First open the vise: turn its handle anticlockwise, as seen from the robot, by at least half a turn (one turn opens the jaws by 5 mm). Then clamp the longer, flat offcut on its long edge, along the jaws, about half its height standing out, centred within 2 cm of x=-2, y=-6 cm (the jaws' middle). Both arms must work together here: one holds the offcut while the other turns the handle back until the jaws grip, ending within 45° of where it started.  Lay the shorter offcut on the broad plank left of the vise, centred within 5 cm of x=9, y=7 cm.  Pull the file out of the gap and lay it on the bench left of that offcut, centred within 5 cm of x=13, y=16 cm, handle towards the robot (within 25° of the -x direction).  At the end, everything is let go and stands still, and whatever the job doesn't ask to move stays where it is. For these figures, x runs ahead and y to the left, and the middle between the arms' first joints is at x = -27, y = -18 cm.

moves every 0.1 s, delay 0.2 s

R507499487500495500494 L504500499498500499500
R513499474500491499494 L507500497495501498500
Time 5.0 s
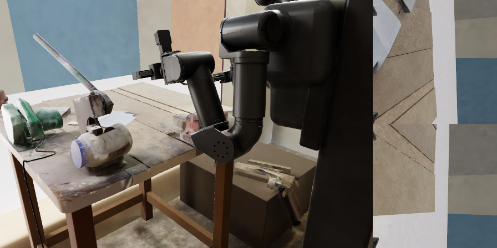C520 R518580634425523562563499578103e627581535 L455555536447528580583499556103e529582437

R519500470500490498485 L509495497495501498500
R519500468500489499487e548489503 L507492497496501498500
R520500469500489499491e549486504 L508492498496501498500e463491493
R516504480501493497500 L502496496496500498500e455487483
R514502479500493498489 L501497491494499497500e450483481
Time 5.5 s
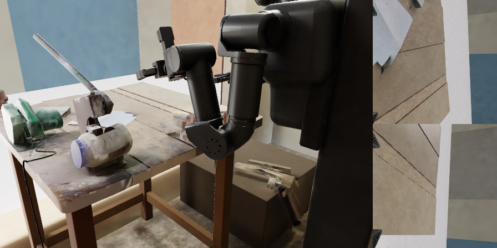C520 R524578621415523548549500587089e640579534 L460555535450536579585499553103e523581441

R515499471500490499490 L503495489493499497500e450481486
R519499469500490499492 L504495488492500496500e450478484
R514501479500493499500 L502495489494500497500e460479481
R513502478500493499490e522489496 L503498491493500497500e461475474
R514500471500490499490 L505501494493501498500
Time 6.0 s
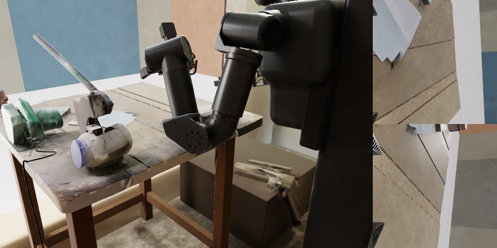C520 R531578608409525534534498594078e655573531 L464555534453544576585499553103e507576436

R516502467500489498492 L507502495493502498500
R512502479500493499500 L504500497495501499500e476475478
R510502477500493499491 L503500497495500499500e474471476
R511501469500491499492 L507501495494501499500
R513501465500489499494 L509500495493502499500
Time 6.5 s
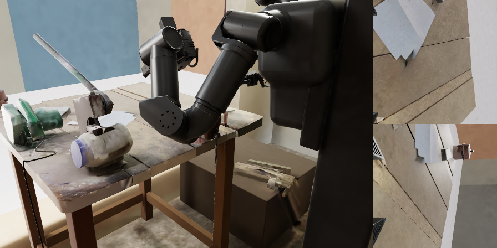C520 R537578595405526519519498598067e665568529 L467554532456553572585500552103e492564425

R509502477499493499500 L505499497496501499500e481473486
R508503477499493499492 L503499498496500499495e481469484
R508502468500490499492 L507501494494501499495
R509504464500490498494 L508499495493502498500
R506503476500493499500 L504498498496501499500e485470491
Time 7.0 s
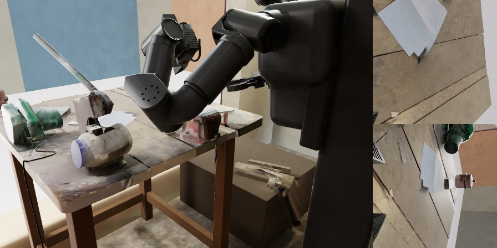C520 R541578580404526503503498600058e672562525 L471555530460562568586501550101e482550419

R505503476500493499493 L502498498497500499500e485467490
R505504469500491499494 L506500494494501499500
R505504462500489499495 L508499495493501498500
R504503474500493499500 L504497498496500499500e490475498
R504503474499493499494 L503496499497500499500e491474497
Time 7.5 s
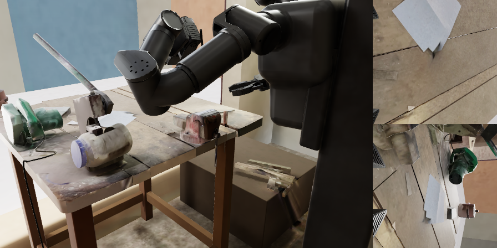C520 R544580565405528488487498599049e677557524 L475555528465570562588501548098e475538416

R504503467499491499494 L505498495495501499500
R505504462500490499500 L507497497495501498500
R503503474500493500500 L504497499497501499500e494484503
R503504474499493499494 L505497500497501499500e493481502
R504505468500491499494 L504497495495500499500
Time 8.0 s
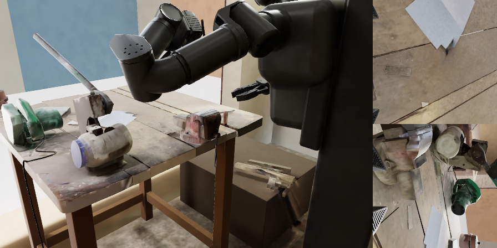C520 R546581550408529474473498596043e680553524 L479555526469576557588501547098e471530419

R505504462500489499500 L507497497495501498500
R503503474499492499500 L505497500497501499500
R501506475499493500494 L506498500496501498500e495486505
R500511470500492500495 L509499497495501497500e494483505
R499515465499491499500 L505495496495501499500
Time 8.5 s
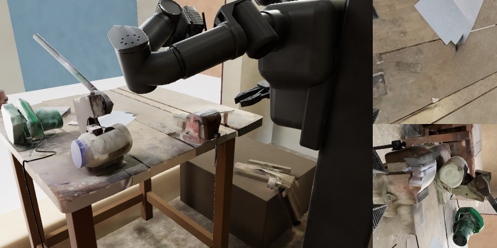C520 R548583535413530461459499591037e682551525 L483555525473582551589502545098e469526422

R499509477499494500500 L503497498497501499500
R497513480500496500495 L506498500497501498495
R494522478500496499495 L509499497495501497495e495483506
R493525473499495500500 L508497498495501498500e495478506
R494515483500497501500 L502496499497500500500
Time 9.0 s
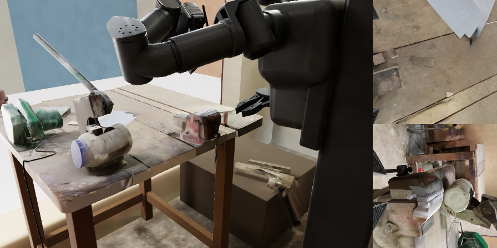C520 R547591522418531452449499586032e680553527 L487555523478587544590501543096e466521425

R492518488500498500500 L503496499497500499500
R489526488 L507498497495500497500
R488531486 L508498497494501497500
R491520490 L504497499497501499500
R491520492 L504496499497501500500
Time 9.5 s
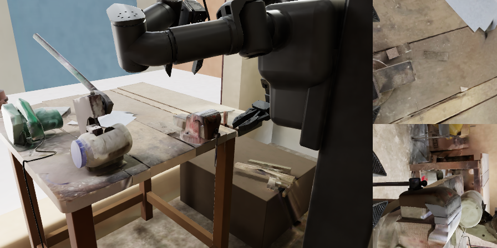C520 R543603514420532448445499584029e675559526 L491554521483592536591500542093e465514428

R488526491 L508498497495501498500e498483506
R487530490 L507497498495501498500
R490521493 L503497499497500499500
R492517495499499500495 L504498499497500499500
R492517495500499500495 L505499499497500498500e500486504
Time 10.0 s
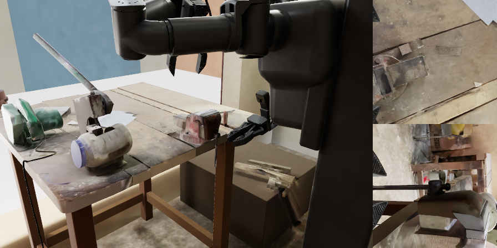C520 R539615509420531448445500584029e668565524 L495554519487595529592501540093e464507431

R492516495 L503498500498501499500
R493512496 L501498499498500500500
R495509497 L502499499
R496508498 L503500500498500499500e501486501
R496507498 L502500499e501483500
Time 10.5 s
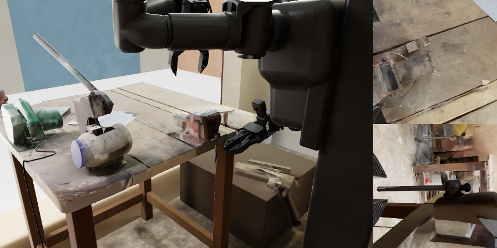C520 R536623507421532448445500583025e663569523 L497553519489596525592500540093e464503432

R496506498 L499497500
R496506497 L500497500499500500500
R497506497 L502499499
R498504499 Le502486499
Le502486498
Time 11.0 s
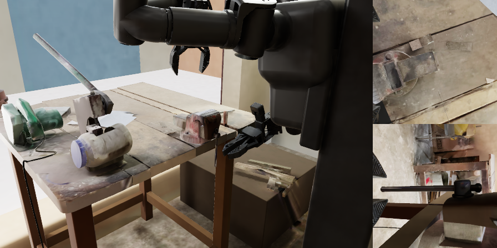C520 R534627505421532448445500583025e661571523 L498553518490597523592500539093e464499433

L497497500
hold
hold
hold
hold
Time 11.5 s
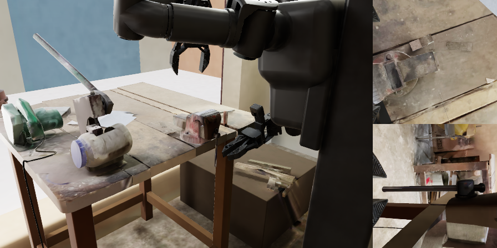C520 R534628505421532448445500583025e660571523 L498553518490597522592500539093e464496433

hold
hold
hold
hold
L494510508500501500492
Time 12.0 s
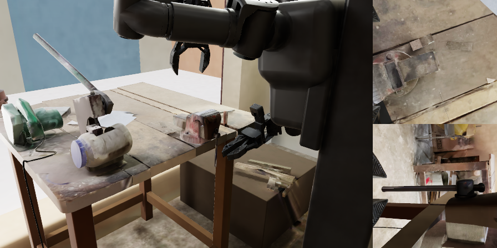C520 R534628505421531448445500583025e660571523 L498553518490597522592500539093e464496433

L488519515500501500492
L486525517500500500484
L486527518500501500488e498500512
L487527518500501499492e499499514
L483525519500500500489
L484526519500501500491
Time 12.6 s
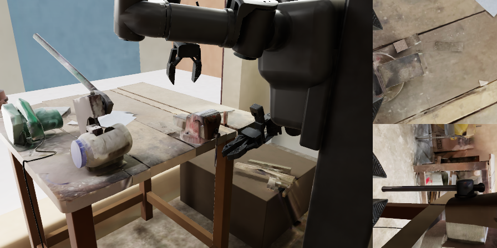C520 R534628505421531448445500583025e660571523 L492563526490596525593500538077e463498437

L486527517499501500493
L486527517500501500488
L486528518500501500490
L486529517500500500493
L487529517500500500489
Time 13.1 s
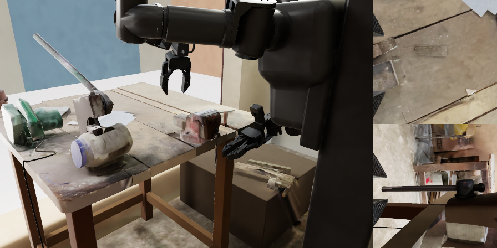C520 R534628505421531448445500583025e660571523 L483575537489596527593500536063e463501445

L487530516499501499491
L488530516499501499494
L487530516500500500490
L488530516500501500491
L489528514500501500494
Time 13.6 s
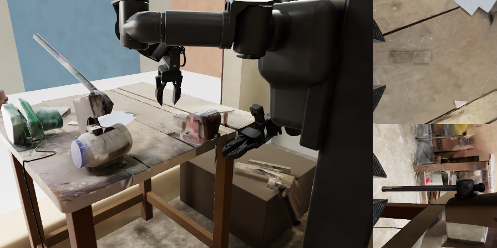C520 R534628505421531448445500583025e660571523 L475589546489595528594500535050e463506453

L494519508e502513510
L496516506499500500491e502512509
L495515508500500499491
L495514508500500499494
L495511506
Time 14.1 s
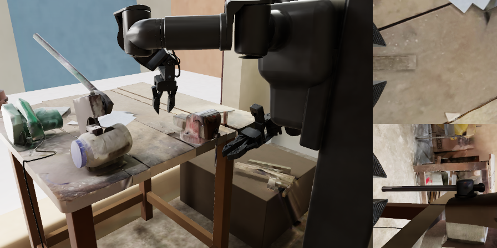C520 R534628505421531448445500583025e660571523 L470599552489595529594500534039e464511459

L497510504
L498509503
L498508503
L498508503
L498508502
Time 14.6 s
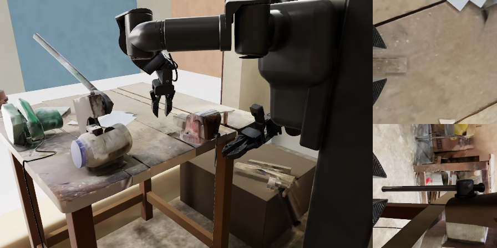C520 R534628505421531448445500583025e660571523 L468604556490595529594500534035e464514462

L498507502
L499505501
L500503499
L500502499
hold
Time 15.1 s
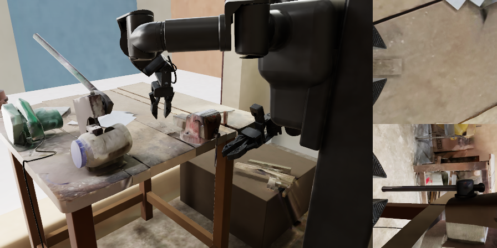C520 R534628505421531448445500583025e660571523 L467606557490595529594500534035e465515464

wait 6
L501503499
L502506499
L503507499
L503507499
L503507500
L503508500
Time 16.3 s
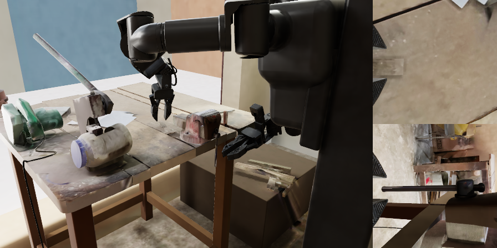C520 R534628505421531448445500583025e660571523 L467608556489595529594500535035e465516464

L503508499
L502507499
L502505499
L501503500
L501503500
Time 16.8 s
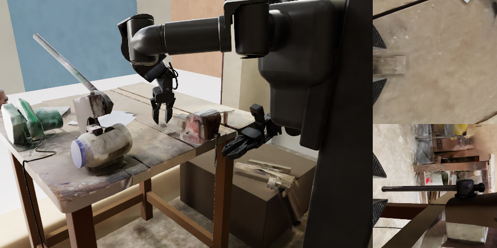C520 R534628505421531448445500583025e660571523 L468612556490595528594500534035e465517464

L501504501
L501504501
L500500500
L500500500
L500499500
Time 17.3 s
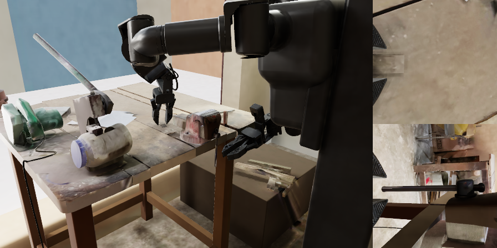C520 R534628505421531448445500583025e660571523 L468613557489595529594500534035e465518465

hold
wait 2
L500499500500500500495
L500499500500500500495
L500499500500500500492
L500499500500500500492
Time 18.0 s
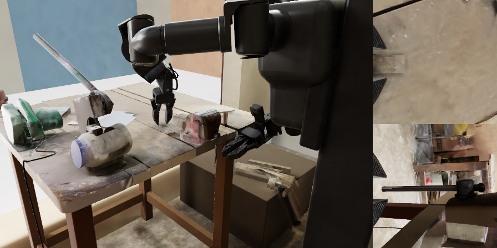C520 R534628505421531448445500583025e660571523 L468613556490595529594500534033e466518465

L500499500501500500492
L500500500501500500492
L500500500500500500492
L500500500500500500492
L500500500500500500495
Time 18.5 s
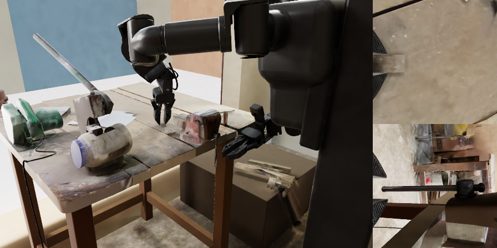C520 R534628505421531448445500583025e660571523 L469612556490595529594500534022e465518464

L500500500500500500495
L500500500500500500506
hold
hold
hold
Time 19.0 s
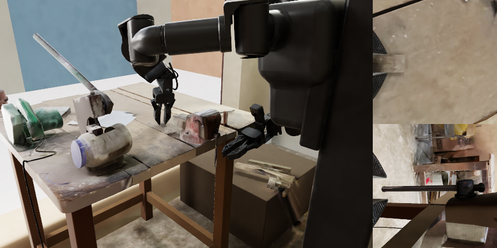C520 R534628505421531448445500583025e660571523 L469612556490595529594500534022e465518465

L501494503500496500500
L502488506500493500500
L506491513501488500500
L508496517501483501500
L512501517500482500500
L513502517500483499500
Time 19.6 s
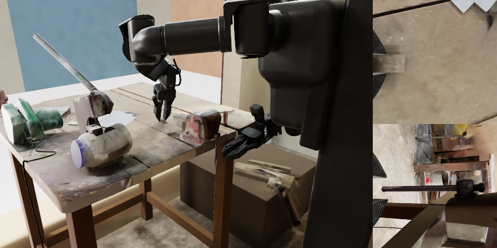C520 R534628505421531448445500583025e660571523 L468609560484595527587501548022e466518466

L511501517500482499500
L510501517500482499500
L511501516500483499500
L510501514500486500500e511514516
L509501511500489500500e509511513
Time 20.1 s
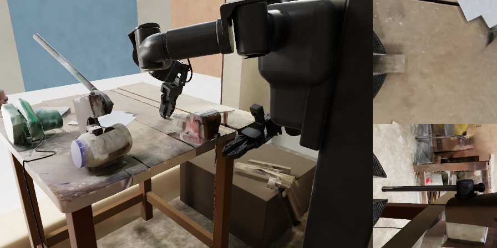C520 R534628505421531448445500583025e660571523 L472609568476595520566500575022e470524474

L507504509500492499500
L505505507500494499500
L504505506500494500500
L504505505500494500500
L504505506500494500500
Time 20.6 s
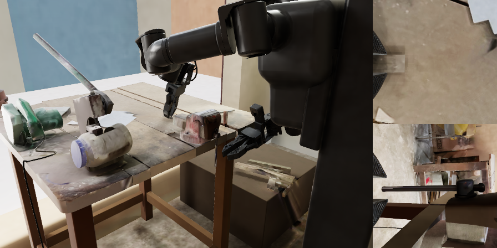C520 R534628505421531448445500583025e660571523 L475610572473595516552500585022e474528480

L503503504500495500500e504495509
L503501503500498500515e501493505
L499498502500500501515
L499499501500500500512
hold
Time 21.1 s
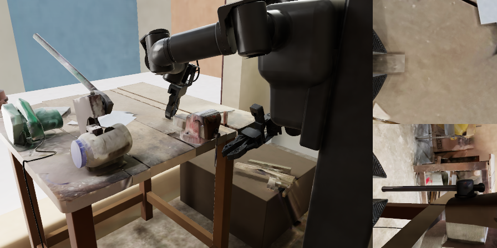C520 R534628505421531448445500583025e660571523 L476612574472595514545500589028e476528484

hold
hold
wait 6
R493504495 L500486500
R487508491 L500472500
R486508491 L501462498501502500500
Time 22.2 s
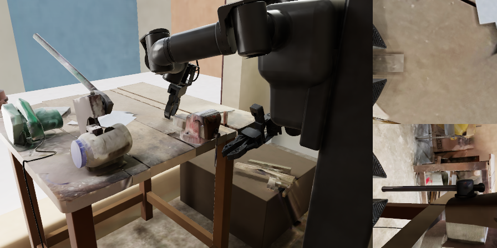C520 R533628505421532448445500583025e659572522 L476611574472595513545501589036e476527484

R488507493 L502461494501503500500
R489506493 L501462492501503500500
R493503495 L500476495e492477494
R493504496 L502480488501504500511e490476489
R491506495 L504477479499508501511
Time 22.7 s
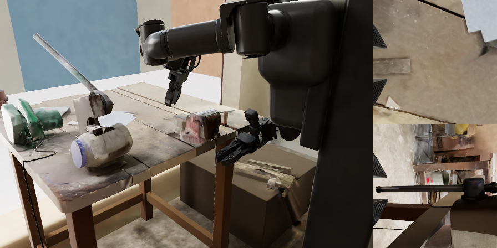C520 R528631501421531448445500583025e654575521 L478596571474595514549500587036e472520480

R489506493 L505473475500508500508
R493504496e494503507 L503482484500505500500
R493504496e494503509 L504483483500506500509e493479484
R493507494 L508481476500508500509e492475479
R491507493 L506475472500509501507
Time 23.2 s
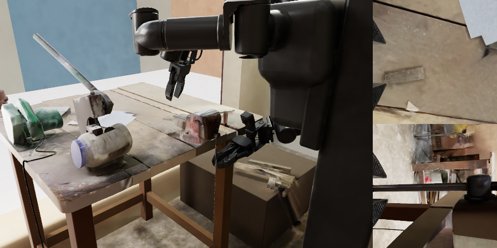C520 R523634499420531448445500584025e650576521 L481586562476596517558500581048e467512471

R493504495 L503484482500506500500
R497501499 L504484482500506500510
Re500500509 L508481476500508500509
Re501500510 L509477473500509500507e496480473
L505484483500505500500e499481482
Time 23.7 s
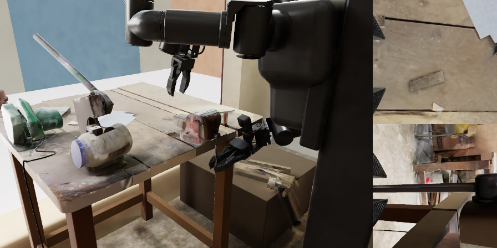C520 R520636497421531448445500584025e647577522 L486578551479596519569501572060e464504462

R500500499500500500495 L503483483501506501509
R500500500500500500495 L507481476500509500509
R500500500499500500495 L508477472500509499507
R500500500499500500495 L504483484501505500500
R501501500500500500495e501499508 L504484484501505500509
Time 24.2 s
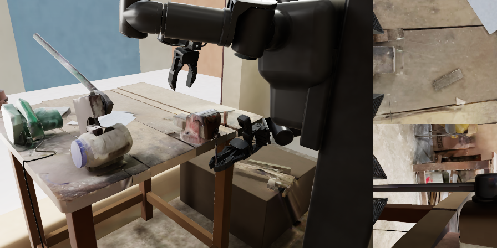C520 R520636497421531448445500583021e647577524 L490569539483597520579501561071e463497451

R501501500500500500495e501499509 L508481476499508500509e503485478
R501501500500500500495 L508478474500509500507e504483475
R499500500500500500495 L503483483501506501500
R500500500500500500495 L502487487501504500509
R500500500500500500495 L504489486500505500509
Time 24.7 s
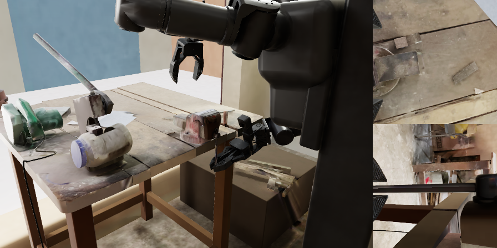C520 R521636497421531447445500583014e647577526 L495561528487597522587500550081e464492441

R500499500500500500495 L504488487500504500507
R500500500500500500495 L503490490500503500500e504488489
R500500500500500500495 L502492492501503501500e505487490
R500500500500500500495 L500493493
R500500500500500500495 L501494494500502500500
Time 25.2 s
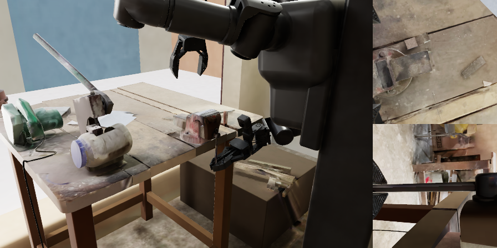C520 R520636497421531448445500583010e647577526 L497556522490597522590500543090e465490435

R500500500500500500508 L502495494
Re501499506 L501495495500501500500
Re501499506 L501495494500502500500e505489493
L501496496e505487494
L498496499
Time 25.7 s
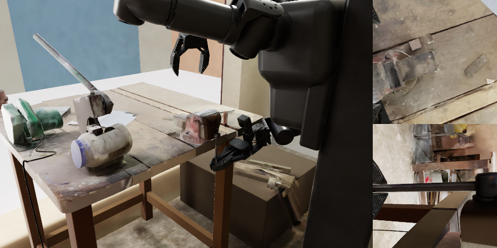C520 R520636497421531448445500583010e647577527 L498554519491597522592500540090e466488432

hold
hold
hold
R507499506501500501500
R515498512
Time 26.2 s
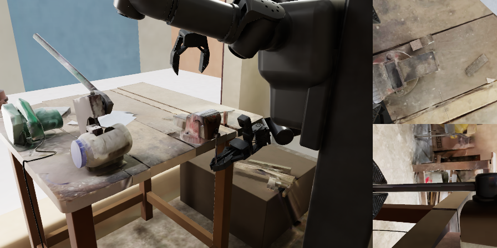C520 R520636497421531448445500583010e648577528 L498553518491597522592500539090e467485431

R523494519503500501500
R526491522504499502500
R523491519503499502500
R524484519503498501500
R528477523503497501500
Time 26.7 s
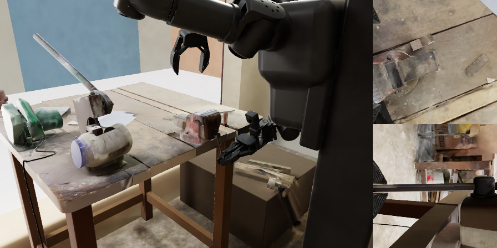C520 R529633505420531448444495583010e655573533 L498553518491597522592500539090e467485431

R528469522502495500500
R525466519501495499500
R519463514501496499500
R514463511500496498500
R509464506499497498500
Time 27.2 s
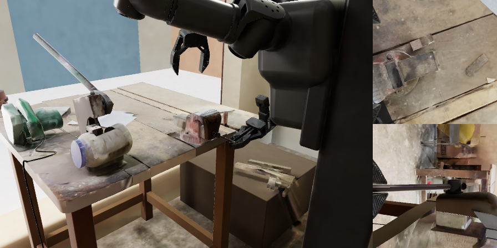C520 R541619514424533444439493579010e667563542 L498553518491597522592500539090e467485431

R505466504500497498500
R502468501499498499500
R499469499499499499500
R497471497
R495469495499500499500
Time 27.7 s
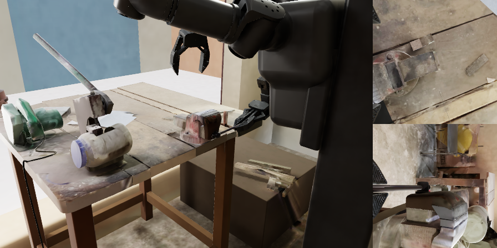C520 R544602517428535440435497576010e673554550 L498553518491597522592500539090e467485431

R492470493
R490470492499500499500
R488471490
R486471488
R482472485499501501500
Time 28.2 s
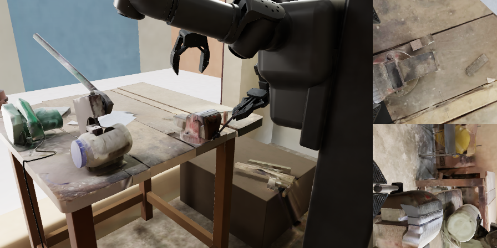C520 R541590514429537440436501577010e672553553 L498553518491597522592500539090e467485431

R480473484
R477475481500501501500
R474476479500502502500
R481482485
R481486484501501502500
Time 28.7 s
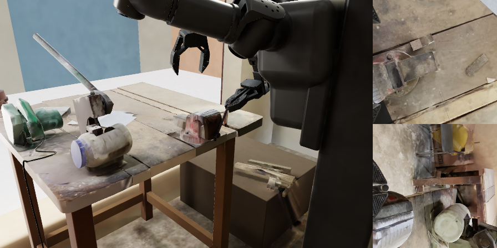C520 R532579506428538442438503578010e663561552 L498553518491597522592500539090e467485431

R477489481
R477489481501501502500
R486492489
R489495490
R487497490
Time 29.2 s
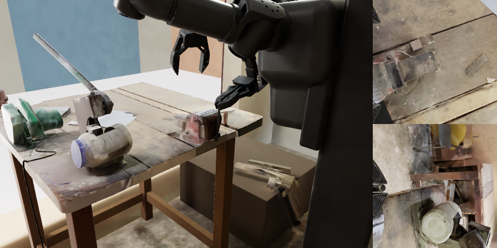C520 R523575499426538444440501580010e649571550 L498553518491597522592500539090e467485431

R487498490501500502500
R490499492
R492499493
R493499494
R493499495
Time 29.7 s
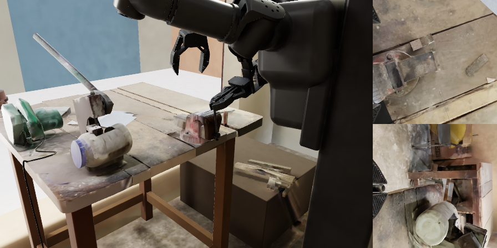C520 R518575494426538445440499580010e643574549 L498553518491597522592500539090e467485431

R493499495
R493499495501501501500
R495498496e493501504
R497498498500500500514e495499505
R499498500500499500513
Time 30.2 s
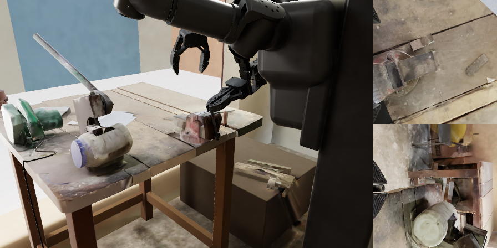C520 R515575492425538446441498580010e639576548 L498553518491597522592500539090e467485431

R499499500500500501510
hold
hold
hold
hold
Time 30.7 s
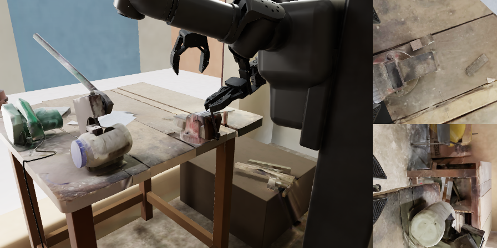C520 R514574491425537445440498580022e638575549 L498553518491597522592500539090e467485431

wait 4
R510494508500500500512
R521489515500500500512
R522487525500502499509
R519488529500503497500
R517489532501504497500
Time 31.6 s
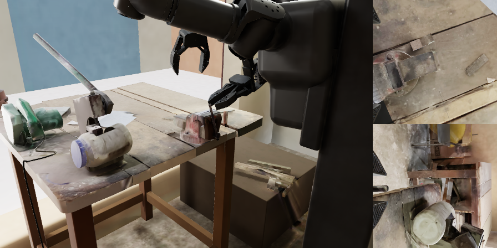C520 R520572495425538445440498580031e643573550 L498553518491597522592500539090e467485431

R510490535501506496500
R504493538501508495500
R499491539501508495500e485503505
R498493524501505498500e489501509
R494492528502506498500
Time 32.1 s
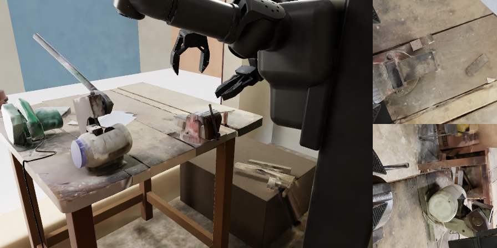C520 R526569511425545452448504585033e646572551 L498553518491597522592500539090e467485431

R496495531500507494500
R492491539501509495500
R494492525501505498500e480499512
R493493525501505497500e486489527
R493497536501508494500
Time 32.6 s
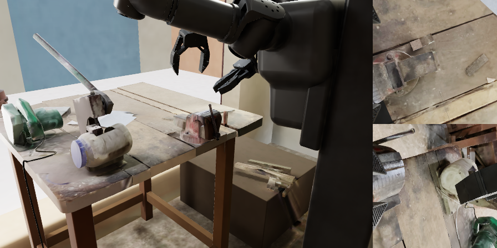C520 R525568526424552461458507590033e635573555 L498553518491597522592500539090e467485431

R490495549503511493500
R487497549503513491500e483467547
R483500547502513490500e483466542
R486502535501510491500
R484506530502510491500
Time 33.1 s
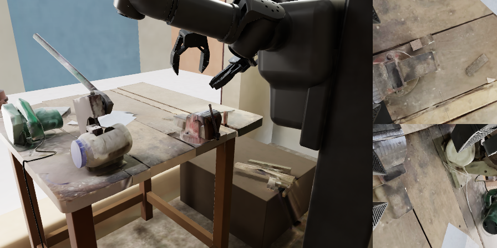C520 R521567541426562472473510596033e628563572 L498553518491597522592500539090e467485431

R480510526501511490500
R485507518501508493500e493469524
R484509515501508492500e488470521
R480514520502511489500
R483509513501507493500
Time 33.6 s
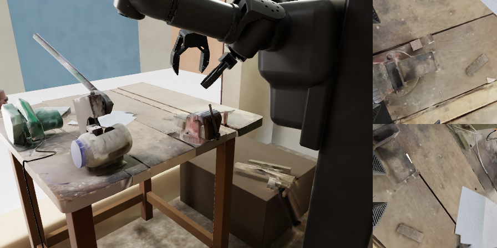C520 R513571554433573486493513599033e621550584 L498553518491597522592500539090e467485431

R481509508501507493500
R476514512501511490500
R481510506501507493500
R480510507501507493500
R475514512500511490500
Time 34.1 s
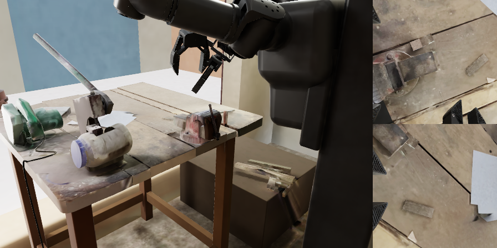C520 R504578562445583499512510599033e608543587 L498553518491597522592500539090e467485431

R481510507500508493500e474485500
R481511507501507493500e475484499
R477516512501509491500
R479513508501508493500
R481514507501507494500
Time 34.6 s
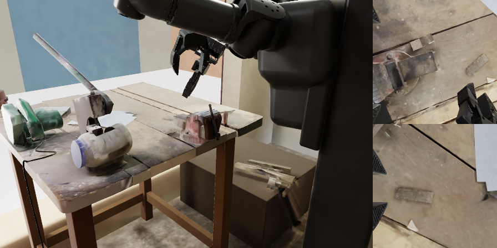C520 R494585567458590507530506595033e594538586 L498553518491597522592500539090e467485431

R478520508500508493500e470483490
R478522509500508493500e468480489
R486511508502504495500
R491510504
R491513501
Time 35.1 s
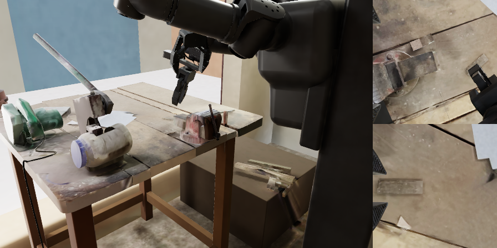C520 R484595571471595513543501590033e580532581 L498553518491597522592500539090e467485431

R493515501
R495513499
R496510499500501499500
R497508498e496495499
R496507498e497494500
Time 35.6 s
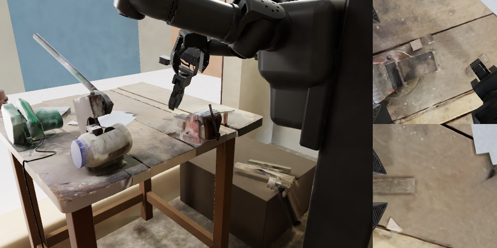C520 R481601573472595514544500590033e576532578 L498553518491597522592500539090e467485431

R497505502
R496505501
R496505499
R497502499
R498500499
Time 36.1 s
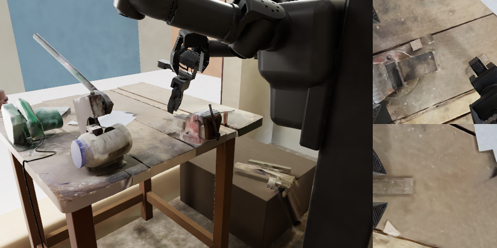C520 R479605573473595514545499589033e574531577 L498553518491597522592500539090e467485431

R498499498
R499499498
R499499499
R499499499
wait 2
R500502499
R501505498
R502507497
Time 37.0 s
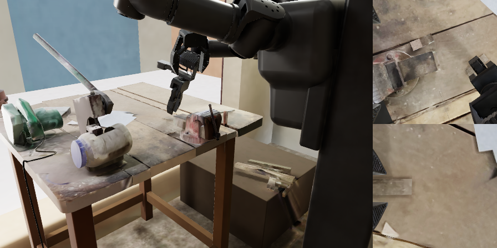C520 R479606573473595514545499590033e574531577 L498553518491597522592500539090e467485431

R503509497499501500500
R503509499
R503509499
R503509499
R503509498500501500500
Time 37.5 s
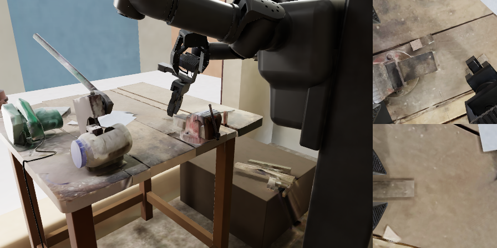C520 R479609572472595514545500589033e575532577 L498553518491597522592500539090e467485431

R503507499
R502506499e500497502
R502505501e499495502
R501503503
R501503501
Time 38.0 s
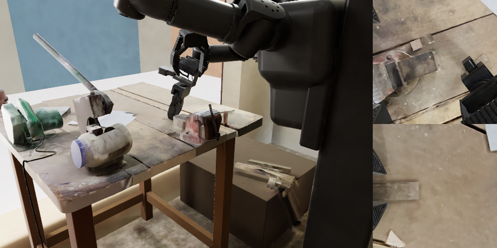C520 R480612571472595514546500589033e575534577 L498553518491597522592500539090e467485431

R500504501
R500505500
R500500500
R500500500
hold
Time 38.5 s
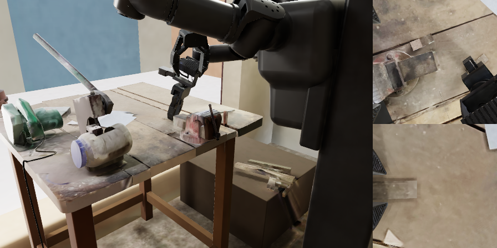C520 R480613572472595514546500589033e575533577 L498553518491597522592500539090e467485431

hold
hold
hold
R500501500500500501495
R500501500500500501495
R501501500500500500492
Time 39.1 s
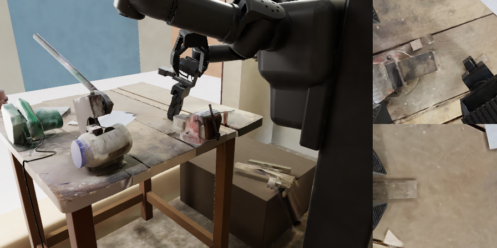C520 R479613572472595514546500589033e575533577 L498553518491597522592500539090e467485431

R501501501500500500492
R501501501500500500492
R501501501500500500492
R501501502500500500492
R502501502501500500492
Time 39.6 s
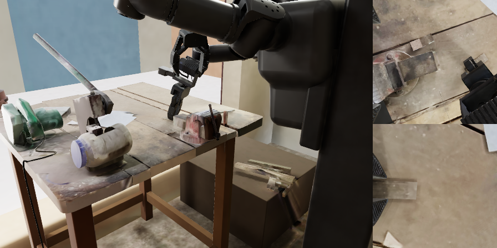C520 R479612571471595514546501589023e575533577 L498553518491597522592500539090e467485431

R502501502501500499495
R501501501500500500495
R500501500500500500506
hold
hold
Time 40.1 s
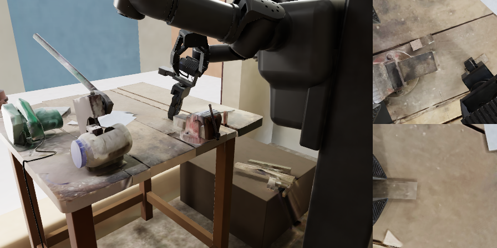C520 R479612572471595514545500589022e575533577 L498553518491597522592500539090e467485431

hold
R501487500 L496499501501502499495
R501473500 L492498502502505497495
R498461498504495503500 L487496504503506495495
R500459497508490505500 L485495504503506494495
R500472496506492504500 L488496503502504495495
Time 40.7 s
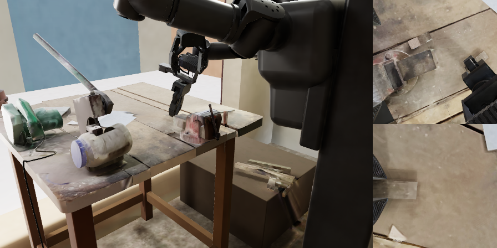C520 R481607572472595515545499589022e576531578 L496552518495597524594497534087e467485430

R501478496507491505500 L487496504502504495495e501498499
R504478494510488506500 L485495504503507494495e501497501
R505477492512486506500 L481493505503508494495
R505479492512485506500 L482493505503508493495
R505480492511485506500 L483494505503507493495
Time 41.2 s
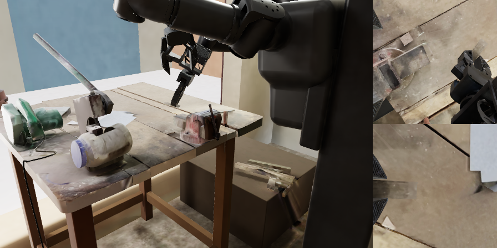C520 R482594570461589523528487595022e581528584 L490550520508595529597485521079e467487429

R506480493511486506500 L483495505503507493495
R506480492512486507500 L484495506503508493495
R506480491512486506500 L485496507503508492495
R507480491511486506500 L487497508503508492495
R505479492511485506500 L489498508503508492495e500496510
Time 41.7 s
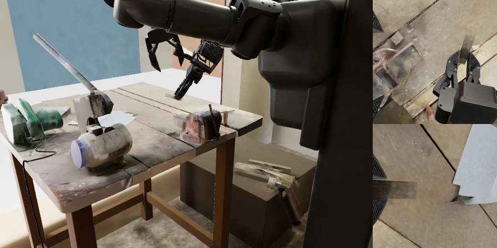C520 R485585567446578530506468595022e588525588 L481546522524592532596473505072e466490433

R507480492511485506500 L490496509503509493495
R506480492512486506500 L490495510503510494495
R507481491512486506500 L493497513503510493495
R507480490511486506500 L497501514503510492495
R508480491511486506500 L501505516503510493495e501492512
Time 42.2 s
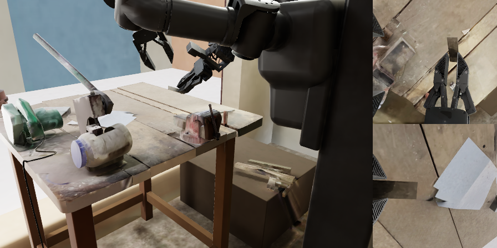C520 R488576564431566530487448585022e595521592 L475545527540586532592461489064e464491439

R507480492512486506500 L501507517502509493495e502490516
R508481492512485505500 L501507521501508495495
R508481491512485505500 L507509527502508494495
R507482492511487505500e520490505 L512512527502507494495
R507485492509489504500e517492504 L510513522501505495495
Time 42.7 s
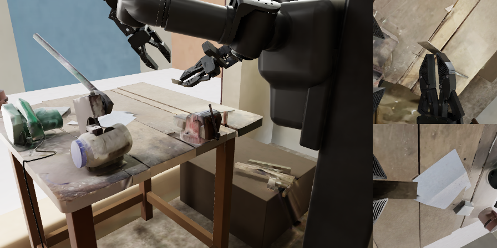C520 R491567560418552523474430566022e603516595 L476546537556578528582451470056e464490447

R506488494506492504500 L509511517500505496495
R503492496503495502500 L505508510500503498495
R502497497 L504506508500502499495
R500497497 L503504509501502498495
R500497497 L504505509500502498495
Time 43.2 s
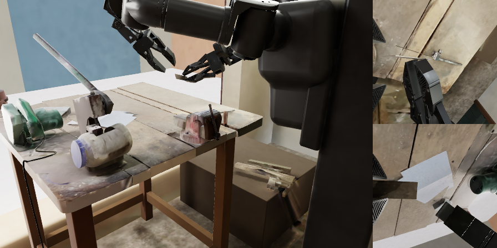C520 R494562558413546516469421553022e610512597 L480550546563573525576447462049e465493457

R500498498 L503506507500501498495
R500498498 L503505506500502499495
R500498499 L503504506500502499495
L503503507500501499495
L503504506500501498495
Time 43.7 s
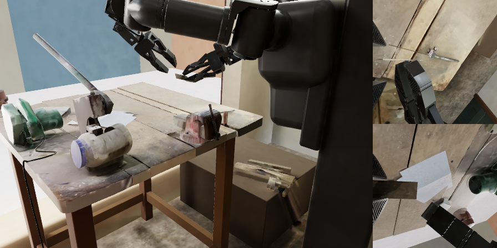C520 R494561558412545516469421553022e611512597 L482551550566571523573445459041e465494461

L502503503500501499495
L500503500500500500495
L499501500500500500495
L499501499500500500495
L499501500500500500495
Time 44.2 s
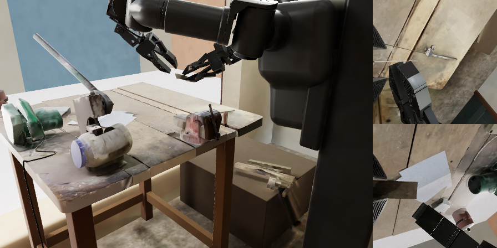C520 R494561558412545516469421553022e611512597 L483552552568570522572445458034e466494464

L499501500500500500495
L500501499500499500495
L500501500500499500495
L500500500500500499495
L500499500500500500495
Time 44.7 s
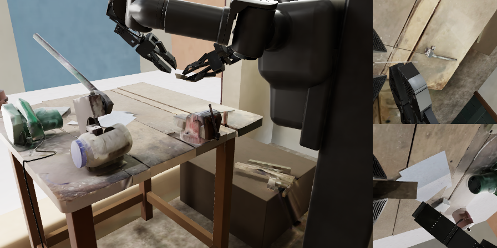C520 R494561558412545516469421553022e611512597 L483552552567570523572445458026e466495464

hold
hold
hold
hold
hold
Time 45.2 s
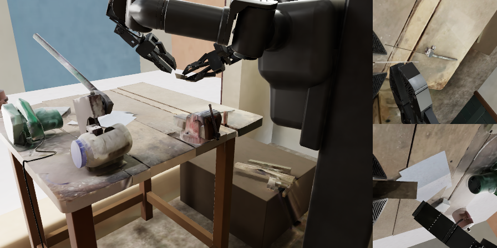C520 R494561558412545516469421553022e611512597 L483552552567570523572445458021e466495464

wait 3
L504504501499501500500
L507507503498502501500
L508509503497502501500
L504507501
L503506501
L504506502498501501500
L506507502497502501500
L506507502
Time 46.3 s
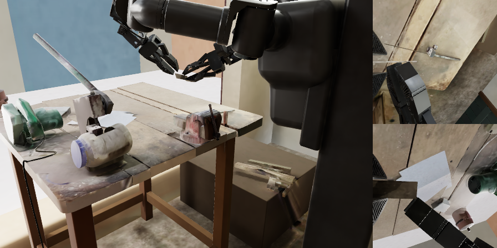C520 R494561558412545516469421553022e611512597 L486555553567572520572444458021e466495466

L504506501
L502504500499500500480
L502502500499501500480
L501501500499501500488
hold
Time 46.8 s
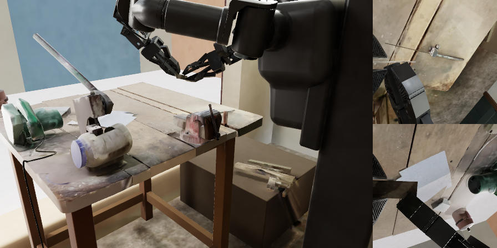C520 R494561558412545516469421553022e611512597 L487557554566573517572444459007e467495469

hold
hold
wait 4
R500500500500500501514
R499500500500500501514
R500501500500500500511
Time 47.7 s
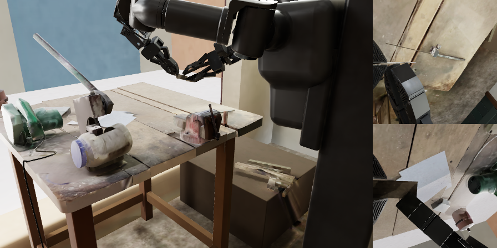C520 R494561558412545516469421553023e611512597 L487557554566573516572444459001e467495469

R501502499
hold
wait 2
R512494497
R525488494
R531486494496499500500
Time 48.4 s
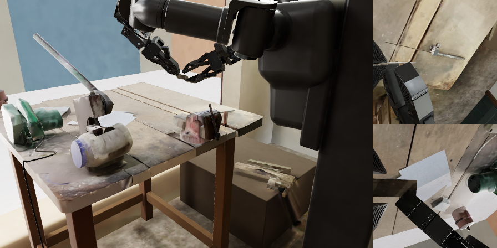C520 R495561558412545516469421553035e613512597 L488557554567573516571444458001e467495470

R533490494491497500500
R531493496490497499500
R533498497487497498500 L502501489504501501500
R534499495484495498500 L505502478508502503500
R532503497485496498500 L506500468510503503500
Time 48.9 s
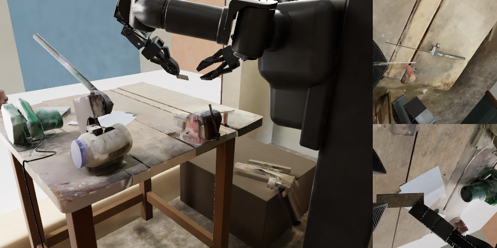C520 R510557553413548505464430562035e631509597 L488557553566573516572445458001e467495467

R528505497486497498500 L507500464512504503500
R521505497488498498500 L506500469510503502500
R519505495488498498495 L506501469509503502500
R519505490487497498495 L507501467511504503500
R517506492489498498500 L505501469510503502500
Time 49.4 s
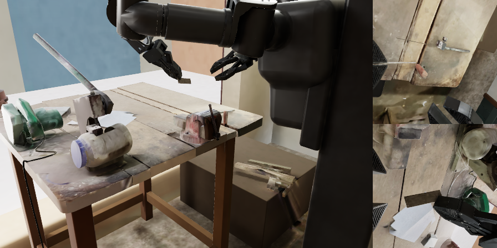C520 R524558549415550484456449574035e657510588 L491558539563574526572458445001e463499443

R514507485489497498500 L506502469510502502500
R513507476487496497500 L508503467511503503500
R510507478488497497500 L507503470509502503500
R504506475490498498495 L509505473508502502499
R501507469491498498495 L512506474509503502499
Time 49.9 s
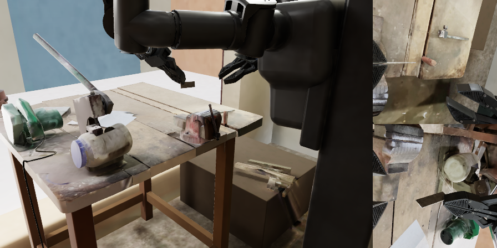C520 R531560540418548468449467580031e665511584 L494559524560571536570474434001e467504419

R500506462490496499500 L513508472509503502499
R501504474493497499500 L509506482505502501499
R500505475494498498500 L513509486505501501499
R498505469493498499500 L519512485507502502499
R499506463492496499500 L522515482507502502499
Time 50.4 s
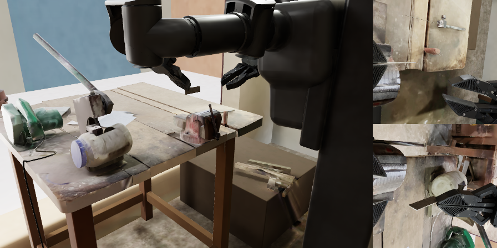C520 R532563526421544458446481582027e660514587 L499562513559568543568487428002e476508402

R500505473494497499500 L515511487505502501499
R499504479495498499495 L511512491
R499504481495499499495 L508513494502501500499
R499504482495498499495e490514502 L509513495
R500503485496498499500e492512501 L507511496501500500499e503496497
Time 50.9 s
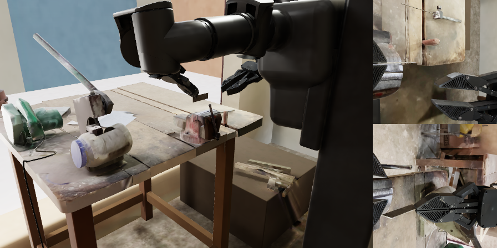C520 R531565513423541451443490581025e651518591 L506568508558566548566497425002e483511393

R499502489497499499500 L506508497e502495498
R499502491 L506509495500501499499
R499502492498500500500 L505507497
R500502492 L503506498
R500502492498499499500 L503505498501500500499
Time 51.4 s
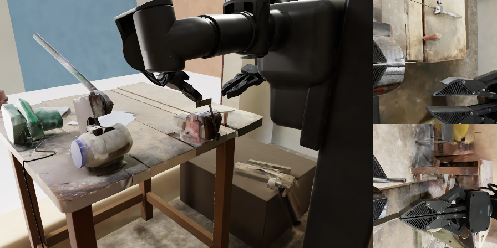C520 R531566506425539447441495581021e647523592 L509572506558565549565499424002e485510392

R500501492 L503505498
R499501496 L503504498
L502502499
hold
hold
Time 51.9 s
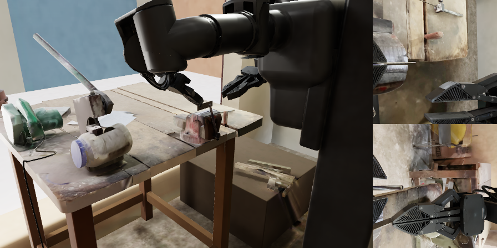C520 R531567503425538445440497580021e644524592 L509574505558565550565500424002e485510391

hold
L502501499
L502503499
L501505499
L500506499
L499506500
L500505500
L500504500
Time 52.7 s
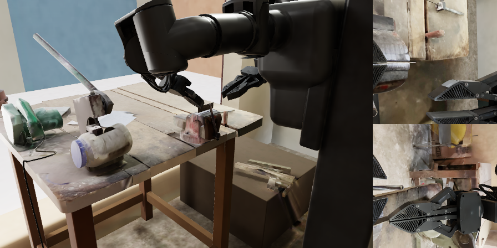C520 R530567503425538445440497580021e644524592 L510576505558564550565500424002e485510391

L500504500
L500504501
L500505500
L500505500
L500506500
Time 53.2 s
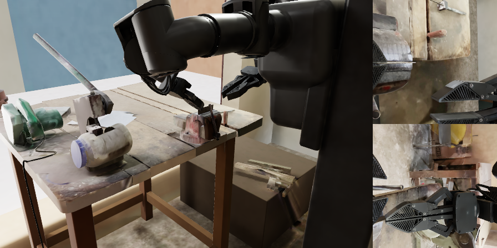C520 R530567503425538445440497580021e644524592 L510578505558564550565500424002e485510392

L500507500
L500508500
L500508500
L500507500
L500500500500500500499
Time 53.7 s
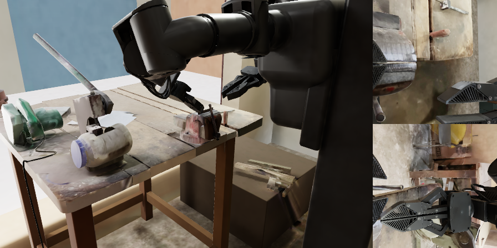C520 R530567503425538445440497580021e644524592 L510581505558564550565500424002e484511392

L500500500
L500500500
hold
hold
R489506491
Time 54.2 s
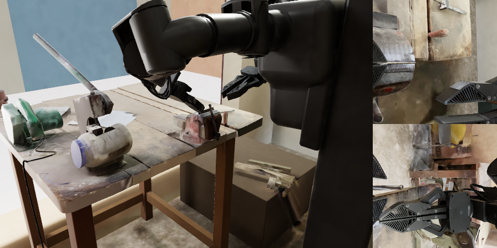C520 R530567503425538445440497580021e643525592 L510581506558564550565500424002e484511393

R478511483
R486507485
R487506488
R484508488
R484508486
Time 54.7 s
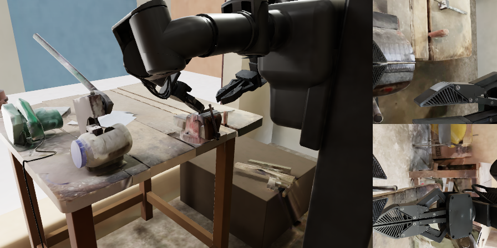C520 R524570499425538446440497580021e633529593 L510581506558564550565500424002e484511393

R491505491
R493504494
R492504494
R492504493
R493503494
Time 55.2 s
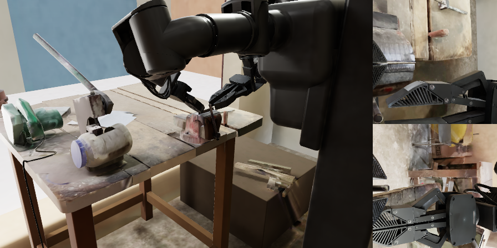C520 R518573494425538446440497580021e623534593 L511581506558564550565500424002e484511393

R494503495
R495502496e496508497
R495502496e496508497
R495502495
R497502497
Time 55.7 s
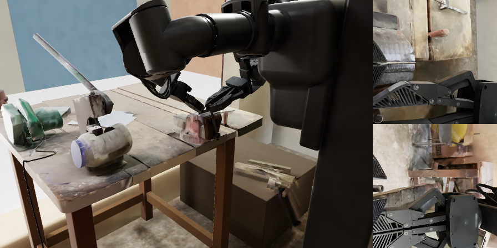C520 R515575492425538445440497580021e619537592 L511581506558564550565500424002e484511393

R499501499499500501495
R499500500499500501495
R501501500500500499495
R501501501500500499495
R500499500500500501495
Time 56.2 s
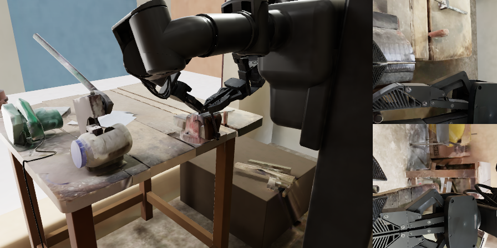C520 R514575491425537445440498580018e618539591 L511581506558564550565500424002e484511393

R500499500500500501495
R501501500500500499495
R500501500500500499495
R500500500500500500495
R500500499500500500495
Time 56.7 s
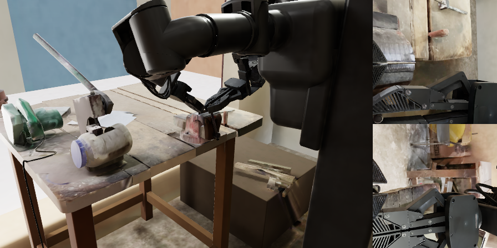C520 R514575491425537445440498580011e618539591 L511581506558564550565500424002e484511393

R500500499500500500495
R500500500500500500495
R500500500500500500508
hold
hold
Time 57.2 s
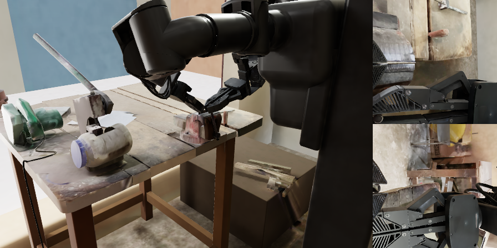C520 R514575491425537445440498580010e618539591 L511581506558564550565500424002e484511393

hold
R507498505
R514496511499500500500
R523497518498499499500
R528499522498498499500
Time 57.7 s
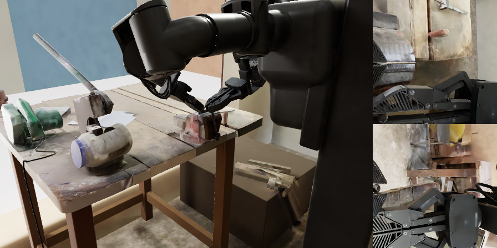C520 R515575492425537445440498580010e621538591 L511581506558564550565500424002e484511393

R524501519
R523506519499499499500
R526509521499498499500
R520509517
R519513516499499499500
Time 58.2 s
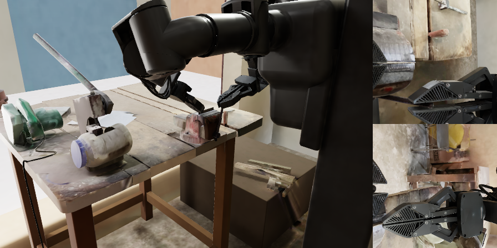C520 R527575502427536442438500578010e639531592 L511581506558564550565500424002e484511393

R521516517
R521521518499499500500
R519522515
R517524513
R515525512500499500500
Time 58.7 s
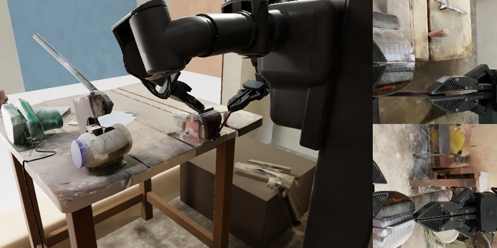C520 R537582510428535439435500576010e652527588 L510581506558564550565500424002e484511393

R513526510
R511528509501500500500
R509530507502500501500e502512495
R508531507e500514495
R506532505501501500500
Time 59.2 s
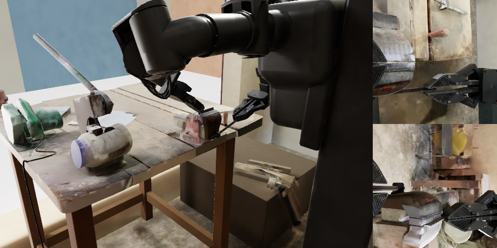C520 R543593515428534439434497575010e655529586 L510581506558564550565500424002e484511393

R504533504502501501500
R502535501502502501500
R500538500502502500500
R496539497501503500500
R493540495501504500500
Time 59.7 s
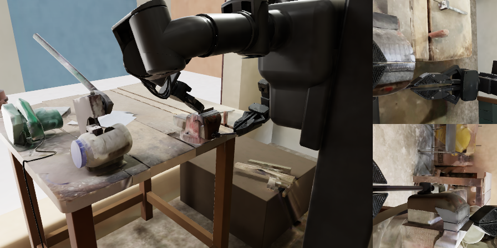C520 R544607516426532440436493576010e652537584 L510581506558564550565500424002e484511393

R495529497
R493526495501503499500
R488530491501504500500
R488528491500503500500
R485525489499503499500e488523485
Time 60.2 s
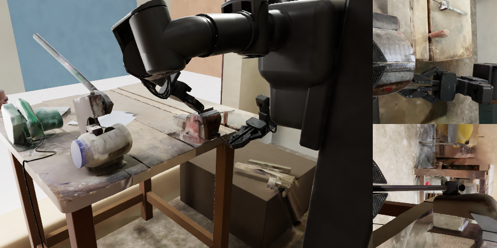C520 R539621512423531445440492580010e644548581 L510581506558564550565501424002e484511393

R481525485499503498500e486525483
R483521486499503498500
R481515485498502498500
R480513483497501498500
R480511484498501498500
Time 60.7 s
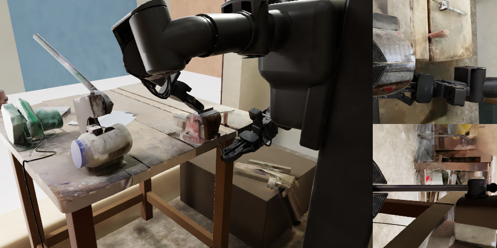C520 R530632505420531448444494583010e636559574 L510581506558564550565501424002e484511393

R489507491
R491504493499500499500
R490503492
R489502491499500499500
R491501493
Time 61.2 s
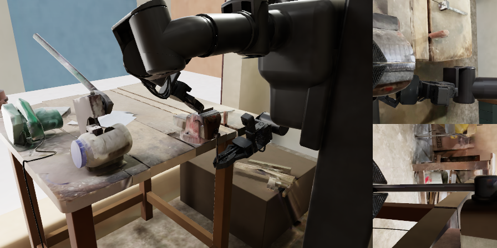C520 R523635499421531448444498583010e630565570 L510581506558564550565501424002e484511393

R493501494
R494501495499500500500
R494501495
R494501495499500499500
R494501495
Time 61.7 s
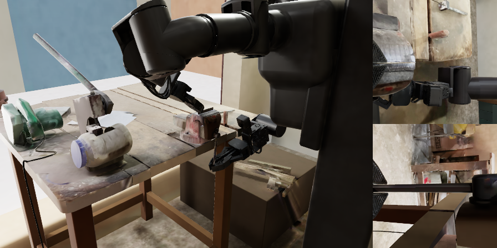C520 R519635496421530447445500583010e626567568 L510581506558564550565501424002e484511393

R496501497
R499501499500500500514
R500501500500500500513
R500501500500500500510
hold
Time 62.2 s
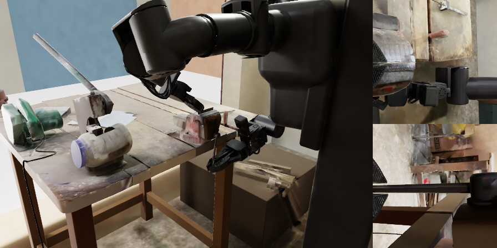C520 R517636494421530447445501583015e625567567 L510581506558564550565501424001e484511393

hold
hold
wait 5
R506497504 L500500500500500500514
R512495508 L500500500500500500511
R519494514 L498487498501500500518
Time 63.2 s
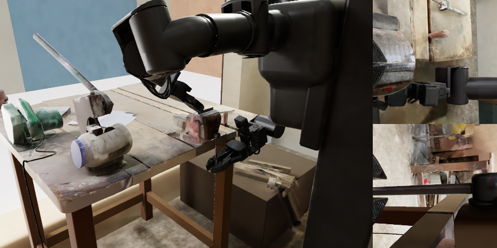C520 R518635494421530447445501583022e626567568 L510581506558564550565501424002e484511392

R523492517 L494474496501500500512
R525491518 L486470502498493501515
R525491517 L480473509495486501510
R525491517 L481481512494485502508
R525491517 L482490514494485502500
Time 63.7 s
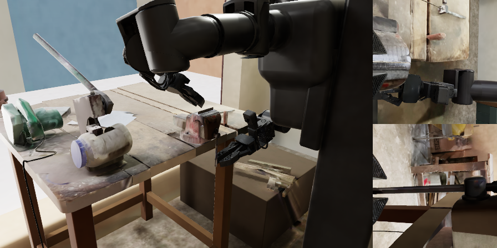C520 R528631501421530447445501583022e634562572 L508573505556565551570496428025e486510390

R515495511 L484495514493485502500
R505499504 L485496514493485502500
L485496515494485502500
L485497515493485501500
L484498515493485501500
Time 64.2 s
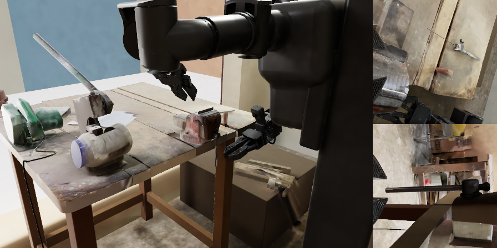C520 R535629506421530447445501583022e640557576 L499570510540574555588487454030e483509394

L483498516493485502500
L483498515493485501500
L483497516493485501500
L483498515493484501500
L484499515493485501500
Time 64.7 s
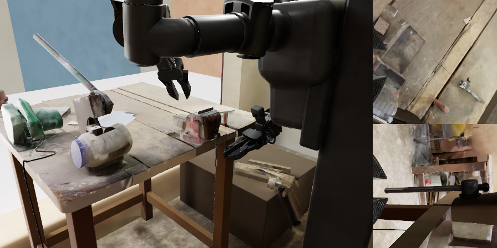C520 R535629506421530447445501583022e640557576 L492571516524582552597483483030e474507405

L484500514492485501500
L484501514492484501500
L485502515492484500500
L486504513492484500500e491505525
L486506513492484501500e492507524
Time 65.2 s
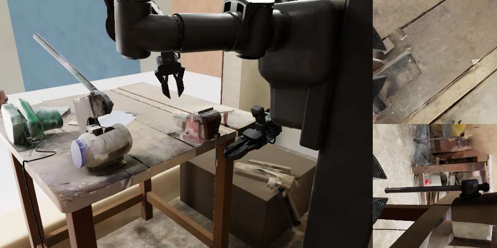C520 R535629506421530447445501583022e640557576 L484572522508589544597483515030e468506418

L489510512492484499500
L489513512492484499500
L489515511492484500500
L491519510492485500500
L492522509491485500500
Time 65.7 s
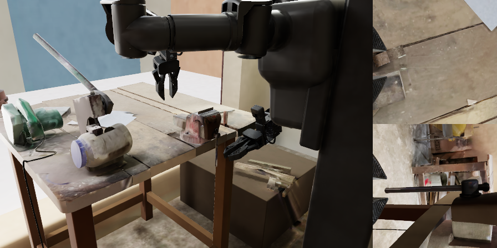C520 R535629506421530447445501583022e640557576 L477576528497595531588488546030e464507430

L492527508491484500500
L493528508492485500500
L497520504495491499500
L499516503497495499500
L497516502497495500500
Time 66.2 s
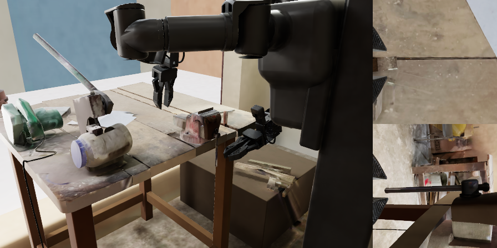C520 R535629506421530447445501583022e640557576 L472587532490598516573496569030e463511441

L498517501497496500500
L498514501498497500500
L498511501498497500500
L498508501498497500500
L498508501
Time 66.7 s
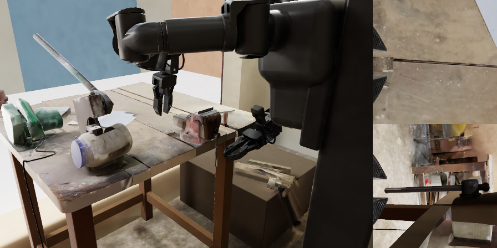C520 R535629506421530447445501583022e640557576 L472594533490599512568498574030e463513445

L498508501499498501500e500496505
L498508500499497501500e500495505
L498504501
hold
hold
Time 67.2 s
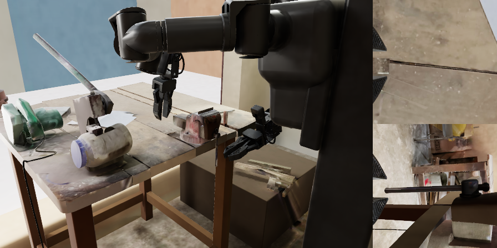C520 R535629506421530447445501583022e640557576 L471599533489599509565500576030e463513447

L498499501
L498499501
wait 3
L500502500500500500507
L500505501500500500507
L500508501500500499505
L501510500
L501509499499501500500
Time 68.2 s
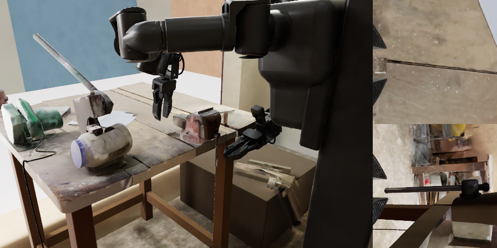C520 R535629506421530447445501583022e640557576 L470599534489599510564500576036e463513448

L502509500
L502509500
L501509500
L501509500
L501507500500501499500
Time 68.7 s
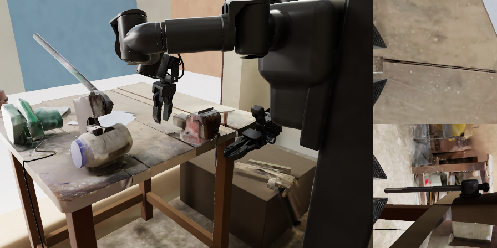C520 R535629506421530447445501583022e640557576 L470603535489599509565500576037e463515449

L501508499
L500508499
L501509499
L501509500
L501509500
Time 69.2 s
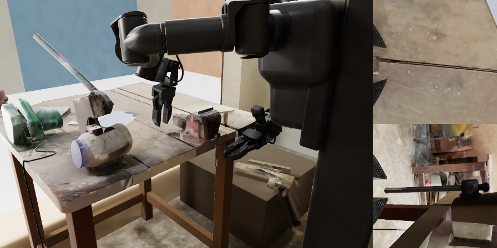C520 R535629506421530447445501583022e640557576 L470607535489599510566500576037e463516450

L501509500
L500509500
L500509499
L501509499
L501508499
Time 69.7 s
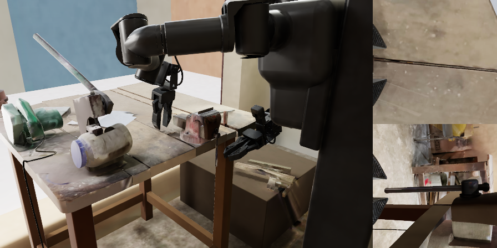C520 R535629506421530447445501583022e640557576 L470610536489599510566500575037e463517451

L501506499
L501505499
L501505499
L501506499
L501506499
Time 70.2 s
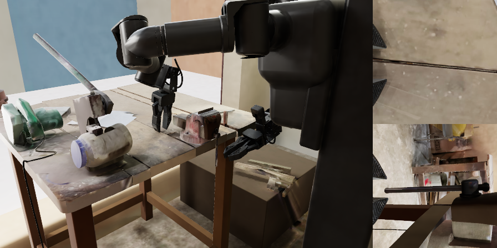C520 R535629506421530447445501583022e640557576 L470613536489599510566500575037e463518452

L500500500
hold
hold
hold
hold
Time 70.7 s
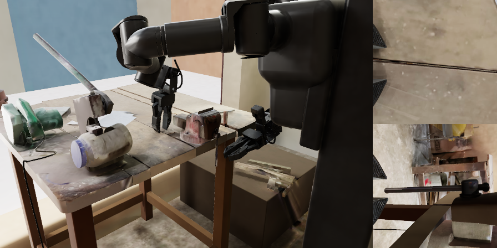C520 R535629506421530447445501583022e640557576 L469613536490599510566500575038e463518452

L501501500500500500495
L501501500500500500495
L501500500500500500492
L501501500500500500492
L501501500500500500492
L502501500501500500492
L502501500501500500492
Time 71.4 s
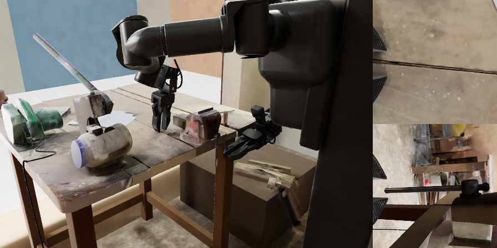C520 R535629506421530447445501583022e640557576 L469613536489599509565500576029e463518452

L502502499500500499492
L501502499500500499492
L501502499500500500495
L501502499500501500506
L501502499
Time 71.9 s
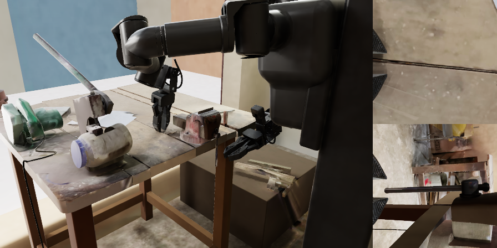C520 R535629506421530447445501583022e640557576 L469613536489599510565499576025e463518452

L501502499
L501502499
L501502499
L501502499
L501502499
L501502499
L501502499
L499493498
L498485496
L492482486
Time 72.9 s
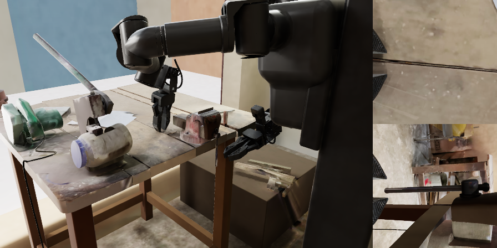C520 R535629506421530447445501583022e640557576 L469613536489599510566499575025e463518451

L489484477
L488490472
L490495475
L492498480
L495499487
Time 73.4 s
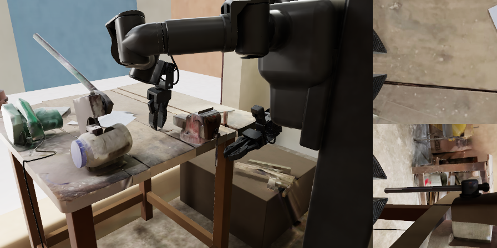C520 R535629506421530447445501583022e640557576 L466607526490599510566500575025e463515442

L496501491
L497504492
L497505492
L499505492
L499505493
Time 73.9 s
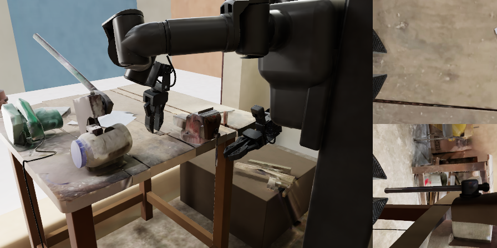C520 R535629506421530447445501583022e640557576 L463608520489599510566499575025e463515436

L499505493
L498505493
L499504494
L500502497
hold
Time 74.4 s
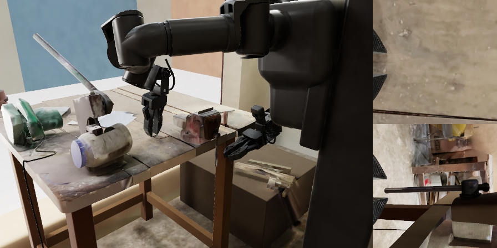C520 R535629506421530447445501583022e640557576 L462610517489599510566499575025e464515433

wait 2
L501503500
L500506500
L500507500
L500506500
L500505500
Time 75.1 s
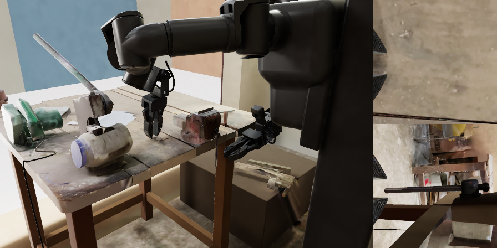C520 R535629506421530447445501583022e640557576 L463612517489599510566499575025e464516433

L499504500
L499504500
L500500500
L500500500
hold
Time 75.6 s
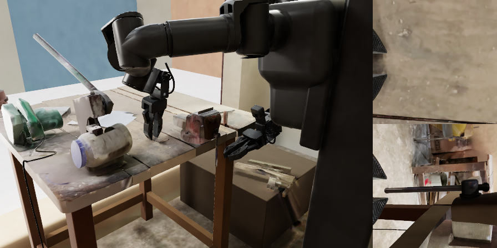C520 R535629506421530447445501583022e640557576 L463613517489599510566499575025e464516433

hold
hold
L500500500500500500516
L500500500500500500516
L500500500500500500512
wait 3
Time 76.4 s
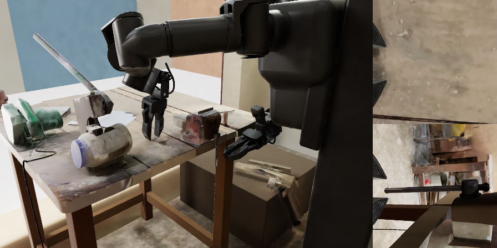C520 R535629506421530447445501583022e640557576 L463613517489599510566499575039e464516433

hold
L500486500
L500472500
L503455505503505501500
L508448508505509501500
L514455511507514501500
L517466512508517501500
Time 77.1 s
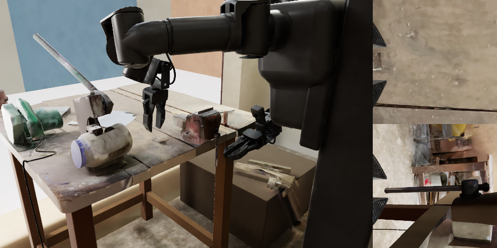C520 R535629506421530447445501583022e640557576 L465601517491599511570498572040e464513431

L520474511508518501500
L519478511508518501500
L520480510507518501500
L520480510507517501500e501501498
L521480510508518501500e500502498
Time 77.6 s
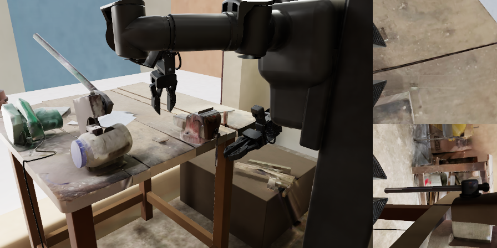C520 R535629506421530447445501583022e640557576 L475587522496597526588491546040e464508428

L522483509507518500500
L522483508507518500500
L522481510508518501500
L522481510507518501500
L522481510507518501500
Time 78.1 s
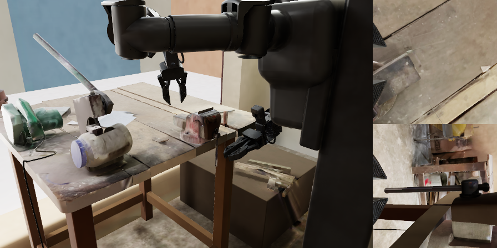C520 R535629506421530447445501583022e640557576 L487578527507592538598487514040e464508428

L523483511508518501500
L524486511508518501500
L527493511507518500500
L529497512506518500500
L532504514506517500500
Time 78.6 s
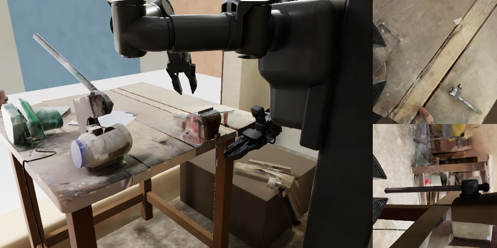C520 R535629506421530447445501583022e640557576 L498571532520587546597488480040e464507430

L533509515506517501500
L525509509504512500500
L525511509504511499500e499517512
L527516512504512500500e500520516
L531517510503512499500
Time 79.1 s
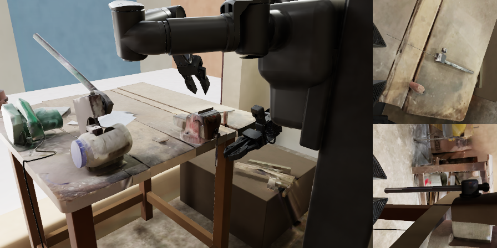C520 R535629506421530447445501583022e640557576 L511573539532582547588493454040e463510437

L529518510504512499500
L528522511504512500500
L528523509503511500500
L520515505501507499500
L512515504501505499500
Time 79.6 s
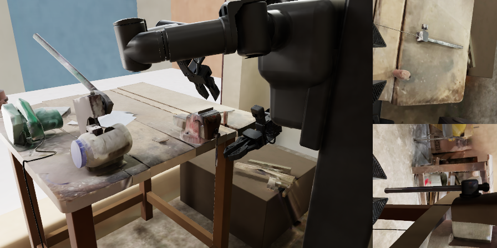C520 R535629506421530447445501583022e640557576 L524582546541579546577498436040e463518444

L508516506502504500500
L509517502500503500500
L508513502500503500500
L506510502
L504509502500501499500e502510502
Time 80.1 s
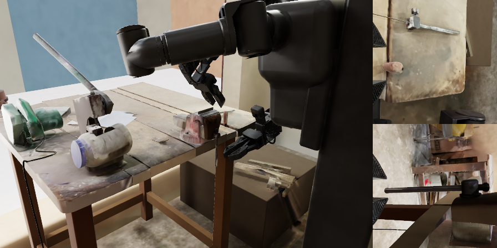C520 R535629506421530447445501583022e640557576 L530589549545577545571499430040e464523449

L504508502501502500500e502509501
L504507502
L504506501
L503507502500501500500
L502505502
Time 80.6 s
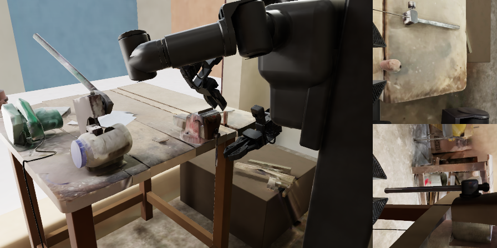C520 R535629506421530447445501583022e640557576 L532593550546577544569500428040e465526450

L501502500
hold
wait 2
L505509503
L508516506
L511517505
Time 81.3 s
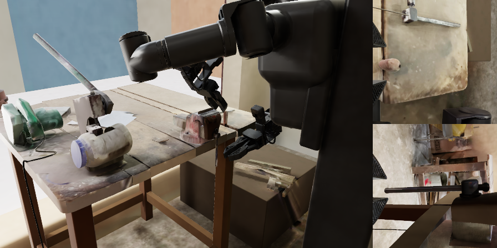C520 R535629506421530447445501583022e640557576 L533595551546577544569500427040e465528451

L506510503
L505508503
L505508504
L506508504
L505507504
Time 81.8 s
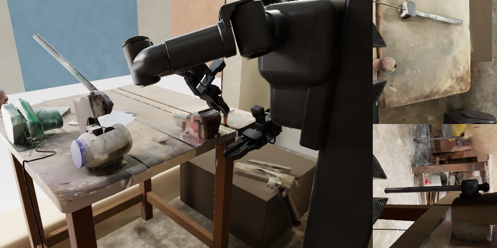C520 R535629506421530447445501583022e640557576 L536601553547577544569500427040e467531455

L504506504
L504506503
L503506503
L503505502
L501502501500500500460
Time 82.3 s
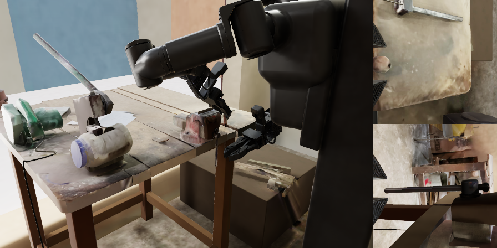C520 R535629506421530447445501583022e640557576 L538604554547577544568500427040e468533457

L500501501500500500460
L500500501500500500472
L500500501500500500482
L499500500500500500482
L499500500500500500482
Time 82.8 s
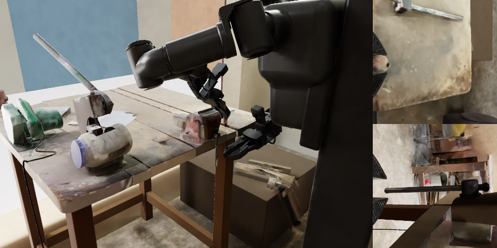C520 R535629506421530447445501583022e640557576 L539605555547577544568500427019e468533458

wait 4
L500487500
L500473500
L499454503
L498444504
L498439505
L498439505e497481507
L498439504503501502490e498481509
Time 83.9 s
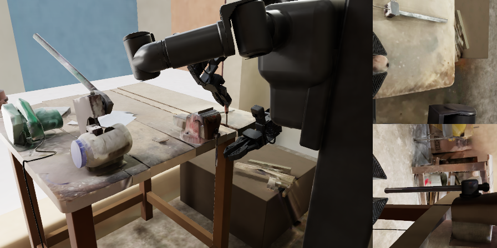C520 R535629506421530447445501583022e640557576 L539588554548577542569498427019e466526459

L500439503503501501490
L491447497502505507490
L482456493502509512490
L479470490503511515490
L478482487503511516490
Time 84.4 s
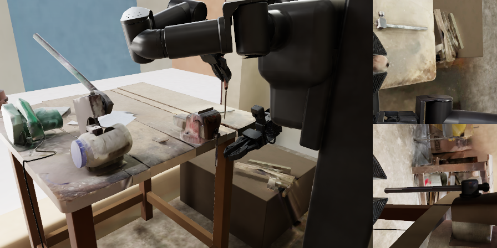C520 R535629506421530447445501583022e640557576 L537562552545580540565502424019e465514462

L477492483501511516490
L477495483501511516490
L478497483501511516490
L478498483501511516490
L478498483501511516490
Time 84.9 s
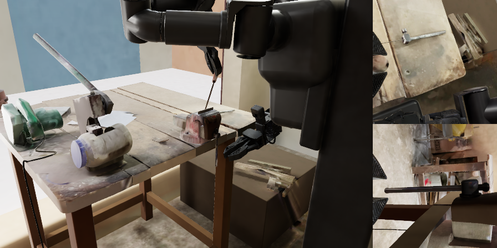C520 R535629506421530447445501583022e640557576 L526555545530589534544519412019e464500458

L477499483501511516490
L477501482501511515490
L476502480501511515490
L476504479501510515490
L476505479501510515490
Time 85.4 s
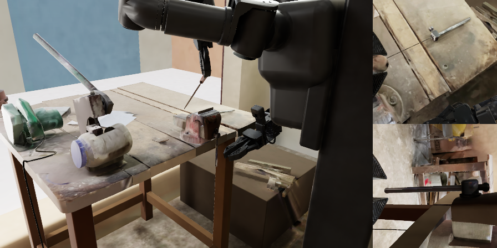C520 R535629506421530447445501583022e640557576 L514555537511594532518530406019e464492447

L476508478500511515490
L475510477500510515490
L476511476500510515490
L476512475500511514490
L476513475500510514490e506521461
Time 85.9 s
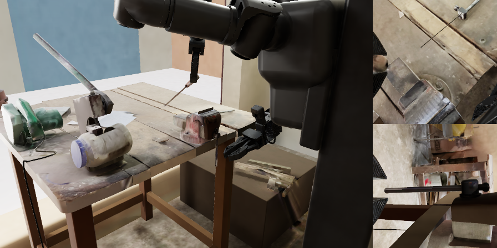C520 R535629506421530447445501583022e640557576 L501559526490594533490532406019e466491432

L476513475500509514490
L479514475500510513490
L477514475500510513490
L476513476500509513490
L477513476501509513490
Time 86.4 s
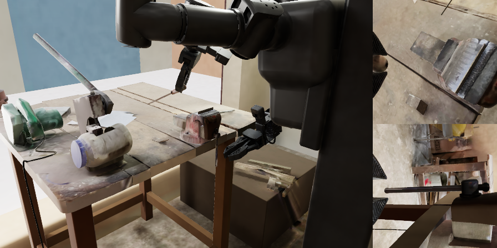C520 R535629506421530447445501583022e640557576 L489565515472588538462526411019e471501413

L477514476501509513490
L476516475500508512490
L485511484500504507490
L486514485501503505490
L484519482501507508490
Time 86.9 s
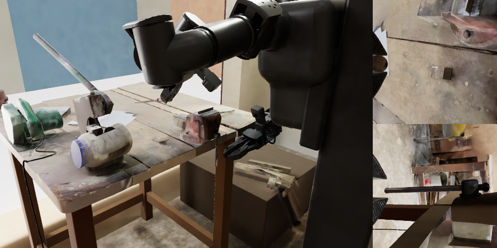C520 R535629506421530447445501583022e640557576 L477571504458579545441514420019e485516392

L482521478500505508490e536507474
L484524479500503506490e531500480
L487530478499503504490
L488533478499503504490
L494521486
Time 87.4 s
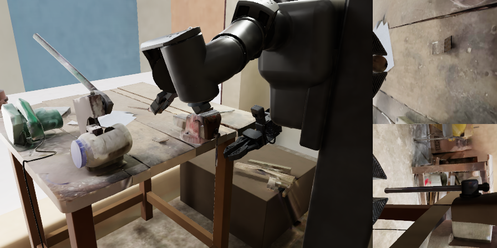C520 R535629506421530447445501583022e640557576 L468580496452571551431506428019e500521381

L496522487499500501490
L492527488500502503490
L492532485499502502490
L496523489e503493497
L499519495e495493500
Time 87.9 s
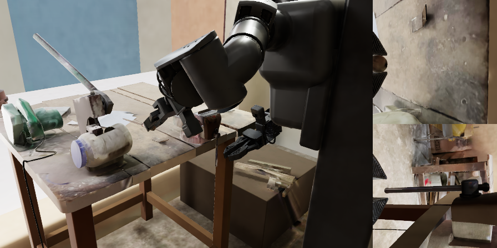C520 R535629506421530447445501583022e640557576 L463593489450568553428500431019e509523377

L502519498
L502519498
L501515499
L500511500
L500508501501501501490
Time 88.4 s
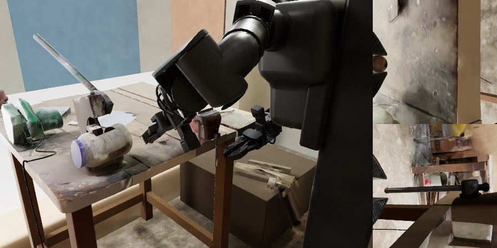C520 R535629506421530447445501583022e640557576 L462602487450569552428500431019e509522377

L500506502
L501507501e492497503
L500506501e491496503
L501508499
L501505500
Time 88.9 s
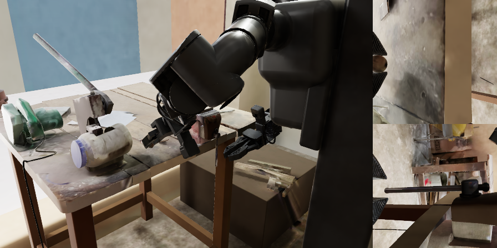C520 R535629506421530447445501583022e640557576 L462606487449568553427500431019e507522378

hold
L500499502
L500499502
L499499502
L499499501
hold
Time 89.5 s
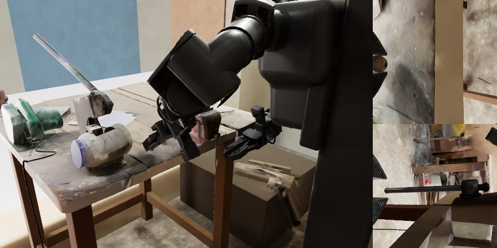C520 R535629506421530447445501583022e640557576 L462608486450568553427500431019e505522379

hold
L500502500
L500505500
L501506500
L501505500
L500504500
L500504500
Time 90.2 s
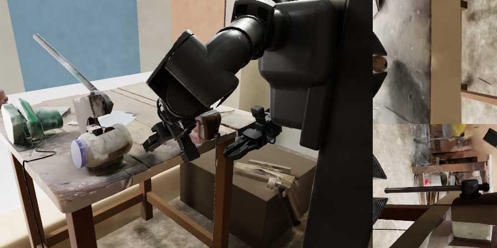C520 R535629506421530447445501583022e640557576 L462610487450568553427500431019e505522379

L500505500
L501505499
L501505499
L500500500
L500500500500500500490
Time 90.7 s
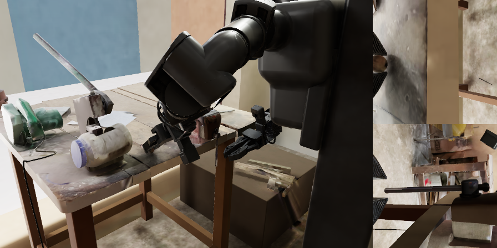C520 R535629506421530447445501583022e640557576 L462611487449567554427500432019e504522380

hold
hold
hold
hold
L500501499500500500517
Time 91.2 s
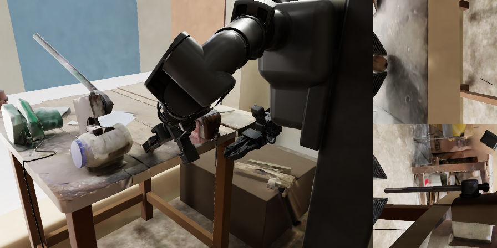C520 R535629506421530447445501583022e640557576 L462611487449567554427500432019e503522380

L500501500500500500517
L500500500500500500514
L500500500500500500506
hold
hold
hold
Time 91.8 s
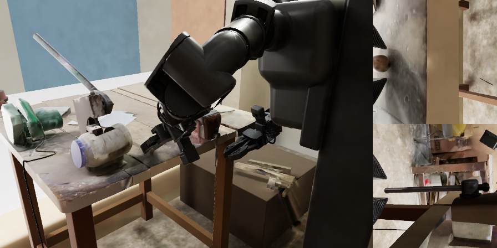C520 R535629506421530447445501583022e640557576 L462611487449567554427500432035e505522379

hold
L507491493
L514482485
L519470479
L520461476
L517454478e543458485
L514451480e540452491
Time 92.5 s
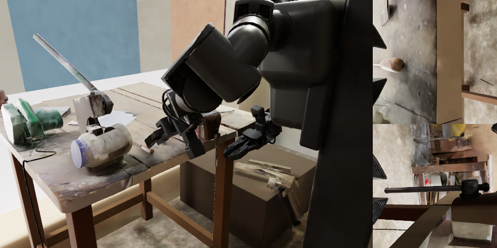C520 R535629506421530447445501583022e640557576 L467601482450567555426500432035e516517374

L513451482
L512451482
L505471488
L499491493e509484502
Le498492501
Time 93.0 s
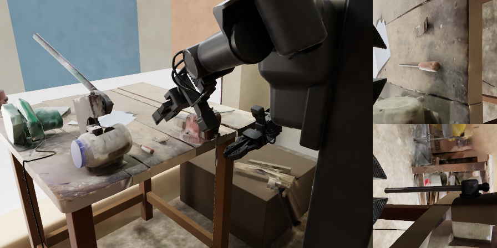C520 R535629506421530447445501583022e640557576 L474578475450567555427501432035e538498370

hold
hold
hold
hold
hold
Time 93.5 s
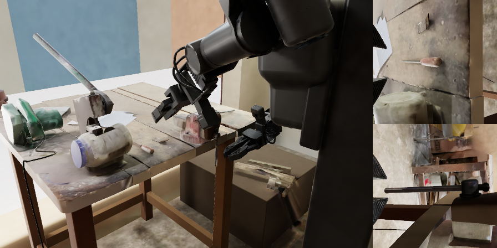C520 R535629506421530447445501583022e640557576 L474577474449567554427500431035e540494371

hold
hold
hold
hold
hold
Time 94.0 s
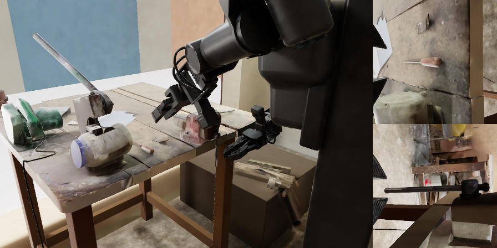C520 R535629506421530447445501583022e640557576 L474577474449567554427500431035e540494371

hold
hold
hold
hold
hold
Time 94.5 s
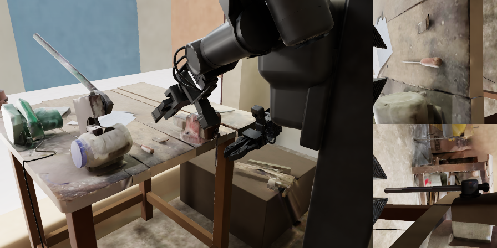C520 R535629506421530447445501583022e640557576 L474577474449567554427500432035e540494371

done
